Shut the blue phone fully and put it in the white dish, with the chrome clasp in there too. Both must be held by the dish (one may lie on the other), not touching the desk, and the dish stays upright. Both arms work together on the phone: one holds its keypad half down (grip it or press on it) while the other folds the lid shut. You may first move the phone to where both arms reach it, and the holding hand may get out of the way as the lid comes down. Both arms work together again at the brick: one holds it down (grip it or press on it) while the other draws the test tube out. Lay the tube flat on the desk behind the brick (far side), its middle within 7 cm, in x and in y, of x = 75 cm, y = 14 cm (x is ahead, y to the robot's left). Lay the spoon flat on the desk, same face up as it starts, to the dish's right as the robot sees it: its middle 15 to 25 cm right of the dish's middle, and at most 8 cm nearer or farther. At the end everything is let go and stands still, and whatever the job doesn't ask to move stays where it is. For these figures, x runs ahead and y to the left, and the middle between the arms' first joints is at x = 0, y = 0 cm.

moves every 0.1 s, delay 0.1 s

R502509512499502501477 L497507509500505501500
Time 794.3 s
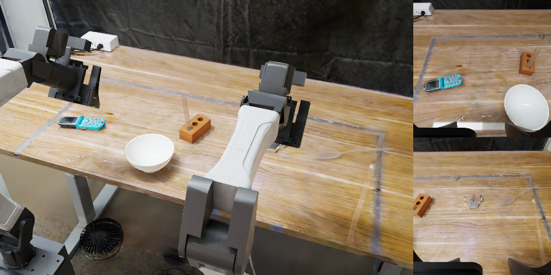C539 R539652434528565571593500463074 L421654476527566570593499464074

R503518524497503502478 L493515517500510502500
R504528532495505503491 L491524523498515504500
R505536534493507504509 L492534523495519505500
R506534533493508504500 L495535522495521505500
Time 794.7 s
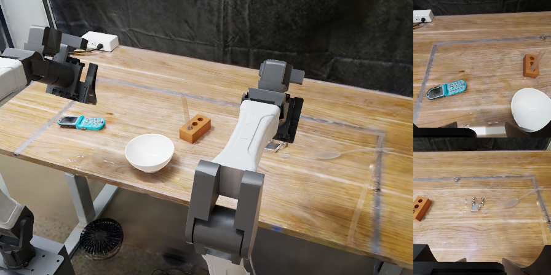C539 R540655441527565571593501463055 L419655482530564571592501461074

R507530534495509503500 L495531522497522504500
R507529535495509503500 L496526523498523503500
R507530534495509503500 L496525525499523503500
R507531534495508503500 L496525525499522503500
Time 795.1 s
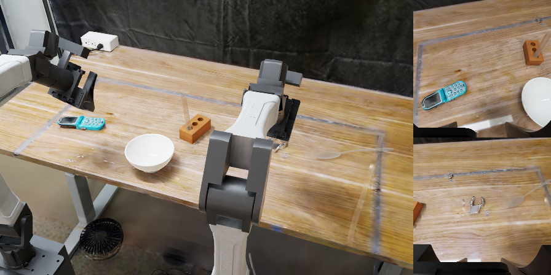C539 R541665452529570565591501458052 L415665489538569562584502446074

R507532534495508503500 L496527524499522503500
R506532535495508503500 L494527524499522503500
R506532535495508503500 L493528522498521503500
R505533534495509503500 L493529523498521502500
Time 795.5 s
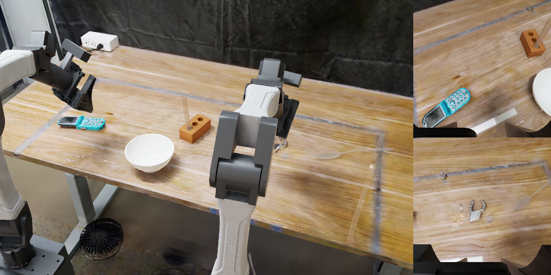C539 R543674465531575559588501452052 L412672499548571552570505429074

R505534533494509503500 L493529523499521502500
R505536531493509503500 L493529523499521502500
R505537532493508503500 L493530523499521503500
R504537530494508503500 L493529523500520502500
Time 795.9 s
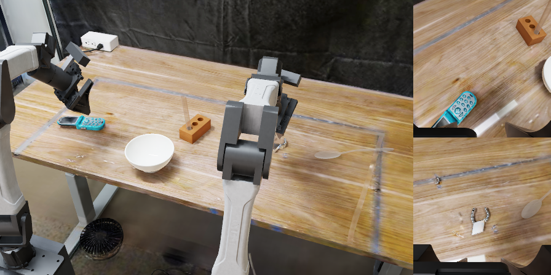C539 R545682477533578554584501446052 L409679507554574541556505417074

R504534527495507502500 L493527521500518502500
R502529520495506502500 L494523516500515501500
R501522510496505502500 L495522514500514501500
R500516503497504501500 L495521512499512501500
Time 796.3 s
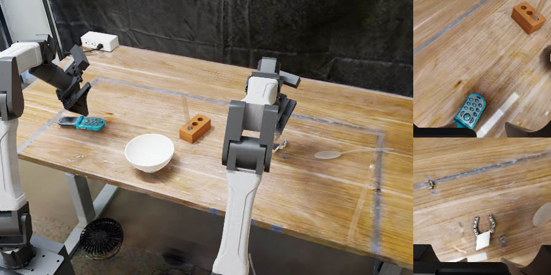C539 R547689486534580549582501442052 L406684514558575532542506409074

R500513499497503501500 L495522511498511501500
R500514499497502500500 L496521508498509500500
R499515498496502500500 L496520507498507500500
R499516498496502501500 L497519505498506500500
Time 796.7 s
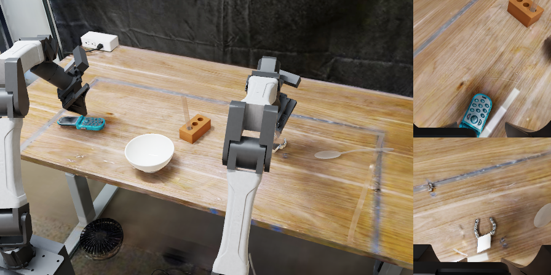C539 R547689487534580549581502441052 L405687518559576527533507406074

R499514498497501501500 L497519504497506500500
R499509499 L497520503496506500500
R500504499 L497520503496505499500
R500502499 L497519502497504499500
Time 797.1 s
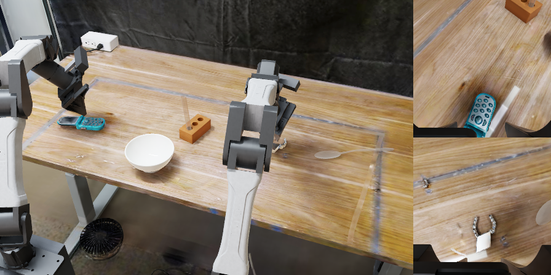C539 R547692487534582547580501440052 L404689520560577523527508404074

R500502499 L498517499497502499500
R500502499 L499515497496501499500
R500502499 L500515496496501499500
R500502499 L499515496496501499500
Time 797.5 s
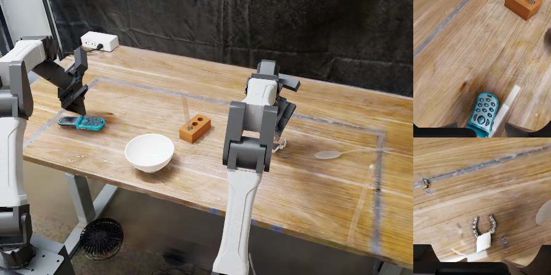C539 R547692487534582547580501440052 L404689521560577523525509404074

R500502499 L500515496496501499500
R500502499 L500514496496500499500
R500502499 L499510497497500499500
R500502499 L500505497
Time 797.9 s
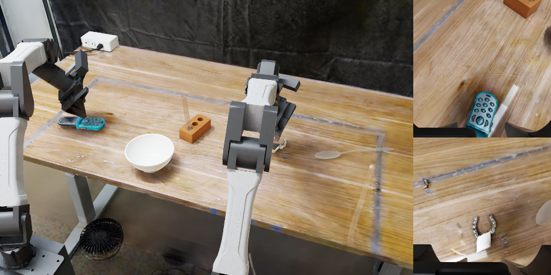C539 R547693487534582547580501440052 L404692521561577521525507403074

R500502499 L500503498
L500502498
L501502498
L500502498
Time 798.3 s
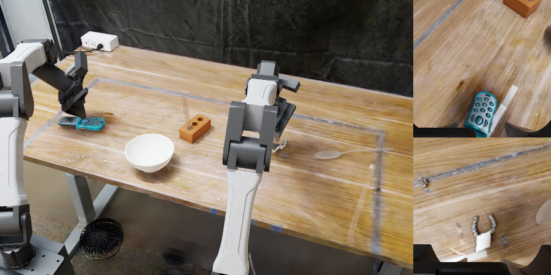C539 R547693486534582546580500440052 L403692521561576520525506403074

L500502498
L500502498
L500502498
L500502498
L500502498
L500502498
L500502499
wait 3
R503511505500501500500 L507511502
R506522510 L513521504
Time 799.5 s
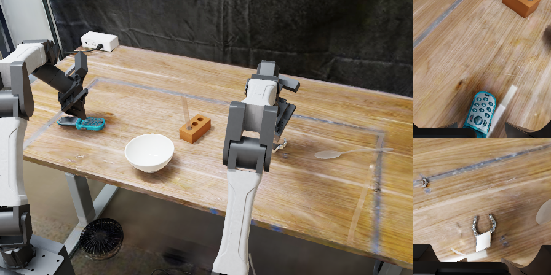C539 R547693487534582547580501440052 L403693521561576520525505403074

R508533512498502500500 L517529505
R509536512498502500500 L521531504
R508524513 L520527502497501500500
R508510512503502499500 L516522501
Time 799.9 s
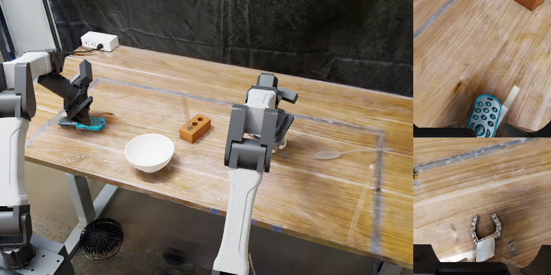C539 R547706489533584543580499440052 L406702522562576520524506403074

R508498511504502499500 L509513502
R507498507503502499500 L506506503
R507497506 L505502502
R506497504 L505501502
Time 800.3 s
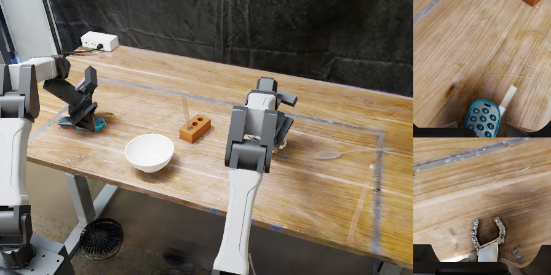C539 R548708491534583545580500440052 L408706522562576518524504403074

R506498503 L505501501
R506497503 L506501502
R506497503 L506501502
R506497503 L505500501
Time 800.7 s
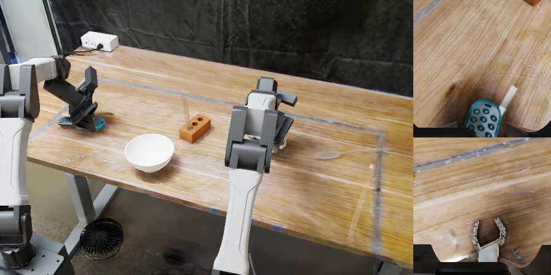C539 R548708491534583545580500440052 L408707522562576519524504403074

R505497503 L503501500
R504497502
R502498501500501500460 L498501501500499501460
R500498501500500500460 L498500501500499501460
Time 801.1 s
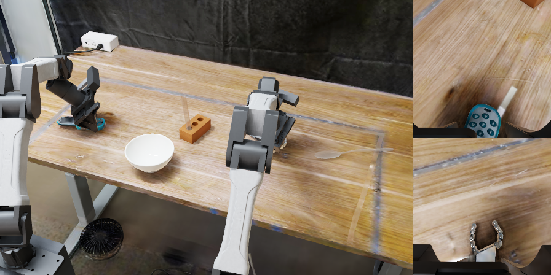C539 R549708491535582545579500439052 L410707522562576519524504403074

R499499500500500500462 L499500500500500500460
R499499499499499500472 L499500500500500500460
R499500499499499500472 L499500500500500500460
R499499500500499500472 L499500500500500500460
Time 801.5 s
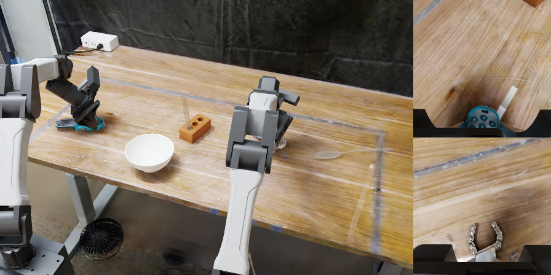C539 R549708492535582545579500438028 L410707523562576519524505403050

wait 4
R500490502502500500490 L500491501502500500490
R500481503504500499490 L500482503504500500490
R500470504506500499490 L500471504507500500490
R501460505508500498490 L500460506509500500490
R487456501507495498490 L500462492508504500490
R473452496506490498490 L500464478507508500490
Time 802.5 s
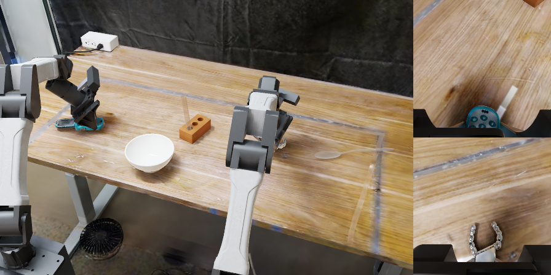C539 R549707492535582545579500438028 L409706522561577519524505403050

R464455492504487499490 L501469470507511500490
R455462491503484499490 L501474467507513499490
R450469489501482500490 L502476466506514499490
R452473487500482500490 L503476468506514498490
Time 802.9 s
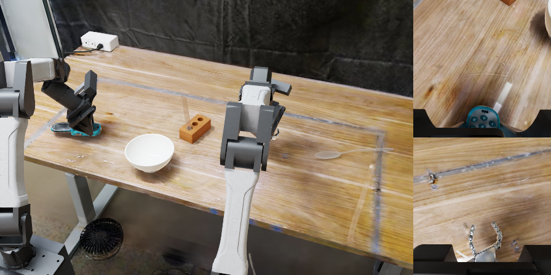C539 R541698489532580550584500446028 L409704510561578512516502401050

R454472487500483501490 L503476470508514498490
R454470485500483501490 L503476469508514497490
R455470485501483501490 L504477469507514497490
R454471484501482501490 L504478469507514497490
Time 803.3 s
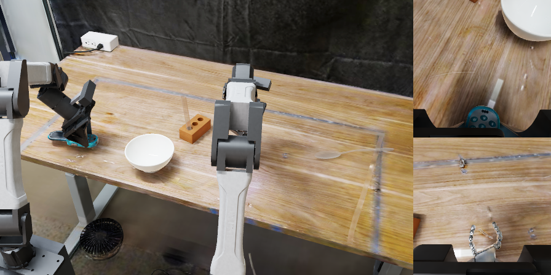C539 R528693486524581553592499460028 L410704497562578501503499400050

R453472483500482501490 L503480469507515497490
R454474483499483501490 L503481469507514497490
R453475483500483501490 L503488484509510497490
R453475483500483501490 L503494497509506497490
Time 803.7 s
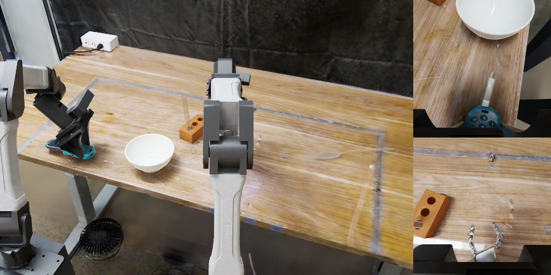C539 R515689483516583554597498475028 L410704484562578491490497401050

R455475482500483501490 L502498504508504497490
R454476482500483501490 L502498507507502497490
R454476483500483501490 L502498506506502497490
R455476483500483501490 L502499505505501497490
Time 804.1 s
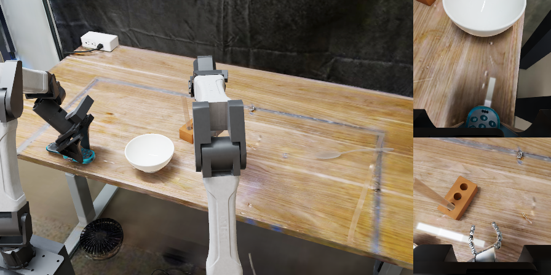C539 R501685479508584553599497490028 L410706482562578491487500401050

R454476484501483502490 L502499504505501498490
R453473486503483502490 L501499503504501498490
R454470488504483502490 L499498503503501499490
R453471488503483503490 L499498503503501499490
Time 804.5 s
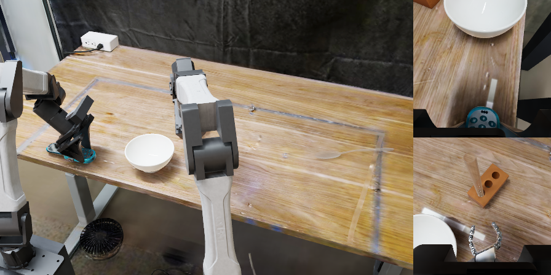C539 R487685474500587549600497506028 L411707483564577493487501401049

R453474488503483503490 L500498503503501499490
R457477489503484503490 L500498503503501499490
R468481491503488503490 L499498503503501499490
R474487492502490502490 L500498502503501499490
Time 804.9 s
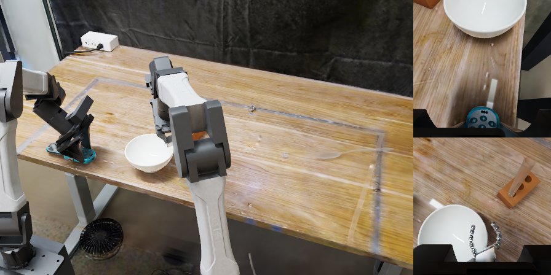C539 R474683470492587548598498521028 L411707483564577493486502401049

R477491493502491502490 L499498502
R479494494502491502490 L499498502
R480496495501491502490 L499498502
R481498495501492502490 L499498502
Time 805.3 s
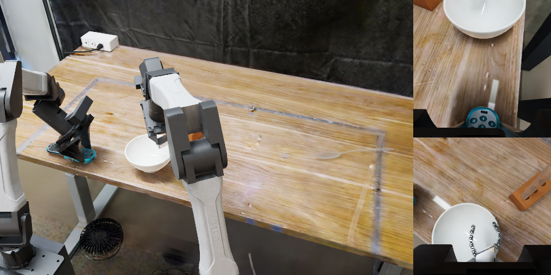C539 R469683469488587548596498527028 L411707483565576493486503401049

R483500495500493502490 L499498502
R485501495500493502490 L499498502
R485503495500493502490 L499498501
R485504495500493501490 L499498501
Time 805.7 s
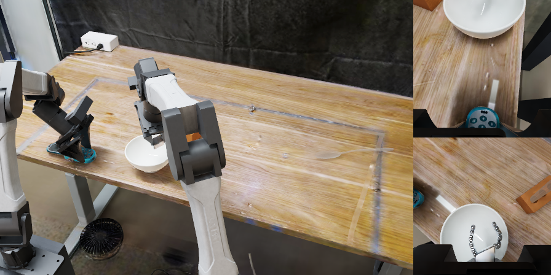C539 R466682469486587548595498531028 L411707483565576493486503401049

R487506493499494501490 L499498501
R490507493498495501490
R492507493498496501490
R494507493497497500490
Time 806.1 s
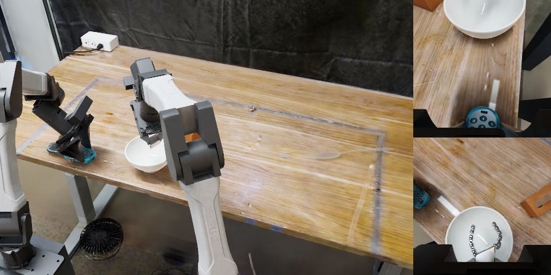C539 R463682469484586549594499534028 L411707483565576494485504401049

R494507493497497500490
R494507493498497500490
R494506493498497500490
R495505494498497500490
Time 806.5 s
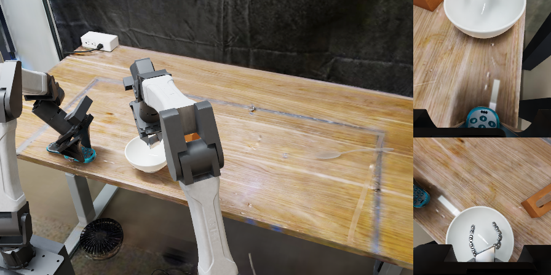C539 R463682469484586548594499534028 L411707484565576494485504401049

R497503496
R500502498
R501502498
hold
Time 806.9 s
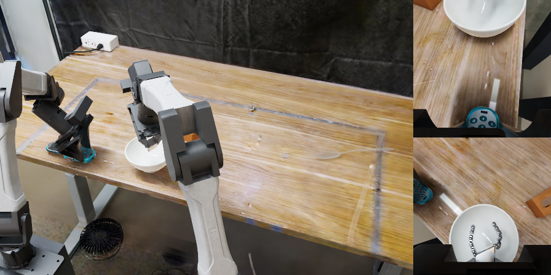C539 R462684467482587547593499537028 L410707484564577494485504401049

hold
hold
hold
R498511507 L501499500500500500526
R495524515 L501500500500500500526
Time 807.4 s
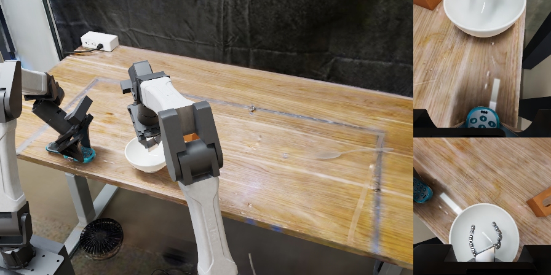C539 R462684467482587547593499537028 L410707484564577494485505401049

R495536514 L501500500500500500524
R498542507
R500536501 L501491502503500500500
R501529500 L501480505506500500500
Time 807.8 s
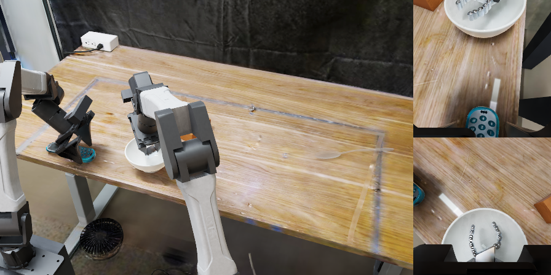C539 R460695471482587547593499537028 L410706484564577495485505401074

R501517501 L501468507510500500500
R501509501 L501463508512500500500
R500503502 L491469507508493495500
R499502503 L481478506503487489500
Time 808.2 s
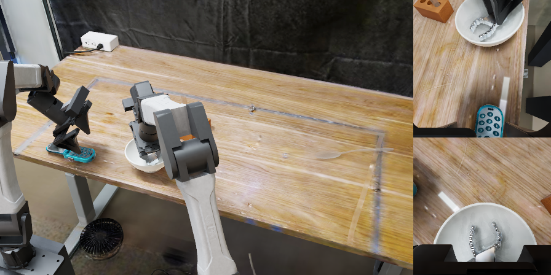C539 R460700470482587546593499537028 L410697486564577503485515402074

R499502502 L472489504499483484500
R500502502 L471496502497482482500
R500502501500500500514 L474500500497482480500
R500501501500500500513 L476501500498482479500
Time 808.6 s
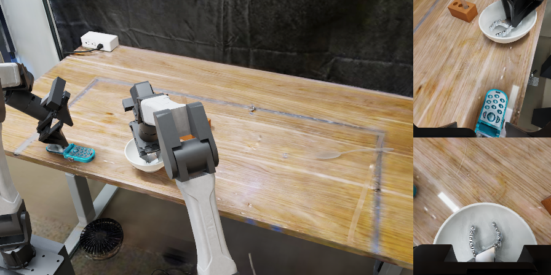C539 R460700470482587546593499537028 L399691488570568519507520402074

R500501500500500500512 L476504499498482479500
L477507499498483479500
R501487497502500501500 L477509499498483478500
R502476494505500502500 L477512498497483477500
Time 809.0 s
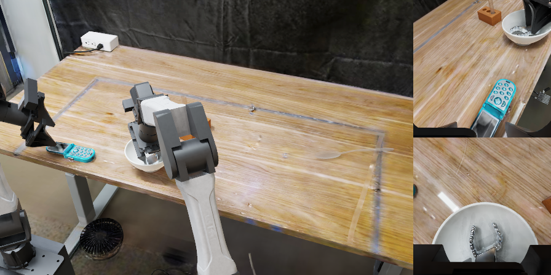C539 R460701471482587546593499537039 L389692489575557533527519406074

R503465492507500503500 L477516497496482476500
R503451493510500505500 L478519496495482476500
R501442500513500506500 L478518495494483475500
R499443501512500505500 L477516495493483474500
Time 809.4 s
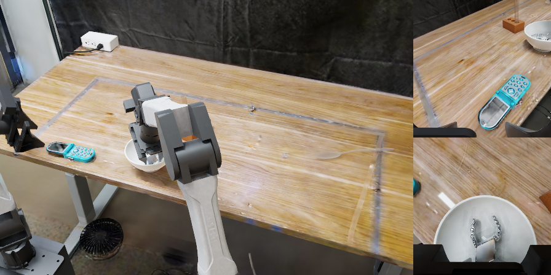C539 R461697468481585548593499537039 L376694490574541553551515416074

R494452512510493506534 L488513496494489479500
R490460524509487507534 L500510495493494484500
R490466524508487506521 L507509496494499489500
R483475525507485506500 L508510497496500492500
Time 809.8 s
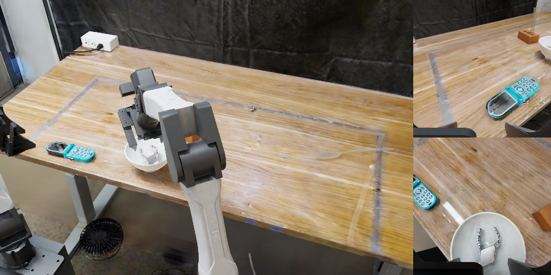C539 R459686470474580554591501542074 L369695489572532562563507423074

R475487522505482505500 L507510498496500494500
R475493517504484505500 L506511498496500494500
R470494514505483505500 L505510497496501495500
R463492514506482506500 L504507498498501497500
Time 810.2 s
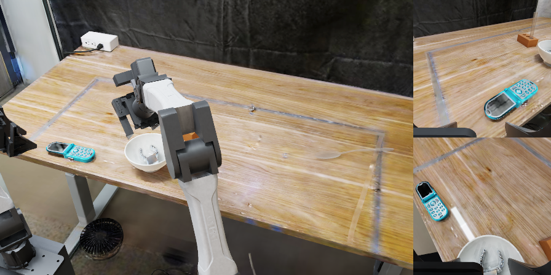C539 R452683479460575553582503557074 L370696489573530561564501423074

R468489513506485506500 L502502500
R463493510507483506500 L500498502
R458495509507481507500 L500498502
R464495508506484506500 L500499502
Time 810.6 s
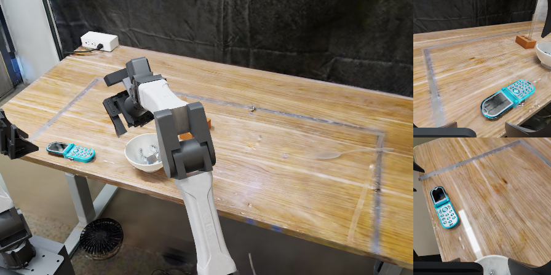C539 R443683483448570549572505569074 L371698488574529561564497423074

R463500504506483506500 L500499502
R460501504507481507500
R466499503507484506500
R467504498506483506500
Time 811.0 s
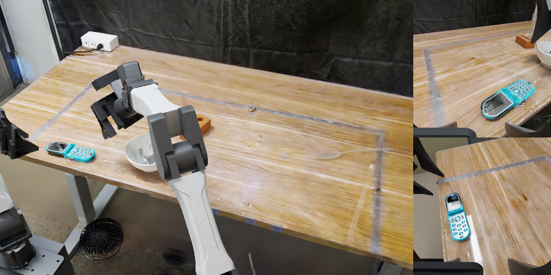C539 R432687485436564543559505581074 L371697488574529561564498423074

R469505496506484506500
R471506496506485506500
R479502496504489504500
R485503493503490503500
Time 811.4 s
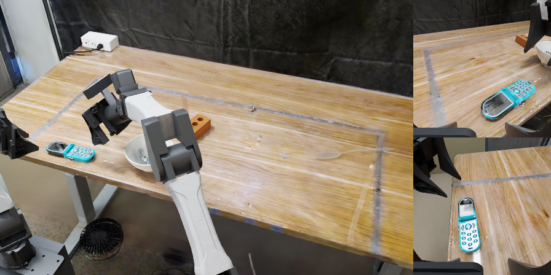C539 R423691485427558536546504589074 L371697489574529561564498423074

R488504494503491503500
R490506493503492503500
R492512490501493502500
R494514488500494501500
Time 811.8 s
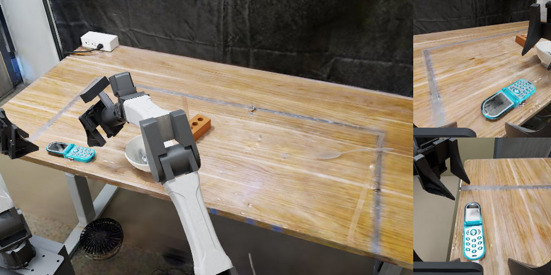C539 R420691484422554533539501592074 L371697489574529561564498423074

R494509490500494501500
R494507491500494501500
R494506493501494501500
R494507493501495501500
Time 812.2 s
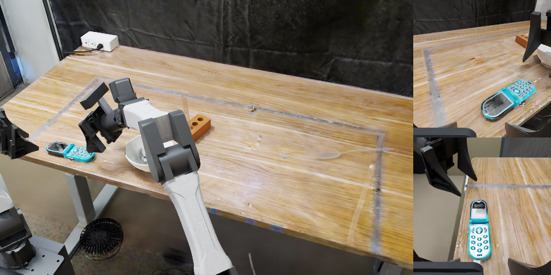C539 R418694482420553528534501594074 L371697489574529561564498423074

R496508493500497500500
R497508494
R498505495
R499503497
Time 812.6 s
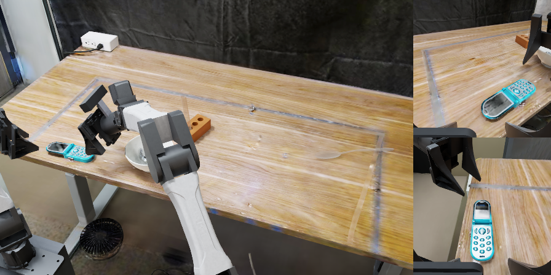C539 R417695481419552527531500595074 L371697489574529561564498423074

R499503497
R499503497
R499503497
R499502498
hold
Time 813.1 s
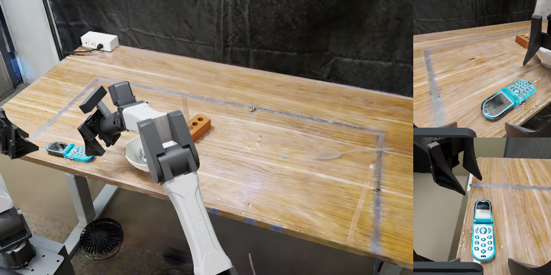C539 R417696480419552526531500595074 L371697489574529561564498423074

hold
hold
hold
R492507503 L500499500500500500460
R484515506 L500499500500500500460
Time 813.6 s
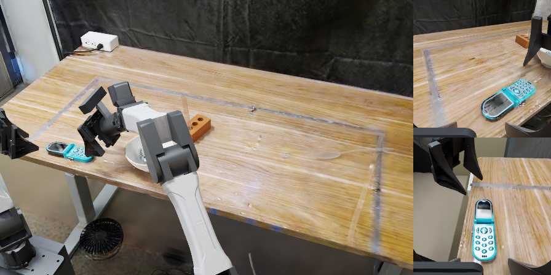C539 R417696480419552526530500595074 L371697489574529561564498423066

R478521509 L499499500500500500460
R476519510 L499499500500500500463
R482510511501503501500 L503505504500500500484
R489503513502504501500 L507510508
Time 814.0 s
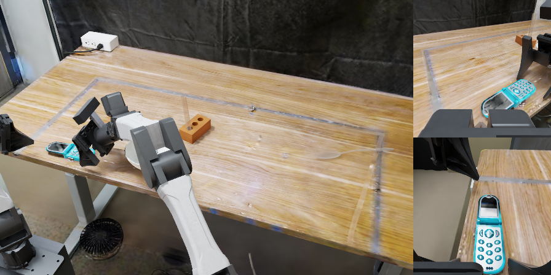C539 R411706480418553522527502596074 L371697489574529561564498423000

R496498512502505501500 L512517508
R499499510501505500500 L518524501493500495500
R500498508500505500500 L517528495490499494500
R501498507500504499500 L514530493490499494500
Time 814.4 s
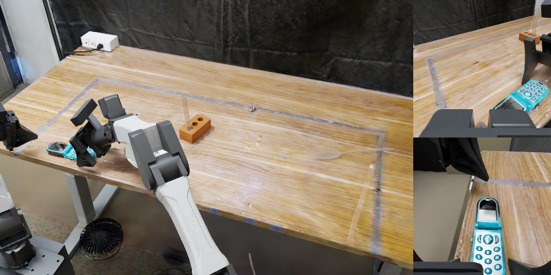C539 R408707481418552523528501596074 L372697495574527562562510422000

R500498507500504499500 L511531491489499494500
R500498507500504499500 L509530491490499494500
R501498506500504499500 L507525491492499495500
R501498505500503500500 L506521490492499496500
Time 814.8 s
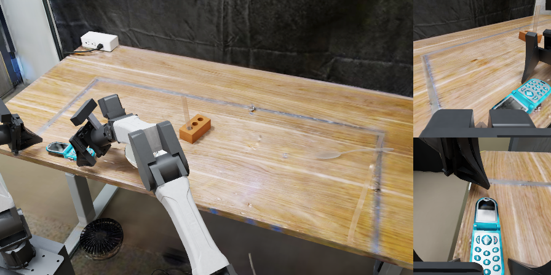C539 R408708482418552524528501596074 L374702496574528561562507422000

R501498504 L506518490492499496500
R501498503 L506517490493499496500
R501498502500501500460 L506517490493499496500
R500498501500500500460 L506517490493499496500
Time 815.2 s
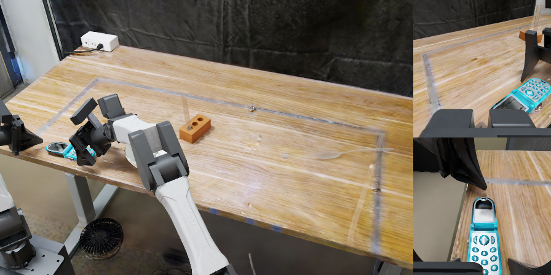C539 R408708483419552526531501595067 L375703496574528561562505422000

R500498501500500500460 L505515492494499497500
R500498500500500500460 L503509496497499499500
R500498500500500500460 L501503499
R500498500500500500460
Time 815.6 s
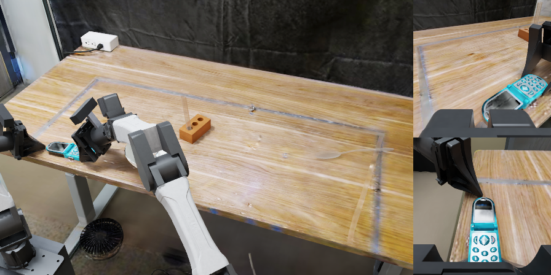C539 R408707483419553526531501595047 L376707493575529560563500422000

hold
hold
L503499500
L506499500
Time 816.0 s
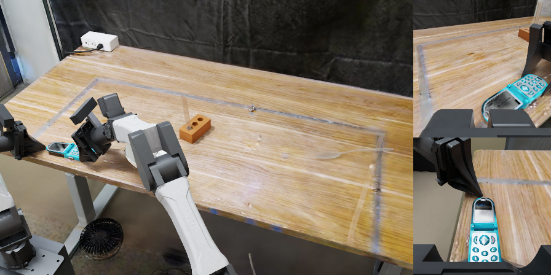C539 R408707483419553526531501595047 L376707493574529560563499422000

L509498500
L511498499
L510498498
L508498498
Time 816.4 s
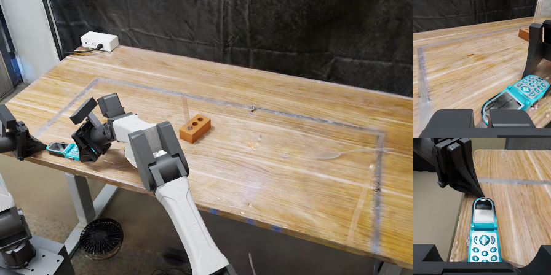C539 R408707483419553526532501595047 L377707494574528561563501423000

L507493498499501500500
L507487498501501501500
L508481497503501502500
L509474497505502503500
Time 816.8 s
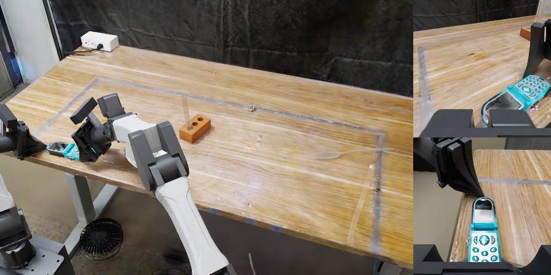C539 R408707483419553526532501595047 L377707494573530562564502423000

L512468497507503502500
L514465497508503501500
L518466496508503501500
L521468495507503500500
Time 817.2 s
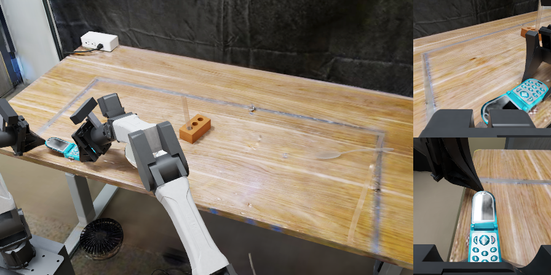C539 R408707483419553526532501595047 L377702494571531564565509424000

L519472495505503499500
R498499499 L516475495504503499500
R498499499 L508478497503503499500
R498499499 L501478500504503500500
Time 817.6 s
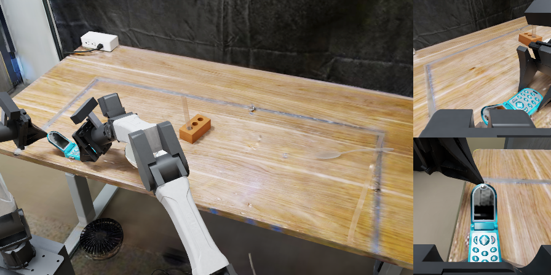C539 R409707483420553527532501595047 L381694493571528565564515424000

R498499499 L490490503501502498500
R499499499 L482498506499502497500
R498499499 L478504509499502496500
L478501511503501499500
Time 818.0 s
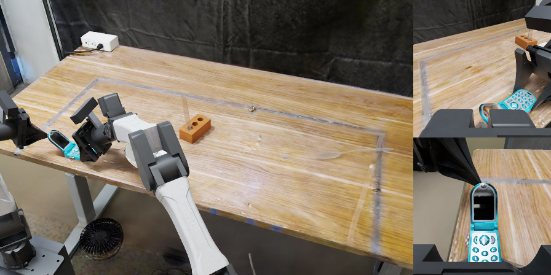C539 R409707483420553527532501595047 L381695492573530562563505423000

L484497512505502501500
L491495511505502500500
L493498510504501500500
L494498508503501499500
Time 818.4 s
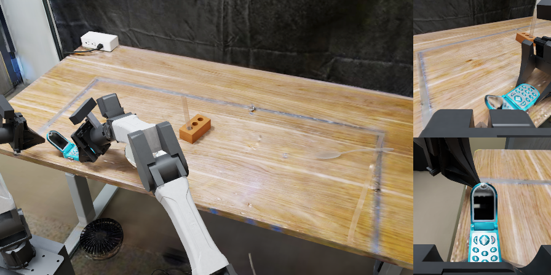C539 R408707483419553526531501595047 L378700492574531560563500422000

L494497509503501499500
L495497509503501499500
L495497509503500499500
L494497508503500499500
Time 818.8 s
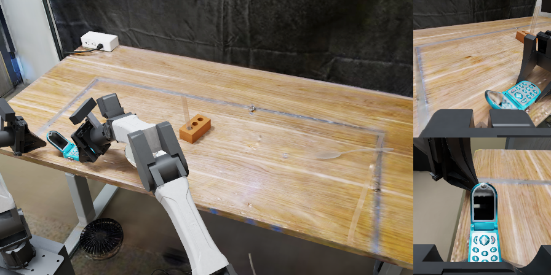C539 R408707483419553526531501595047 L378702492574531559563498422000

L495495508503500499500
L495494507
L495491507503500500500
L495491508504500500500
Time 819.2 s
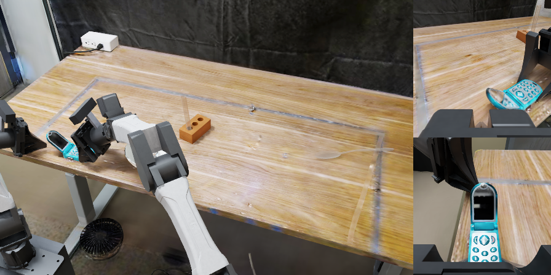C539 R408707483419553526531501595047 L378704492574531559563497422000

L495491508504500500500
L495491507504500500500
L495491506503500500500
L496493505
L497495504
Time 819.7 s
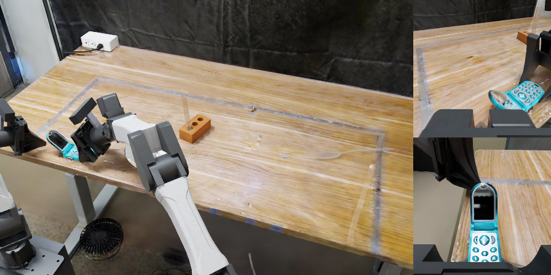C539 R408707483419553526531501595047 L378703494574530560563499422000

L499498501
hold
hold
hold
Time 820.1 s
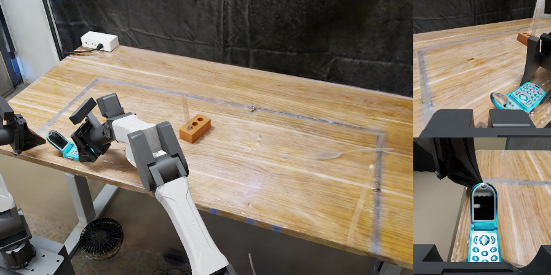C539 R408707483419553526531501595047 L377702494575529560563499422000

L510498496
L521496492
L526488487
L531479483495501498500
L530475486497502499500
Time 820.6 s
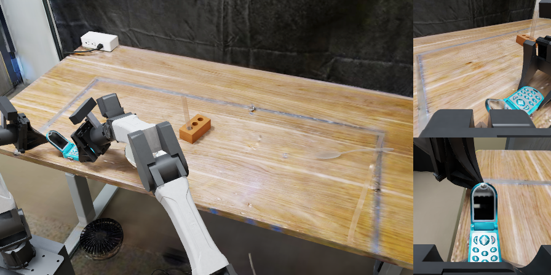C539 R408707483419553526531501595047 L381699494575528560562501422000

L530478486498503500500
L534488483496504499500
L535494482496505500500
L535501482496505500500
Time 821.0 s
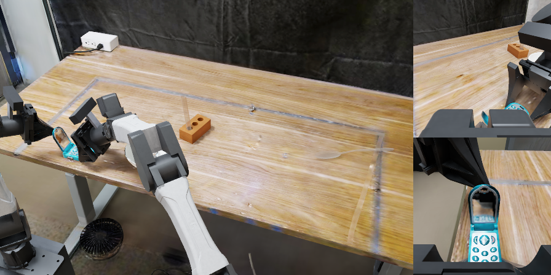C539 R408707483419553526531501595047 L390691492578527557558501419000

L534505483497505500500
L528512485497505500500
L523517485497504500500
L515515488497502501500
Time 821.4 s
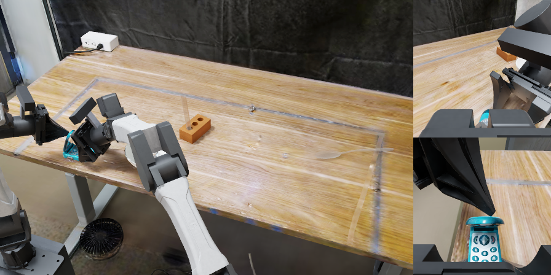C539 R408707483419553526531501595047 L399691490582526551553501415000

L513519487496502501500
L511521488496503500500
L510523488496503500500
L510523488497503501500
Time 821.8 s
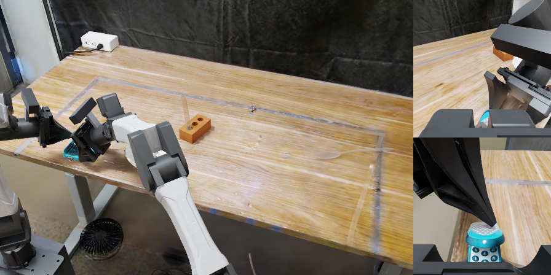C539 R408707483419553526531501595047 L402692489583526549551501414000

L511520489498503501500
L511518489498503501500
L510520488498502500500
L509520488498502501500
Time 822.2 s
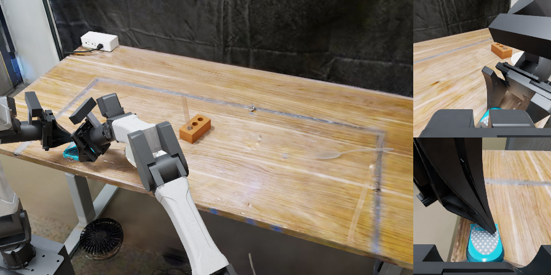C539 R408707483419553526531501595047 L403695489584526547549501413000

L508518487496502500500
L507515487496501500500
L506513488497501500500
L506512488497501500500
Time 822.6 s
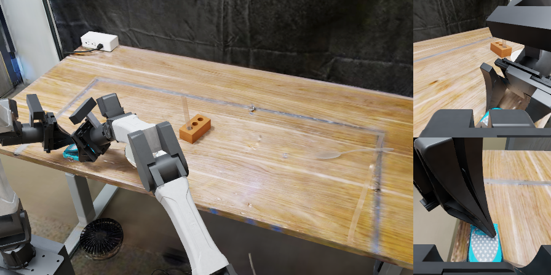C539 R408707483419553526531501595047 L403697489584526547548501412000

L506512488497501500500
L506512488497501500500
L505510491
L503506496
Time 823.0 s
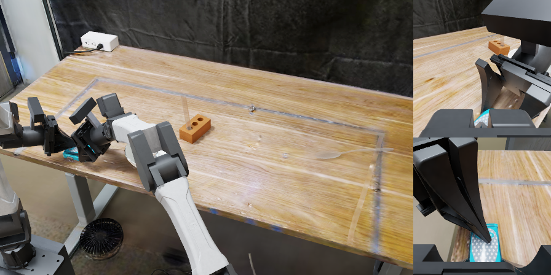C539 R408707483419553526531501595047 L404699487585526546548499412000

L502503498
L501503498
L501503498
L501503498
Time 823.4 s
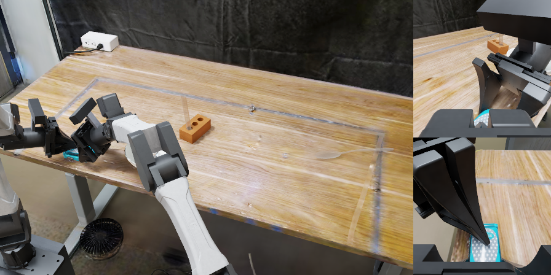C539 R408707483419553526531501595047 L405699486585526546547500412000

L501502498
L501502499
L500502499
L500502499
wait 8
L500486502504500500500
L501471505509500500500
L501467506511500500500
L493455505514500501500
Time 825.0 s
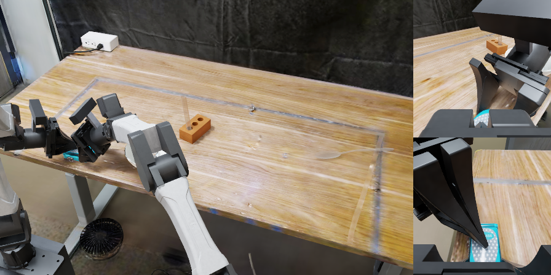C539 R408707483419553526531501595047 L406699485585526546547501412000

L484447502516499502500
L482450502517499502500
L479452511513501506540
L480457515504502508540
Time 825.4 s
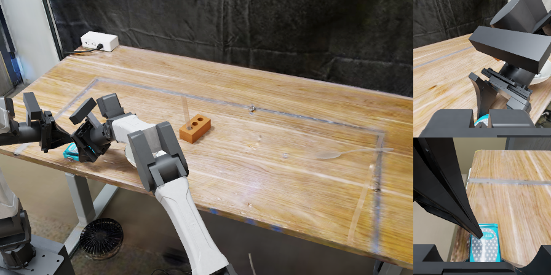C539 R408707483419553526531501595047 L404692483584527547549502413004

L476452528506503514540
L469451539510503518518
R500490501502499501490 L469458537507503519500
R499480502503500502490 L469464534505502519500
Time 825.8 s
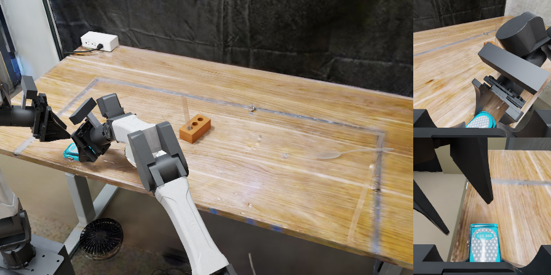C539 R408707483419553526531501595047 L402684483584537540546492412048

R498469503505500503490 L469465533504502519500
R498459504507500504490 L471465531502502518500
R502446502506505503490 L478472527505502513500
R507435498504511502490 L485478522509501509500
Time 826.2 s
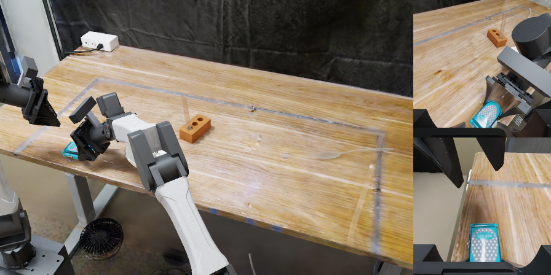C539 R408705483419552527531500595047 L394677489577555532545490411048

R510436498502515501490 L490483516510501505500
R522448496500518500490 L494482514509501502500
R533465491498519498490 L495481514509501501500
R542479488496520497490 L495480514509500501500
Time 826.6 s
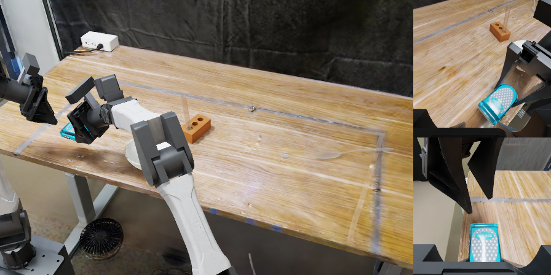C539 R411687482421549537541498591047 L392677490574559531544492411048

R532487493497515497490 L496482512508500500500
R536487495498516498490 L498487508506500500500
R544486496499518498490 L499490505505500499500
R552484493498520498490 L499493503503500499500
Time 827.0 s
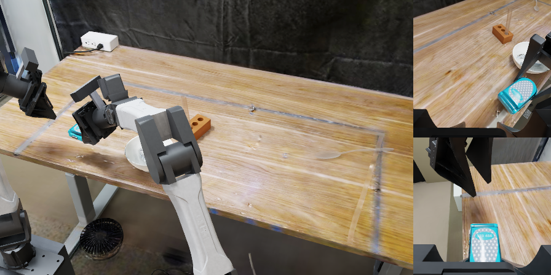C539 R419685477427552544551500586047 L391674493573559534544497410048

R541483498500517499490 L500494502
R540483498500517499490 L500495501
R543488494499517498490 L500497500
R550492489498519498490 L500498499
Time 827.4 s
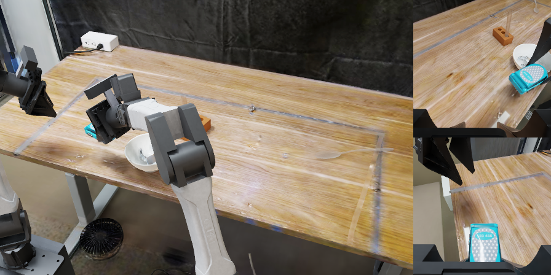C539 R430681474434554552563501578047 L391673493574558535543498410048

R541491495500516498490 L500498499
R542491495500517498490
R544493493499517498490
R548496490498518498490
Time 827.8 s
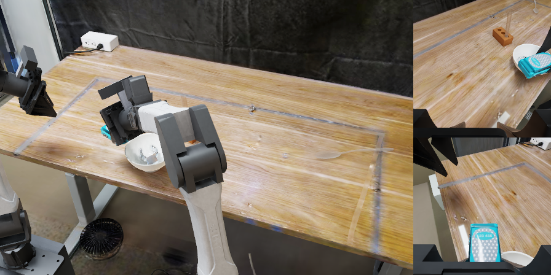C539 R441680471442556559572501569047 L391673494574557535543498410048

R541496494499516498490
R536499495500515498490
R531503495500513499490
R529505494499512499490
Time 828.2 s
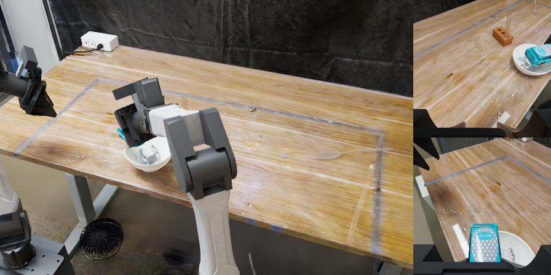C539 R451680469450558565580502560047 L391673494574557535543498410048

R527504495499512498490
R524501496500511498490
R521499497501510499490
R520499498501509499490
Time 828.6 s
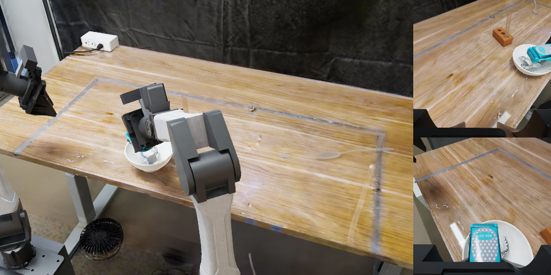C539 R456683467455560566584502555047 L391672493574557535543499410048

R521500497500509499490
R520500497500508499490
R519500497500508499490
R516498498501507499490
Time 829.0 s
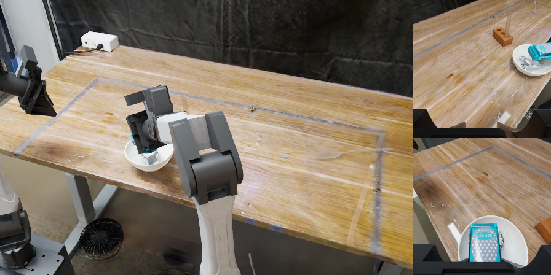C539 R459684466458560568586502551047 L392672493574557535543499410048

R513497499501506499490
R512497499501505499490
R511496499501505499490
R511496499501505499490
R511496499501505499490
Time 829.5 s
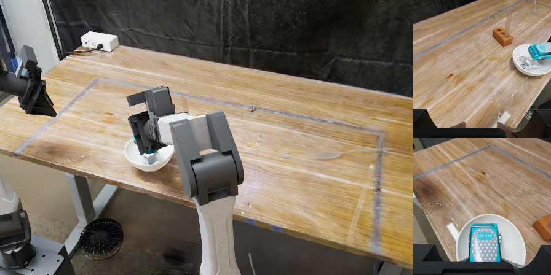C539 R460684466459560569587502550047 L392672493574557535543499410048

R510497500501504499490
R506499500
R503501499
R501502499
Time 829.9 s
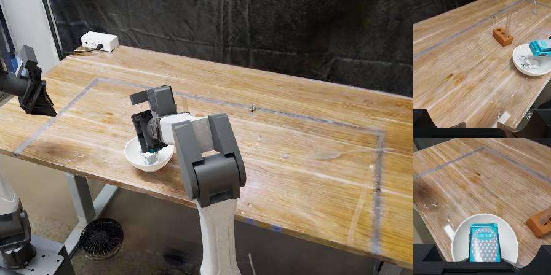C539 R463683466463560571589501546047 L392672493574557535543499410048

hold
hold
hold
R496507507
R493515513
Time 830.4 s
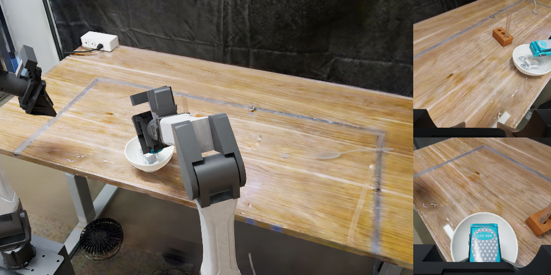C539 R463683466463560571589500546047 L392672493574557535543499410048

R492526514
R493538512497500499490
R495538507496500499490
R496534502496500499490
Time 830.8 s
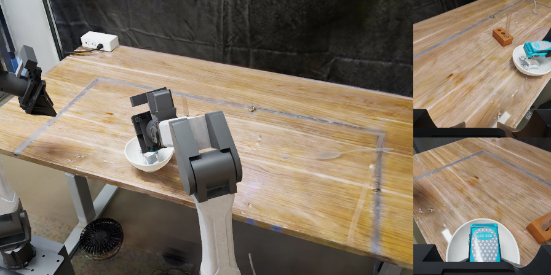C539 R462685470462557573589500546047 L392672493574557535543499410048

R498529498495499498490
R498526497494499498490
R498523497495499498490
R498521497495499498490
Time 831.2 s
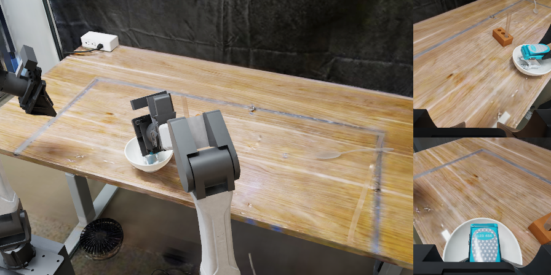C539 R461689471462556574589500545047 L392672493574557535543499410048

R498521497495499498490
R498521497495499498490
R498518498496499499515
R498510498498499499515
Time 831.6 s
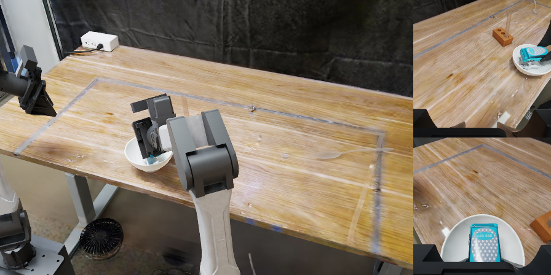C539 R461692471463558572589501545047 L392672493574557535543499410048

R498503499499500500515
hold
hold
hold
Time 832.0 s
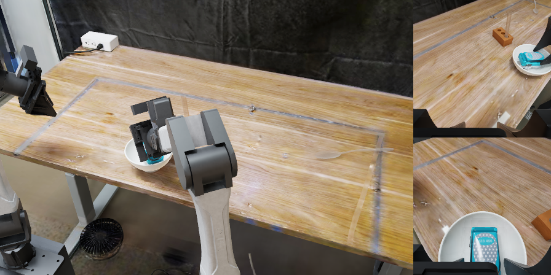C539 R461694471463559571589501545061 L392672493574557535543499410048

hold
hold
hold
hold
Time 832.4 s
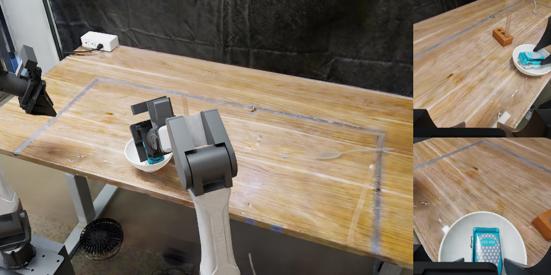C539 R461694471463559571589501545061 L392672493574557535543499410048

R500491501502500500500 L515500502500498499500
R500482501504500501500 L530499503500495498500
R500474502506500502500 L542501499497494497500
R500467502507500502500 L551506490490493494500
R500460502509500503500 L549511490487491494500
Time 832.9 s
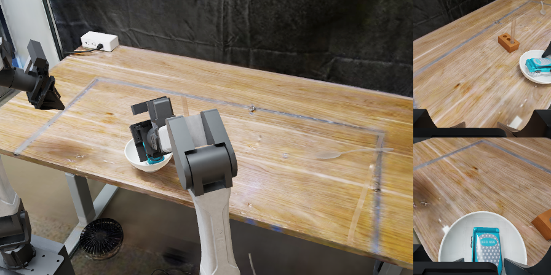C539 R461694471463559571589501545061 L397669498572555542545509411048

R500455502510500503500 L545514491486489494500
R504448500508501504500 L544514491487489494500
R508443498505501505500 L543514491487489495500
R510436499505502507500 L542514491487489495500
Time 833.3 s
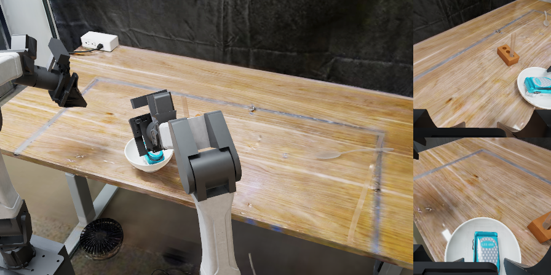C539 R462687470462556573589501545061 L412667499572552545550506413048

R507439505507502507500 L530515491488490496500
R514442512507502508500 L529515492489490497500
R519448515505501508500 L532515494490490497500
R527450518504501508500 L541513495491490497500
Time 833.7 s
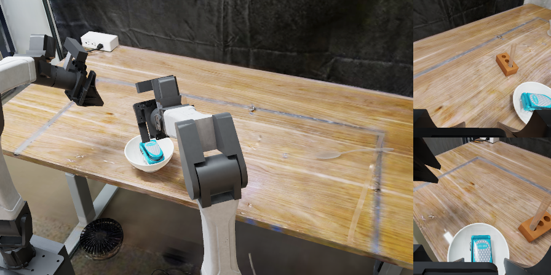C539 R465676470464556574591503542061 L423667499571552548556501417048

R517457514505499507500 L529515492491492497500
R515468519505498507460 L527516493491491498500
R517481522502498507460 L529516495491491498500
R524488529501499507460 L538514496492491497500
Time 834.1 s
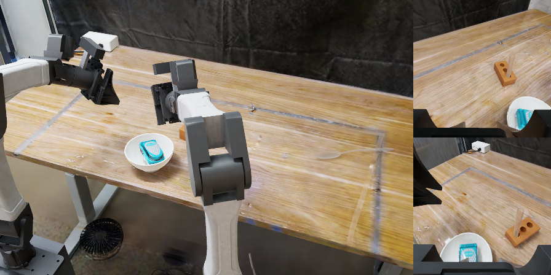C539 R474666477463553577592509538037 L436666500569551552561498421048

R519494522500499505474 L529516496492493498500
R516499522500498505495 L528518499492492498500
R515499525500498506500 L531518502492491498500
R519501531501499507500 L540518503493491498500
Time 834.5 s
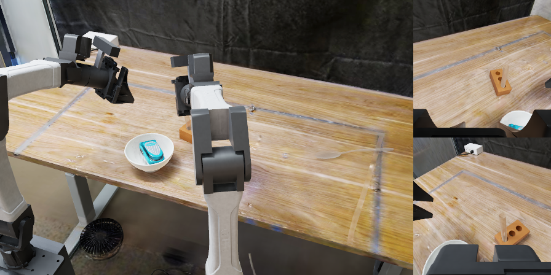C539 R482668485463553576592513536000 L446665499567550555565495424048

R517500523501499506500 L532516503493492499500
R515502523500499506500 L531511506495491498500
R513502528501498506500 L533507509496491498500
R516504533501499507500 L542508508496491497500
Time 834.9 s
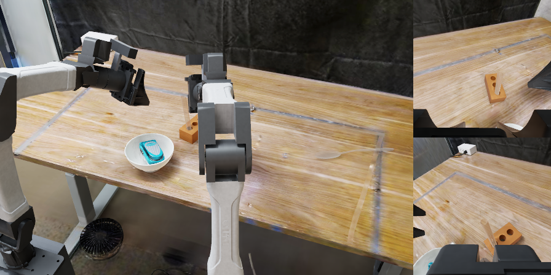C539 R488672492462553576593518533000 L455667498565551556569492428048

R513504523501499505500 L533511506496493498500
R512508523500500505500 L532512505495492498500
R511508527501500506500 L534511507495491498500
R512508531501500507500 L540510507496491498500
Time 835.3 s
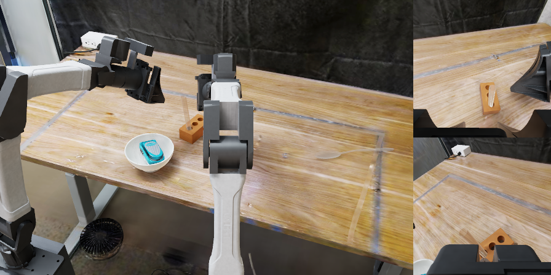C539 R494677501462552576592522531000 L466666500563551559572490432048

R512508523500500506500 L534512504496493498500
R508507520500500505500 L519514503496494499500
R503503519501499504500 L508515504496495500500
R500501518502499504500 L505514504496497500500
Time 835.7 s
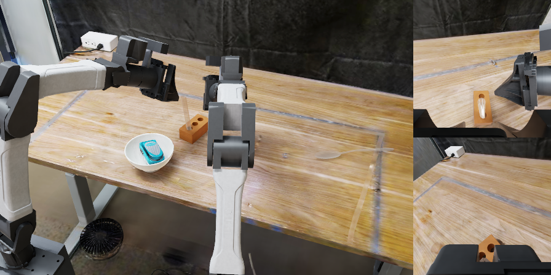C539 R498683510461552576592527529000 L475665501560550563576488436048

R500502515501499504500 L507513502497498500500
R500502512501499504500 L507515501496499500500
R501500511501499503500 L506516500496499500500
R501499509501499503500 L506514499497500500500
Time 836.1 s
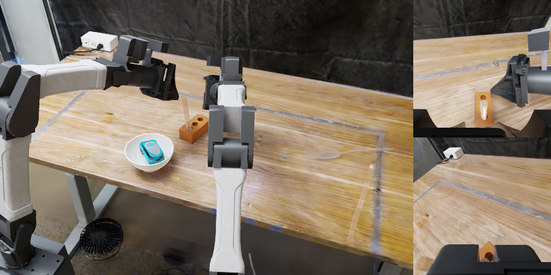C539 R497686514460551576591529528000 L475665502559550564577488438048

R502498509502499503500 L505508498
R502498509501499503500 L503502499
R502499509
R502498507
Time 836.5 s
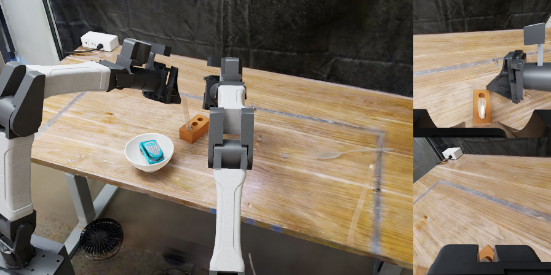C539 R497687517460551576591531528000 L477669501559551562578486438048

R503496504
R502494502
R503493502
R502493502
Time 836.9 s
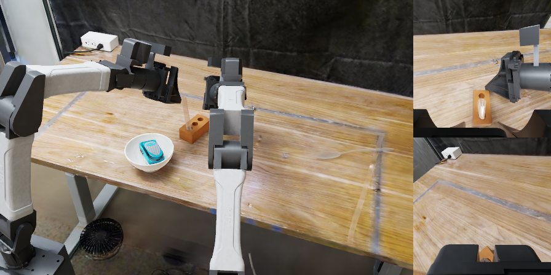C539 R497688518460551576591532527000 L477668502559551563578486438048

R503493502
R502495502
R501498501
hold
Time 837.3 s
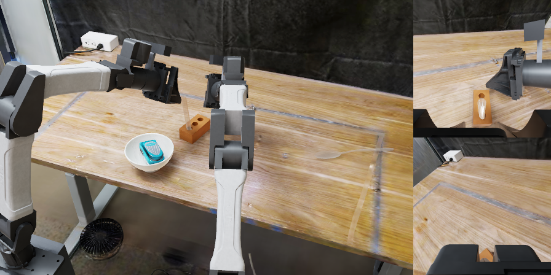C539 R498686518459549577590532528000 L477669502559551563578486438048

R499502500
hold
hold
hold
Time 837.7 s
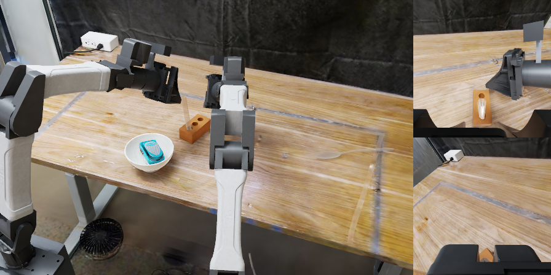C539 R498687518458550576590533529000 L477669502559551563578486438048

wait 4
R500512500498501500500 L507507507
R501525500496501500500 L514513514
R501532499495500500500 L520516519
R501533499494500500500 L523512521
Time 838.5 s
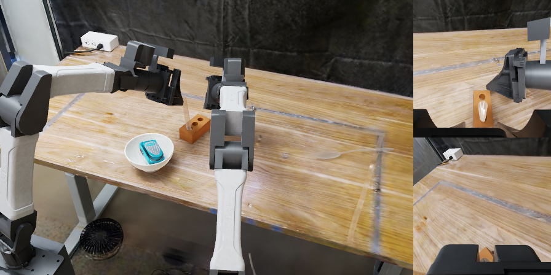C539 R498688518458550576590533528000 L478672503559552562578486438048

R501526499496500500500 L522503518
R501518500497500500500 L520497515503500498500
R501508500 L513493509503500498500
R501507500 L508490506503499498500
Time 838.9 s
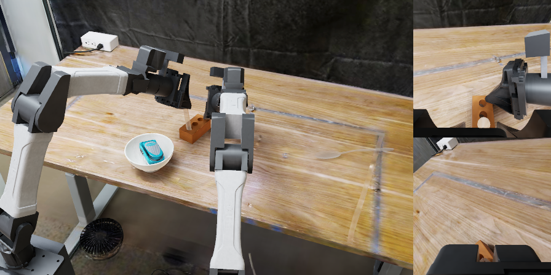C539 R498698518458554572590535526000 L484679509558554561577486438048

R501507499 L505490503
R501507499 L505490503
R501507499 L505490502
R501507499 L505490502
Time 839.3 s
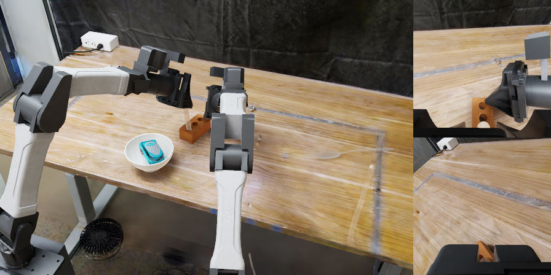C539 R498698518458554573590535527000 L485679510559553562577487438048

R501507499 L504492501501500499460
R501506499 L502496500500500499460
R501506499 L500499500499500500467
R501506499 L500501499499500500487
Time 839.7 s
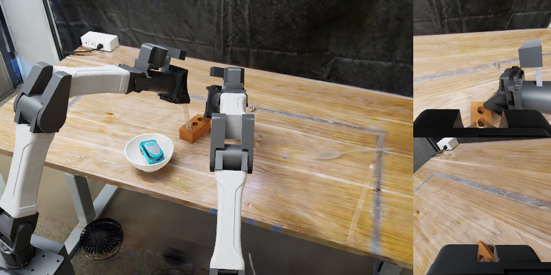C539 R498698518457554572590535527000 L486676511559551563577487438013

R501506499 L500501499499500500488
R501506499 L500502499499500500488
R501506499
R501506499
R501505499
R501505499
R501505499
R501505499
R501505499
R501505499 L499495500
R501505499 L498489501
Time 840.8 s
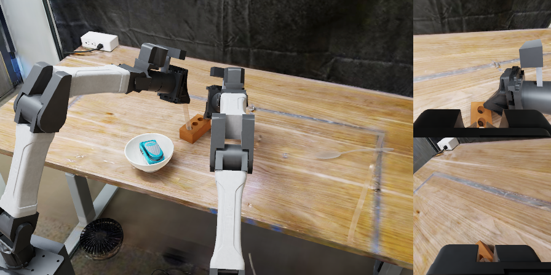C539 R498698518457554572590535527000 L486676511559551563578486438013

R501505499 L497478502
R500504499 L497469503
R500504499 L496462504
R500504499 L495459505503500498490
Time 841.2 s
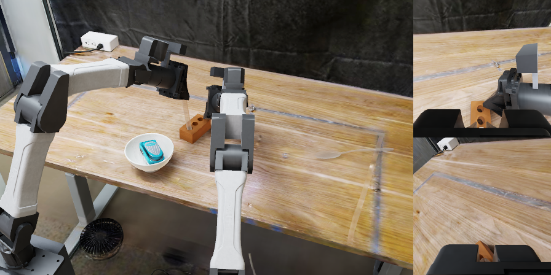C539 R498698518457554572590535527000 L485672510558554561578486439013

R500504499 L494457505503500498490
R500504499 L494456505503500498490
R500504499 L484462513508499496490
R500504499 L472471521512497495490
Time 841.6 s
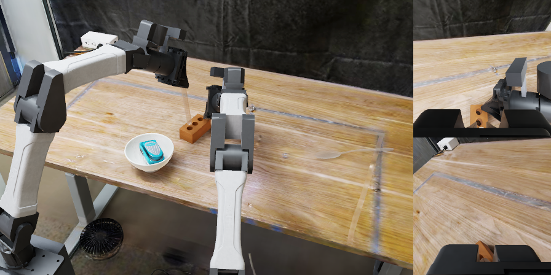C539 R498698518457554572590535527000 L486661511558553562578486439013

R500504499 L465482520511496497490
R500504499 L462490522510496499490
R500504499 L468491527512497498490
R500504499 L473493526512497498490
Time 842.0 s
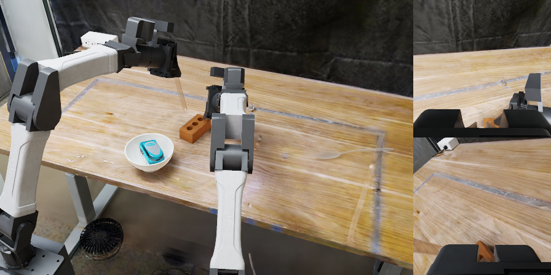C539 R498698518457554572590535527000 L479657520557542570581488442013

R499490501503501501500 L475501528511497499490
R498476503506500502500 L478510531511497499490
R497468503507500502500 L481517531509497500490
R498458502508501501500 L483533532506497502490
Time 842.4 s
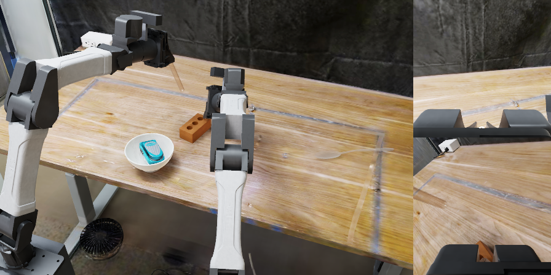C539 R498698519457552573589535528000 L474651531556525579583491444013

R498448502509501501500 L486541535506496502490
R498442501510500501500 L487537532506496502490
R498436501511500500500 L489534533507495501490
R498431502512500500500 L491526534509495500490
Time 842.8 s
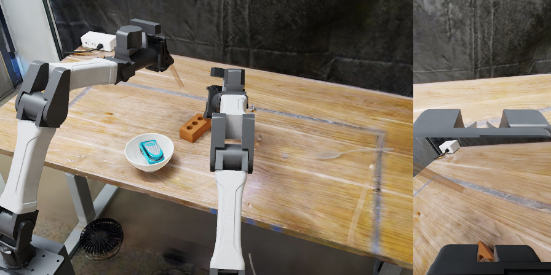C539 R498698519457552574589535528000 L473660542554517582584493446013

R498427503513500500500 L491520534509495500490
R498428503513500500500 L489509524507495501490
R498428503513500500500 L488497515506496502490
R498428503513500500500 L488486510506496501490
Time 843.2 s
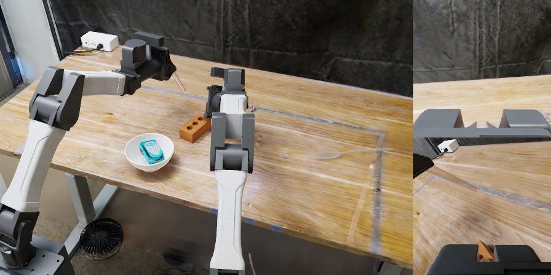C539 R498698519457552574590535527000 L473671549552513584585494448013

R497428504513500501500 L489483509506497501490
R497428504513500501500 L489487507505497501490
R497428504513499501500 L489489507504497501490
R497431503513499501500 L490492507504497501490
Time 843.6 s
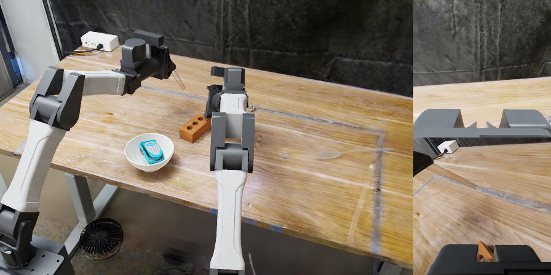C539 R498696519458552574590535527000 L473669550552511585586495449013

R497440503511499501500 L496498510505497500490
R497455502508499501500 L503503511506497499490
R497473501505499500500 L508511511504498499490
R497487501503499500500 L508520508501498500490
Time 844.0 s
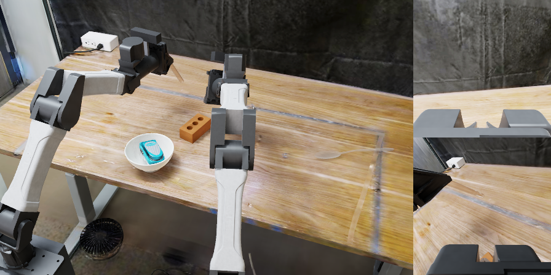C539 R498682519458545579590532529000 L471665554549504587587498451013

R498494501 L507520507501499500490
R498494501 L508514505
R498495501 L509509504502499500490
R498495501 L510506503
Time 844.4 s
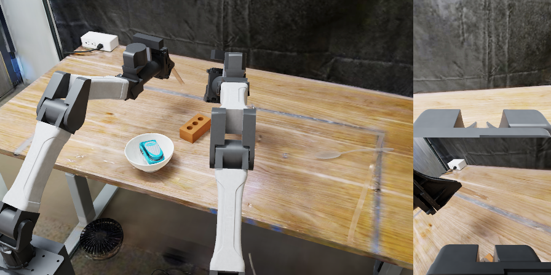C539 R498681519458545579590532530000 L472671557547502588589498454013

R499495501 L511507503502499499490
R500495501 L511508500
R500496501 L511509497
R500496501 L511508496
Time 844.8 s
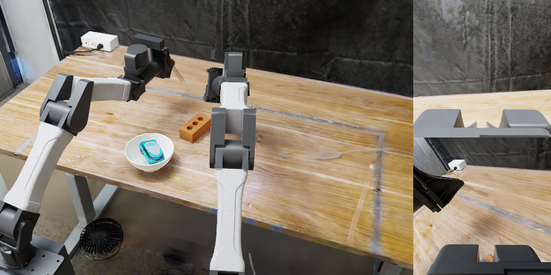C539 R498681520458544579590532530000 L472671559544499590590499456012

R500498500 L511506496
L511506496
L511506496
L509507496
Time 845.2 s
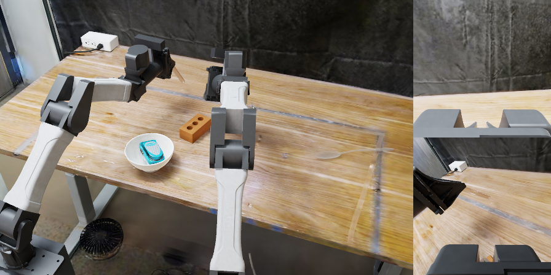C539 R498679520458544579590532530000 L472671559544499590590499456012

R500502500 L506504497
R500502500
R500502500
R500502500
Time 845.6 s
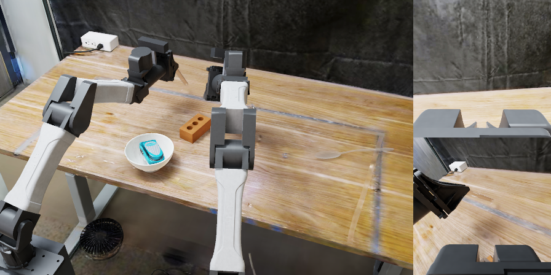C539 R498679520458543579590532530000 L475673558546500589589499454012

hold
R500502500
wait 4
R515504495499507499537 L497508498
R529507490498513498537 L496516495499500501490
R532510488496515498529 L496523494497500502490
R543512488495519498507 L494535491493500504490
R550515487495522497500 L493535490494500504490
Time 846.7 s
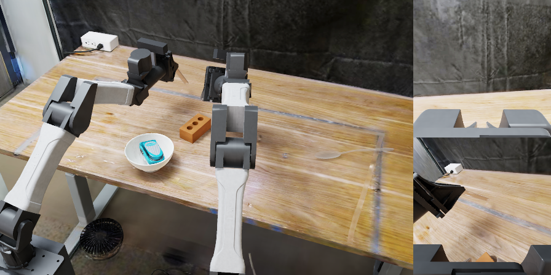C539 R502679518463543583592530525038 L475673558546498589589499454012

R544516487494520498500 L493530490495500503490
R545517486494522498500 L492529487493500504490
R546516485495523497500 L491529485492500505490
R541515485495520498500 L491525485492500505490
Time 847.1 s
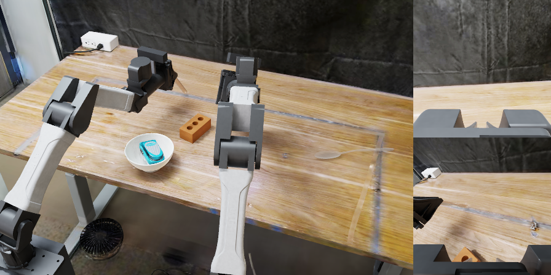C539 R514681514480546586596528507037 L473681556546502589589499454012

R545515484495522498500 L490529482490500505490
R548515483495523497500 L488532480489500506490
R543515484495521498500 L489529482489500506490
R545515483495522498500 L490531483489500506490
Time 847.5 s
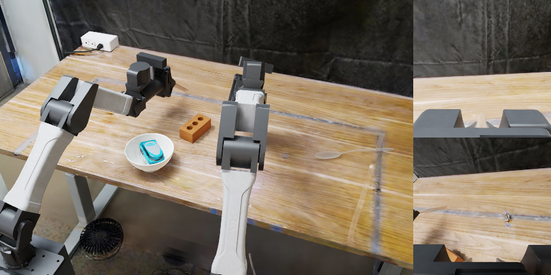C539 R525683511497549587596525489037 L472686552545508589589499454012

R547515482495523497500 L490534483488500507490
R542515483495521498500 L490535483488500507490
R545515481496522497500 L490537484487500507490
R547515480496523497500 L491537484488500507490
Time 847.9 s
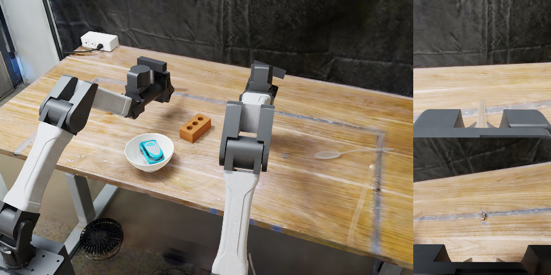C539 R537685508514551585593522472037 L470692550545516588589499455012

R542515480495520498500 L491532486489500506490
R545515480495522498500 L492532486490500506490
R547516478495523498500 L492533487490500505490
R541517479495521498500 L492532488491500505490
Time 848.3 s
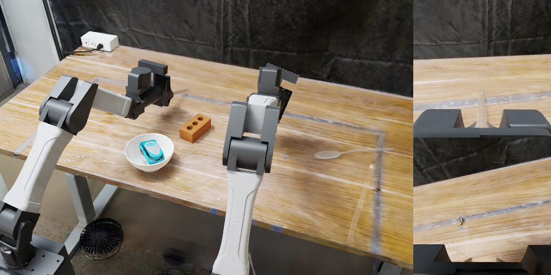C539 R549686504531551580587518455037 L470696549545522587589499455012

R543519477494522498500 L492535488490500506490
R545521475494523498500 L492538488489500506490
R540521478494520498500 L493537489490500505490
R544522478494522498500 L494532490492500505490
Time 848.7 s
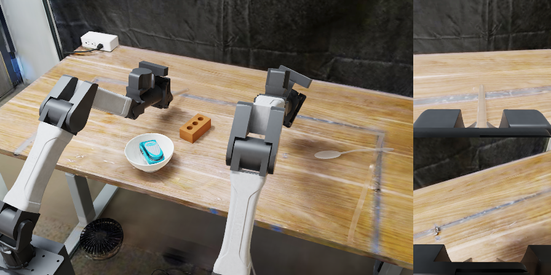C539 R560686500546551572578515439037 L469698548544526586589499455012

R546525477494523498500 L494531491492500504490
R541524482495520498500 L494530491493500504490
R544529481494522498500 L494529491493500504490
R545535479492523499500 L494528492493500504490
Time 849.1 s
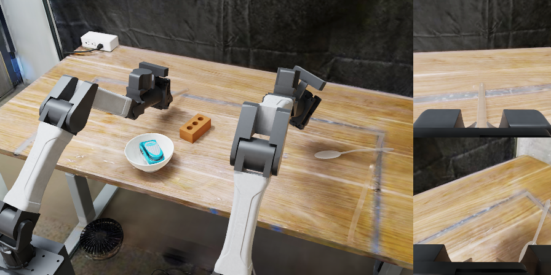C539 R570685496559550564568513428037 L469699547544527586589499455012

R539536480493520499500 L494528492493500504490
R542535479493521499500 L495525493494500503490
R541532479493521499500 L496519494496500502490
R539531481494520498500 L497512495497500502490
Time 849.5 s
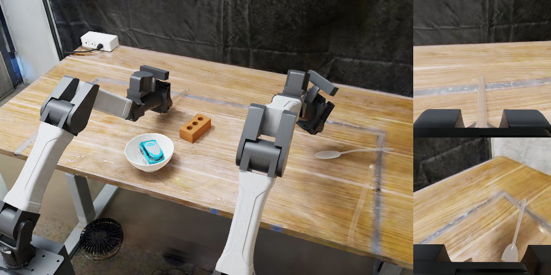C539 R583687491571551549553508415037 L469704546543531584589499455012

R528529484495515499500 L498506497
R524530485495514499500
R521530486494512500500 L499498500
R521530487494512500500 L500498500
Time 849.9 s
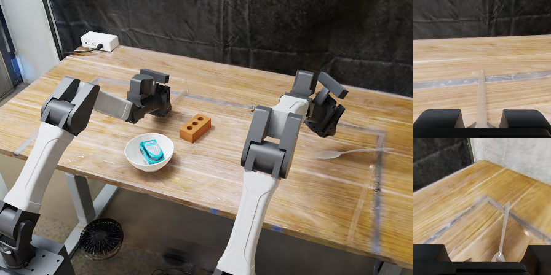C539 R591688488578549539541506409037 L468707545543534584589499455012

R520531486494511500500 L500498500
R518530487495510500500 L501496501
R516530487495509501500 L501496501
R515530488495509501500 L500496501
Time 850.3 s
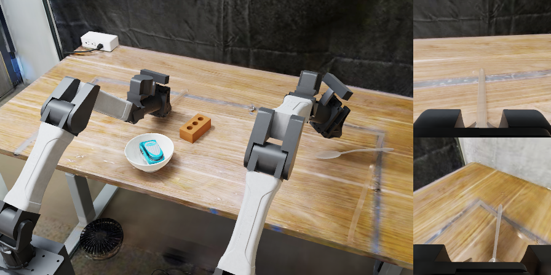C539 R595689487581549533535505406037 L468707545543535583589499455012

R515530488495509501500 L500496501
R515531489495508501500 L500496501
R511531489494507501500 L501497501
R508530490494506501500 L500497501
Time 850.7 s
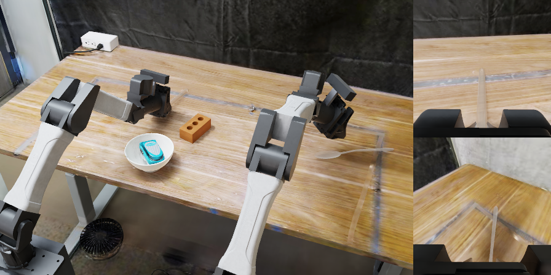C539 R598689486583548529530505405037 L468707545543535583589499455012

R506530491495505501500 L500497501
R506529492495504502500 L501496501
R505529492495503502500 L501497501
R505529493495503502500 L500497501
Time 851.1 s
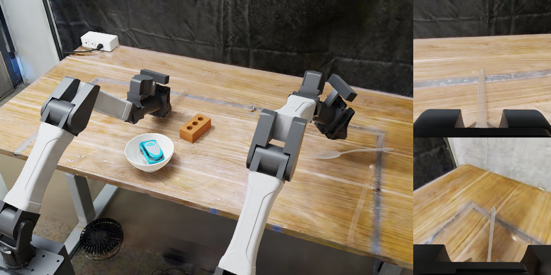C539 R599689485583548527529504404037 L468707545543535583589499455012

R504527493495503502500 L500497501
R503518494497502501500 L501497501
R502506498 L501497501
R501496500 L500497501
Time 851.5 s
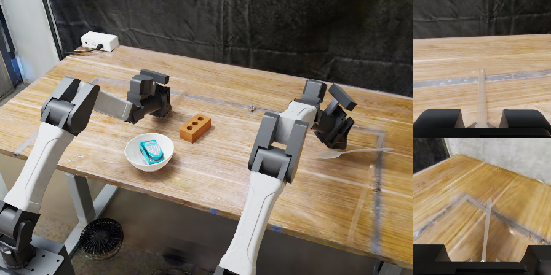C539 R599697483583551523527500404037 L468707545543535583589499455012

R500496500 L500497501
R500496501 L501497501
R500497500 L501497501
R500497500 L500497501
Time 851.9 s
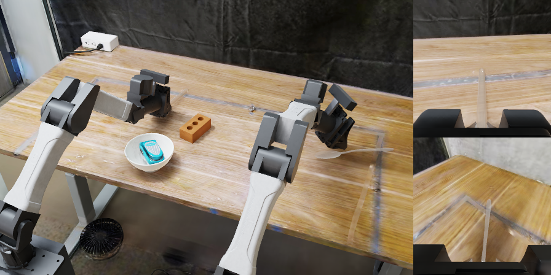C539 R600697483583551523526500403037 L468707545543535583589499455012

R499498499 L500497501
R499498499 L501497501
R499498499 L501497501
R499498499 L500497501
R499497499 L500497501
R500496500 L500497501
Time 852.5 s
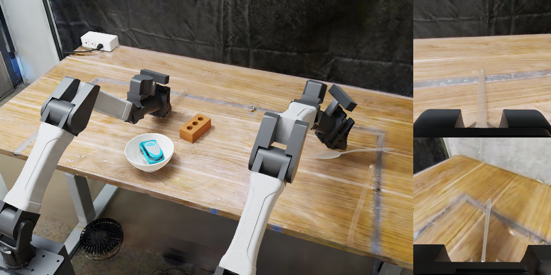C539 R600698483583551523526500403037 L468707545543535583589499455012

R500495501 L501498501
R500494501 L501497501
R500494501 L501497501
R509502503 L500498501501500499528
R518509506 L501497501501500499528
R526516508501501499500 L501498501501501499525
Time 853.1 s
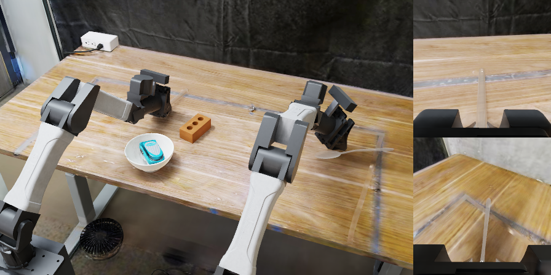C539 R600697483583550522526500403037 L468707545543535583589499455025

R528528510 L501498501
R518544506496499502500 L501498500
R509551504494497503500 L502499500
R501543505495497503500 L502489501502500499500
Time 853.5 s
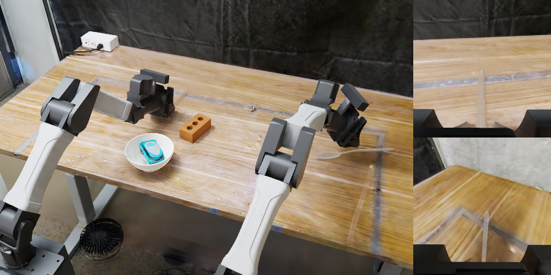C539 R609696485586547522522504403037 L468707545543534584589499455041

R499531506496496503500 L502478502503500498500
R499522506497497502500 L502465503505500497500
R499520506498497502500 L502452504507500496500
R498522504497497502500 L493446494503500498519
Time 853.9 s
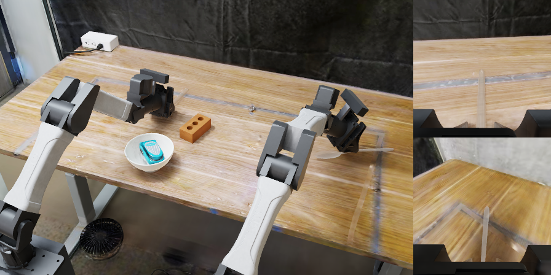C539 R610701485585548521523503403037 L468706545543533584589499455041

R498525503496497502500 L484445484499500501519
R498525503496497502500 L483455480497500502509
R498523502496498502500 L479465477495500503500
R498515501498498502500 L474478472491500505500
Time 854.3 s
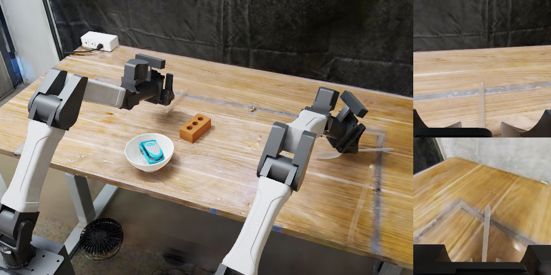C539 R610705485584549522524502403037 L466690542543534584589499455060

R499505501 L476487474491501504500
R499497502 L476481474492501504500
R500497501 L475476471491501504500
R500497501 L478477474493501504500
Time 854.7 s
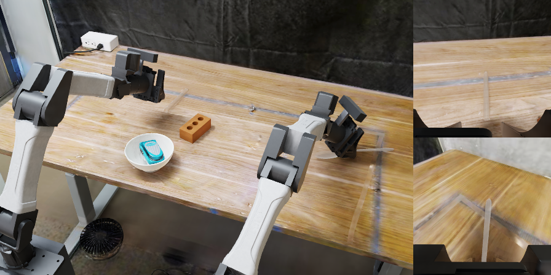C539 R609708485584550521525500403037 L459687535540544580590499456060

R500497501500500500463 L479472475494501503500
R500497501500500500463 L476475471492501504500
R500498500500500500478 L479480474493502503500
R499501498499501500494 L487483485
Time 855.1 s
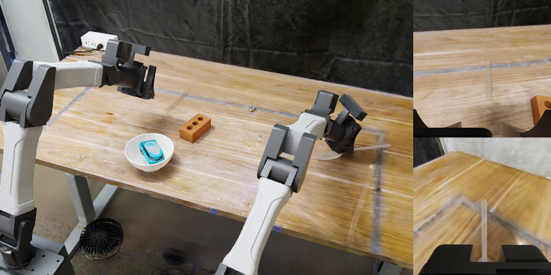C539 R609707486583550523526501403006 L452680526537555574590499456060

R499501498499501500494 L493490492
R500501498499501500494 L496498492
L496501492
R501491500501501499494 L496501493
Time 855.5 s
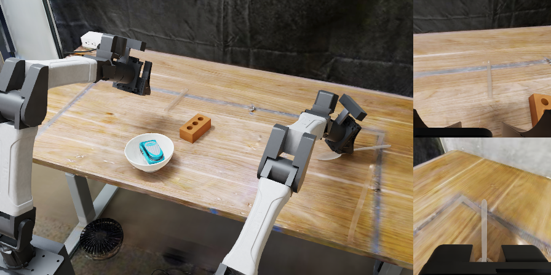C539 R609707486583551523526501403006 L450676524538556574589499455060

R502482501503501498494 L496501493
R502472502505501497494 L496500494
R503463503506501496494 L497498496
R488464500506500496494 L499498498
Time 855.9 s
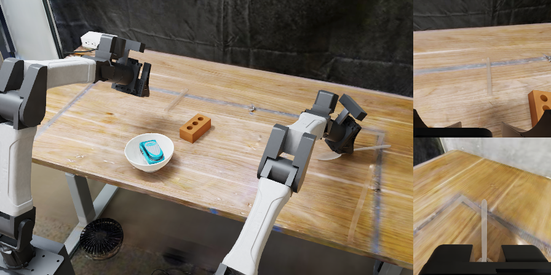C539 R609707486583551522526501403006 L449676523538557573589499454060

R473465497505499497494
R462468492504498497494
R468472498504498497494
R465478497504499498494
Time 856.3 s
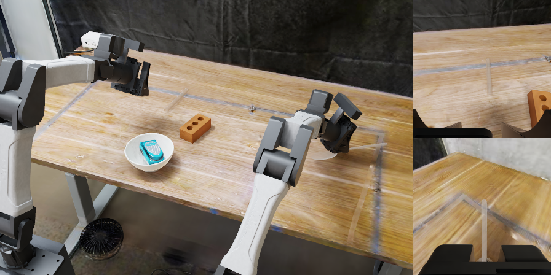C539 R603703484583550525528501404006 L449676523538557573589499454060

R464482493503499499494
R460483489503500499494
R473479493504501498494
R470477495505501498494
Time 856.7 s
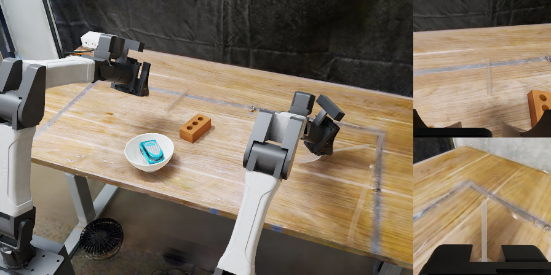C539 R591704482582551527532499405006 L449676522538557573589499454060

R467478493506500498494
R461480489505500498494
R470481493505500498494
R469481494505500498494
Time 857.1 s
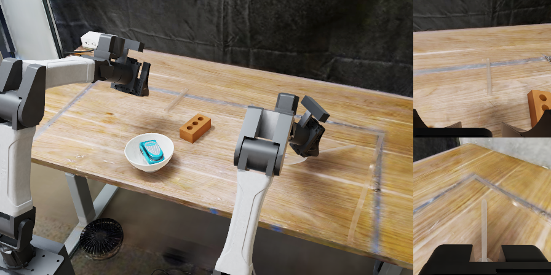C539 R580703480581551529535499406006 L449676522538557573589499454060

R466482492505501498494
R461483489504501498494
R472482493505501498494
R470482493505501498494
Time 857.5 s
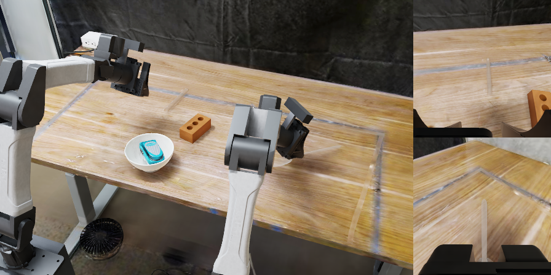C539 R570703478580551531537499407006 L449676522538557573589499454060

R467484490505501499494
R462484487504501499494
R471484490504501499494
R469484491505500499494
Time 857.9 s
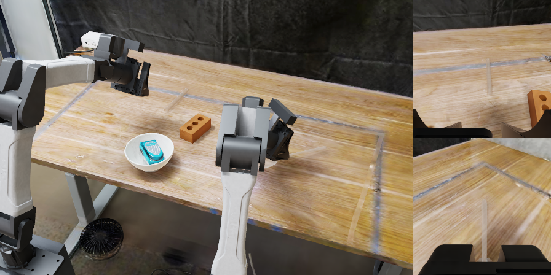C539 R557703476579551533540498408006 L449676522538557573589499454060

R467486489505500499494
R462487486504500499494
R472487490504501499494
R470486491505501499494
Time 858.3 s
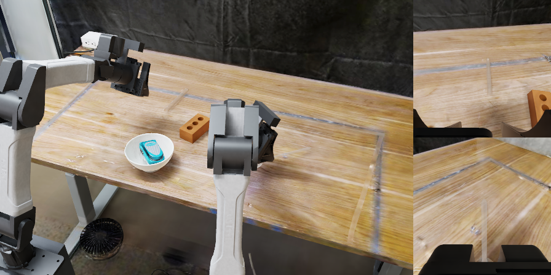C539 R546703473578552536543498410006 L449676522538557573589499454060

R468486489505501499494
R463487486505501499494
R472486491505501499494
R470487491506501500494
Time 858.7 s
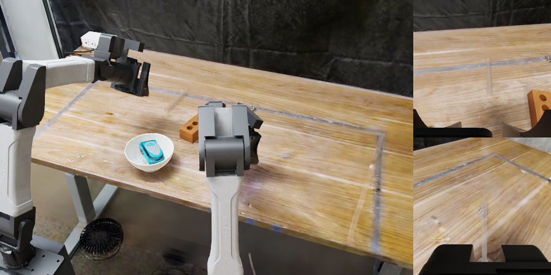C539 R536703471577552537545497411006 L449676522538557573589499454060

R468487490505501500494
R464486488506501500494
R472486493507501500494
R471485494508501500494
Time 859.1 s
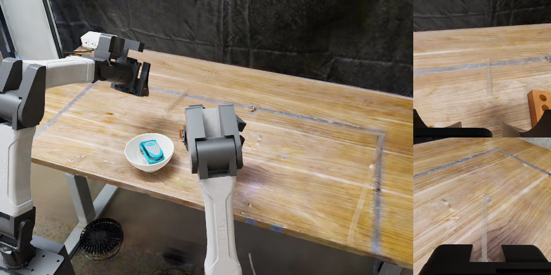C539 R523703468576553539548495413006 L449676522538557573589499454060

R471485492506501500494
R472485493507501500494
R472483499509501501494
R480482502509501501494
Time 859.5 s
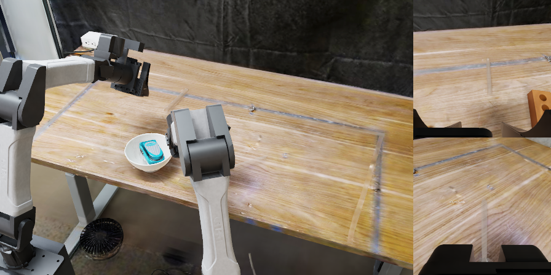C539 R514704464575553539550493414006 L449676522538557573589499454060

R491487504509502501494
R497493505508503500494
R499497504507502500494
R500500503506502500494
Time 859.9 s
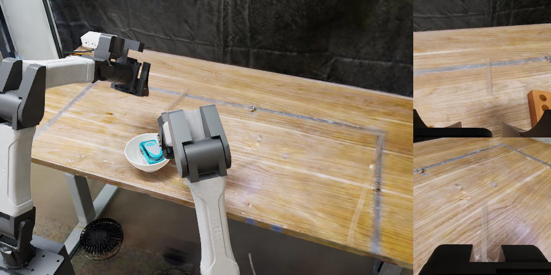C539 R510704464575552541550497414006 L449676522538557573589499454060

R501503500504502499494
R502507497
R502511496
R503514495
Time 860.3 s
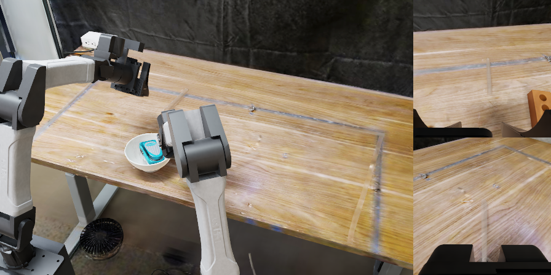C539 R509703466574551543550501413006 L449676522538557573589499454060

R503514494
R503510494
R502506495
R502505495
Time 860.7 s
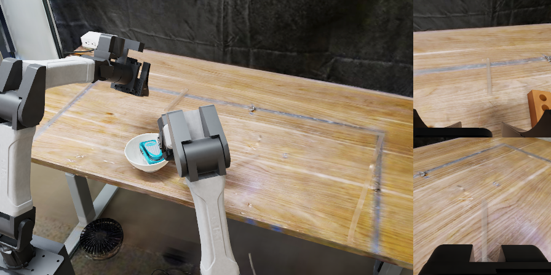C539 R509705466575551543550500413006 L449676522538557573589499454060

R502505495
R502505495
R502505496
R501503497
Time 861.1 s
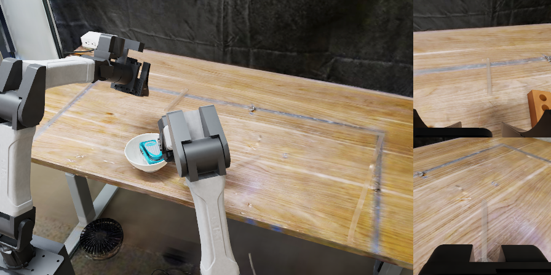C539 R510706465575550542549500413006 L449676522538557573589499454060

R500502498
hold
hold
hold
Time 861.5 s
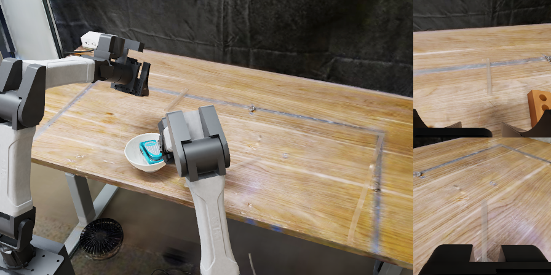C539 R510707465576550542548500412006 L449676522538557573589499454060

hold
hold
R500500500499500500530
R500500500499500500530
R500500501500500500525
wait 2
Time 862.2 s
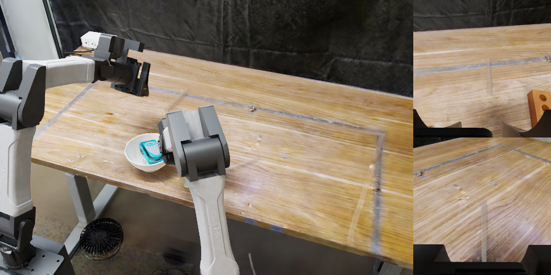C539 R510707465576550542548500412037 L449676522538557573589499454060

hold
R499488503503500501500
R498477505506500502500
R498465507509500503500
R497453509512500504500
R498443494511500504524
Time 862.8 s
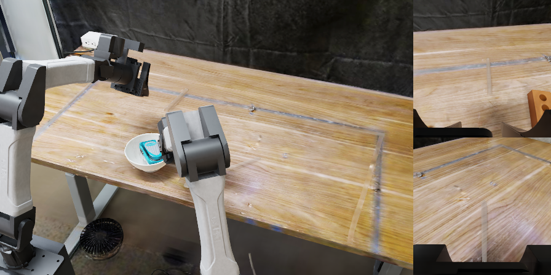C539 R510706465576550542548501412035 L449676522538557573589499454060

R499440479509500503524
R500443467507500503513
R500448462506500502500
R501451461505500502500
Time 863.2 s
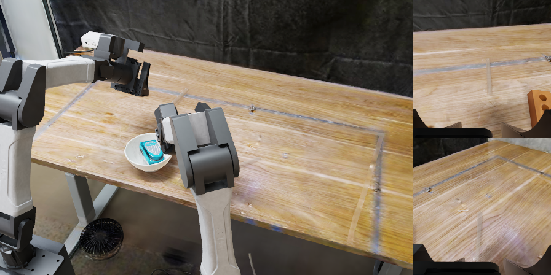C539 R510689458574549545549506413060 L449676522538557573589499454060

R502452461505501502500
R501464475506501502500
R501478490507501502500
R501491496504501501500
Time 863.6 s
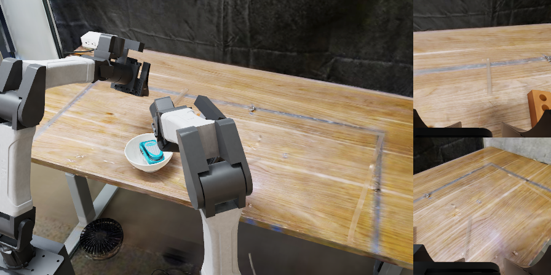C539 R510677447574549546549508413060 L449676522538557573589499454060

R502495496
R501494497
R501494497
R501494497
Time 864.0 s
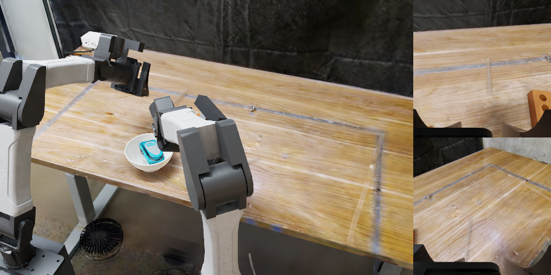C539 R510677447574548546548509413060 L449676522538557573589499454060

R501494498
R501495499
R500498499
hold
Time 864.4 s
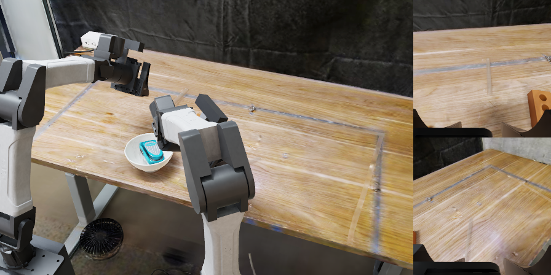C539 R510675446574548547548511413060 L449676522538557573589499454060

hold
hold
hold
hold
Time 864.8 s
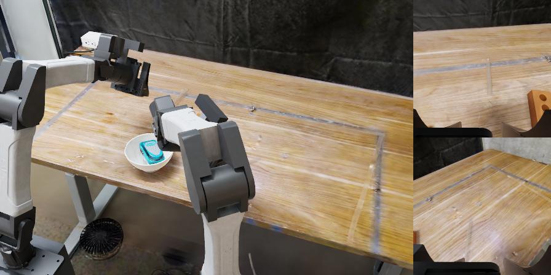C539 R510675446574548547548511413060 L449676522538557573589499454060

hold
hold
hold
hold
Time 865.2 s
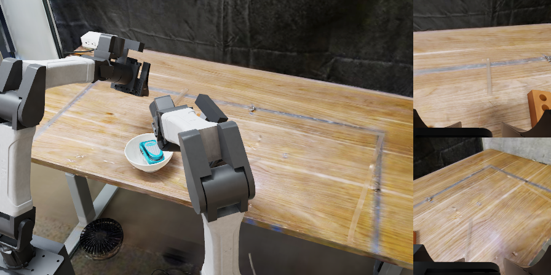C539 R510675446574548547548511413060 L449676522538557573589499454060

hold
hold
hold
hold
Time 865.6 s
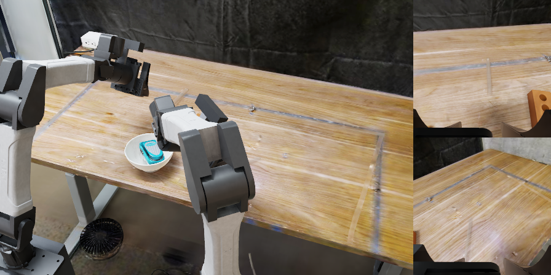C539 R510675446574548547548511413060 L449676522538557573589499454060

done
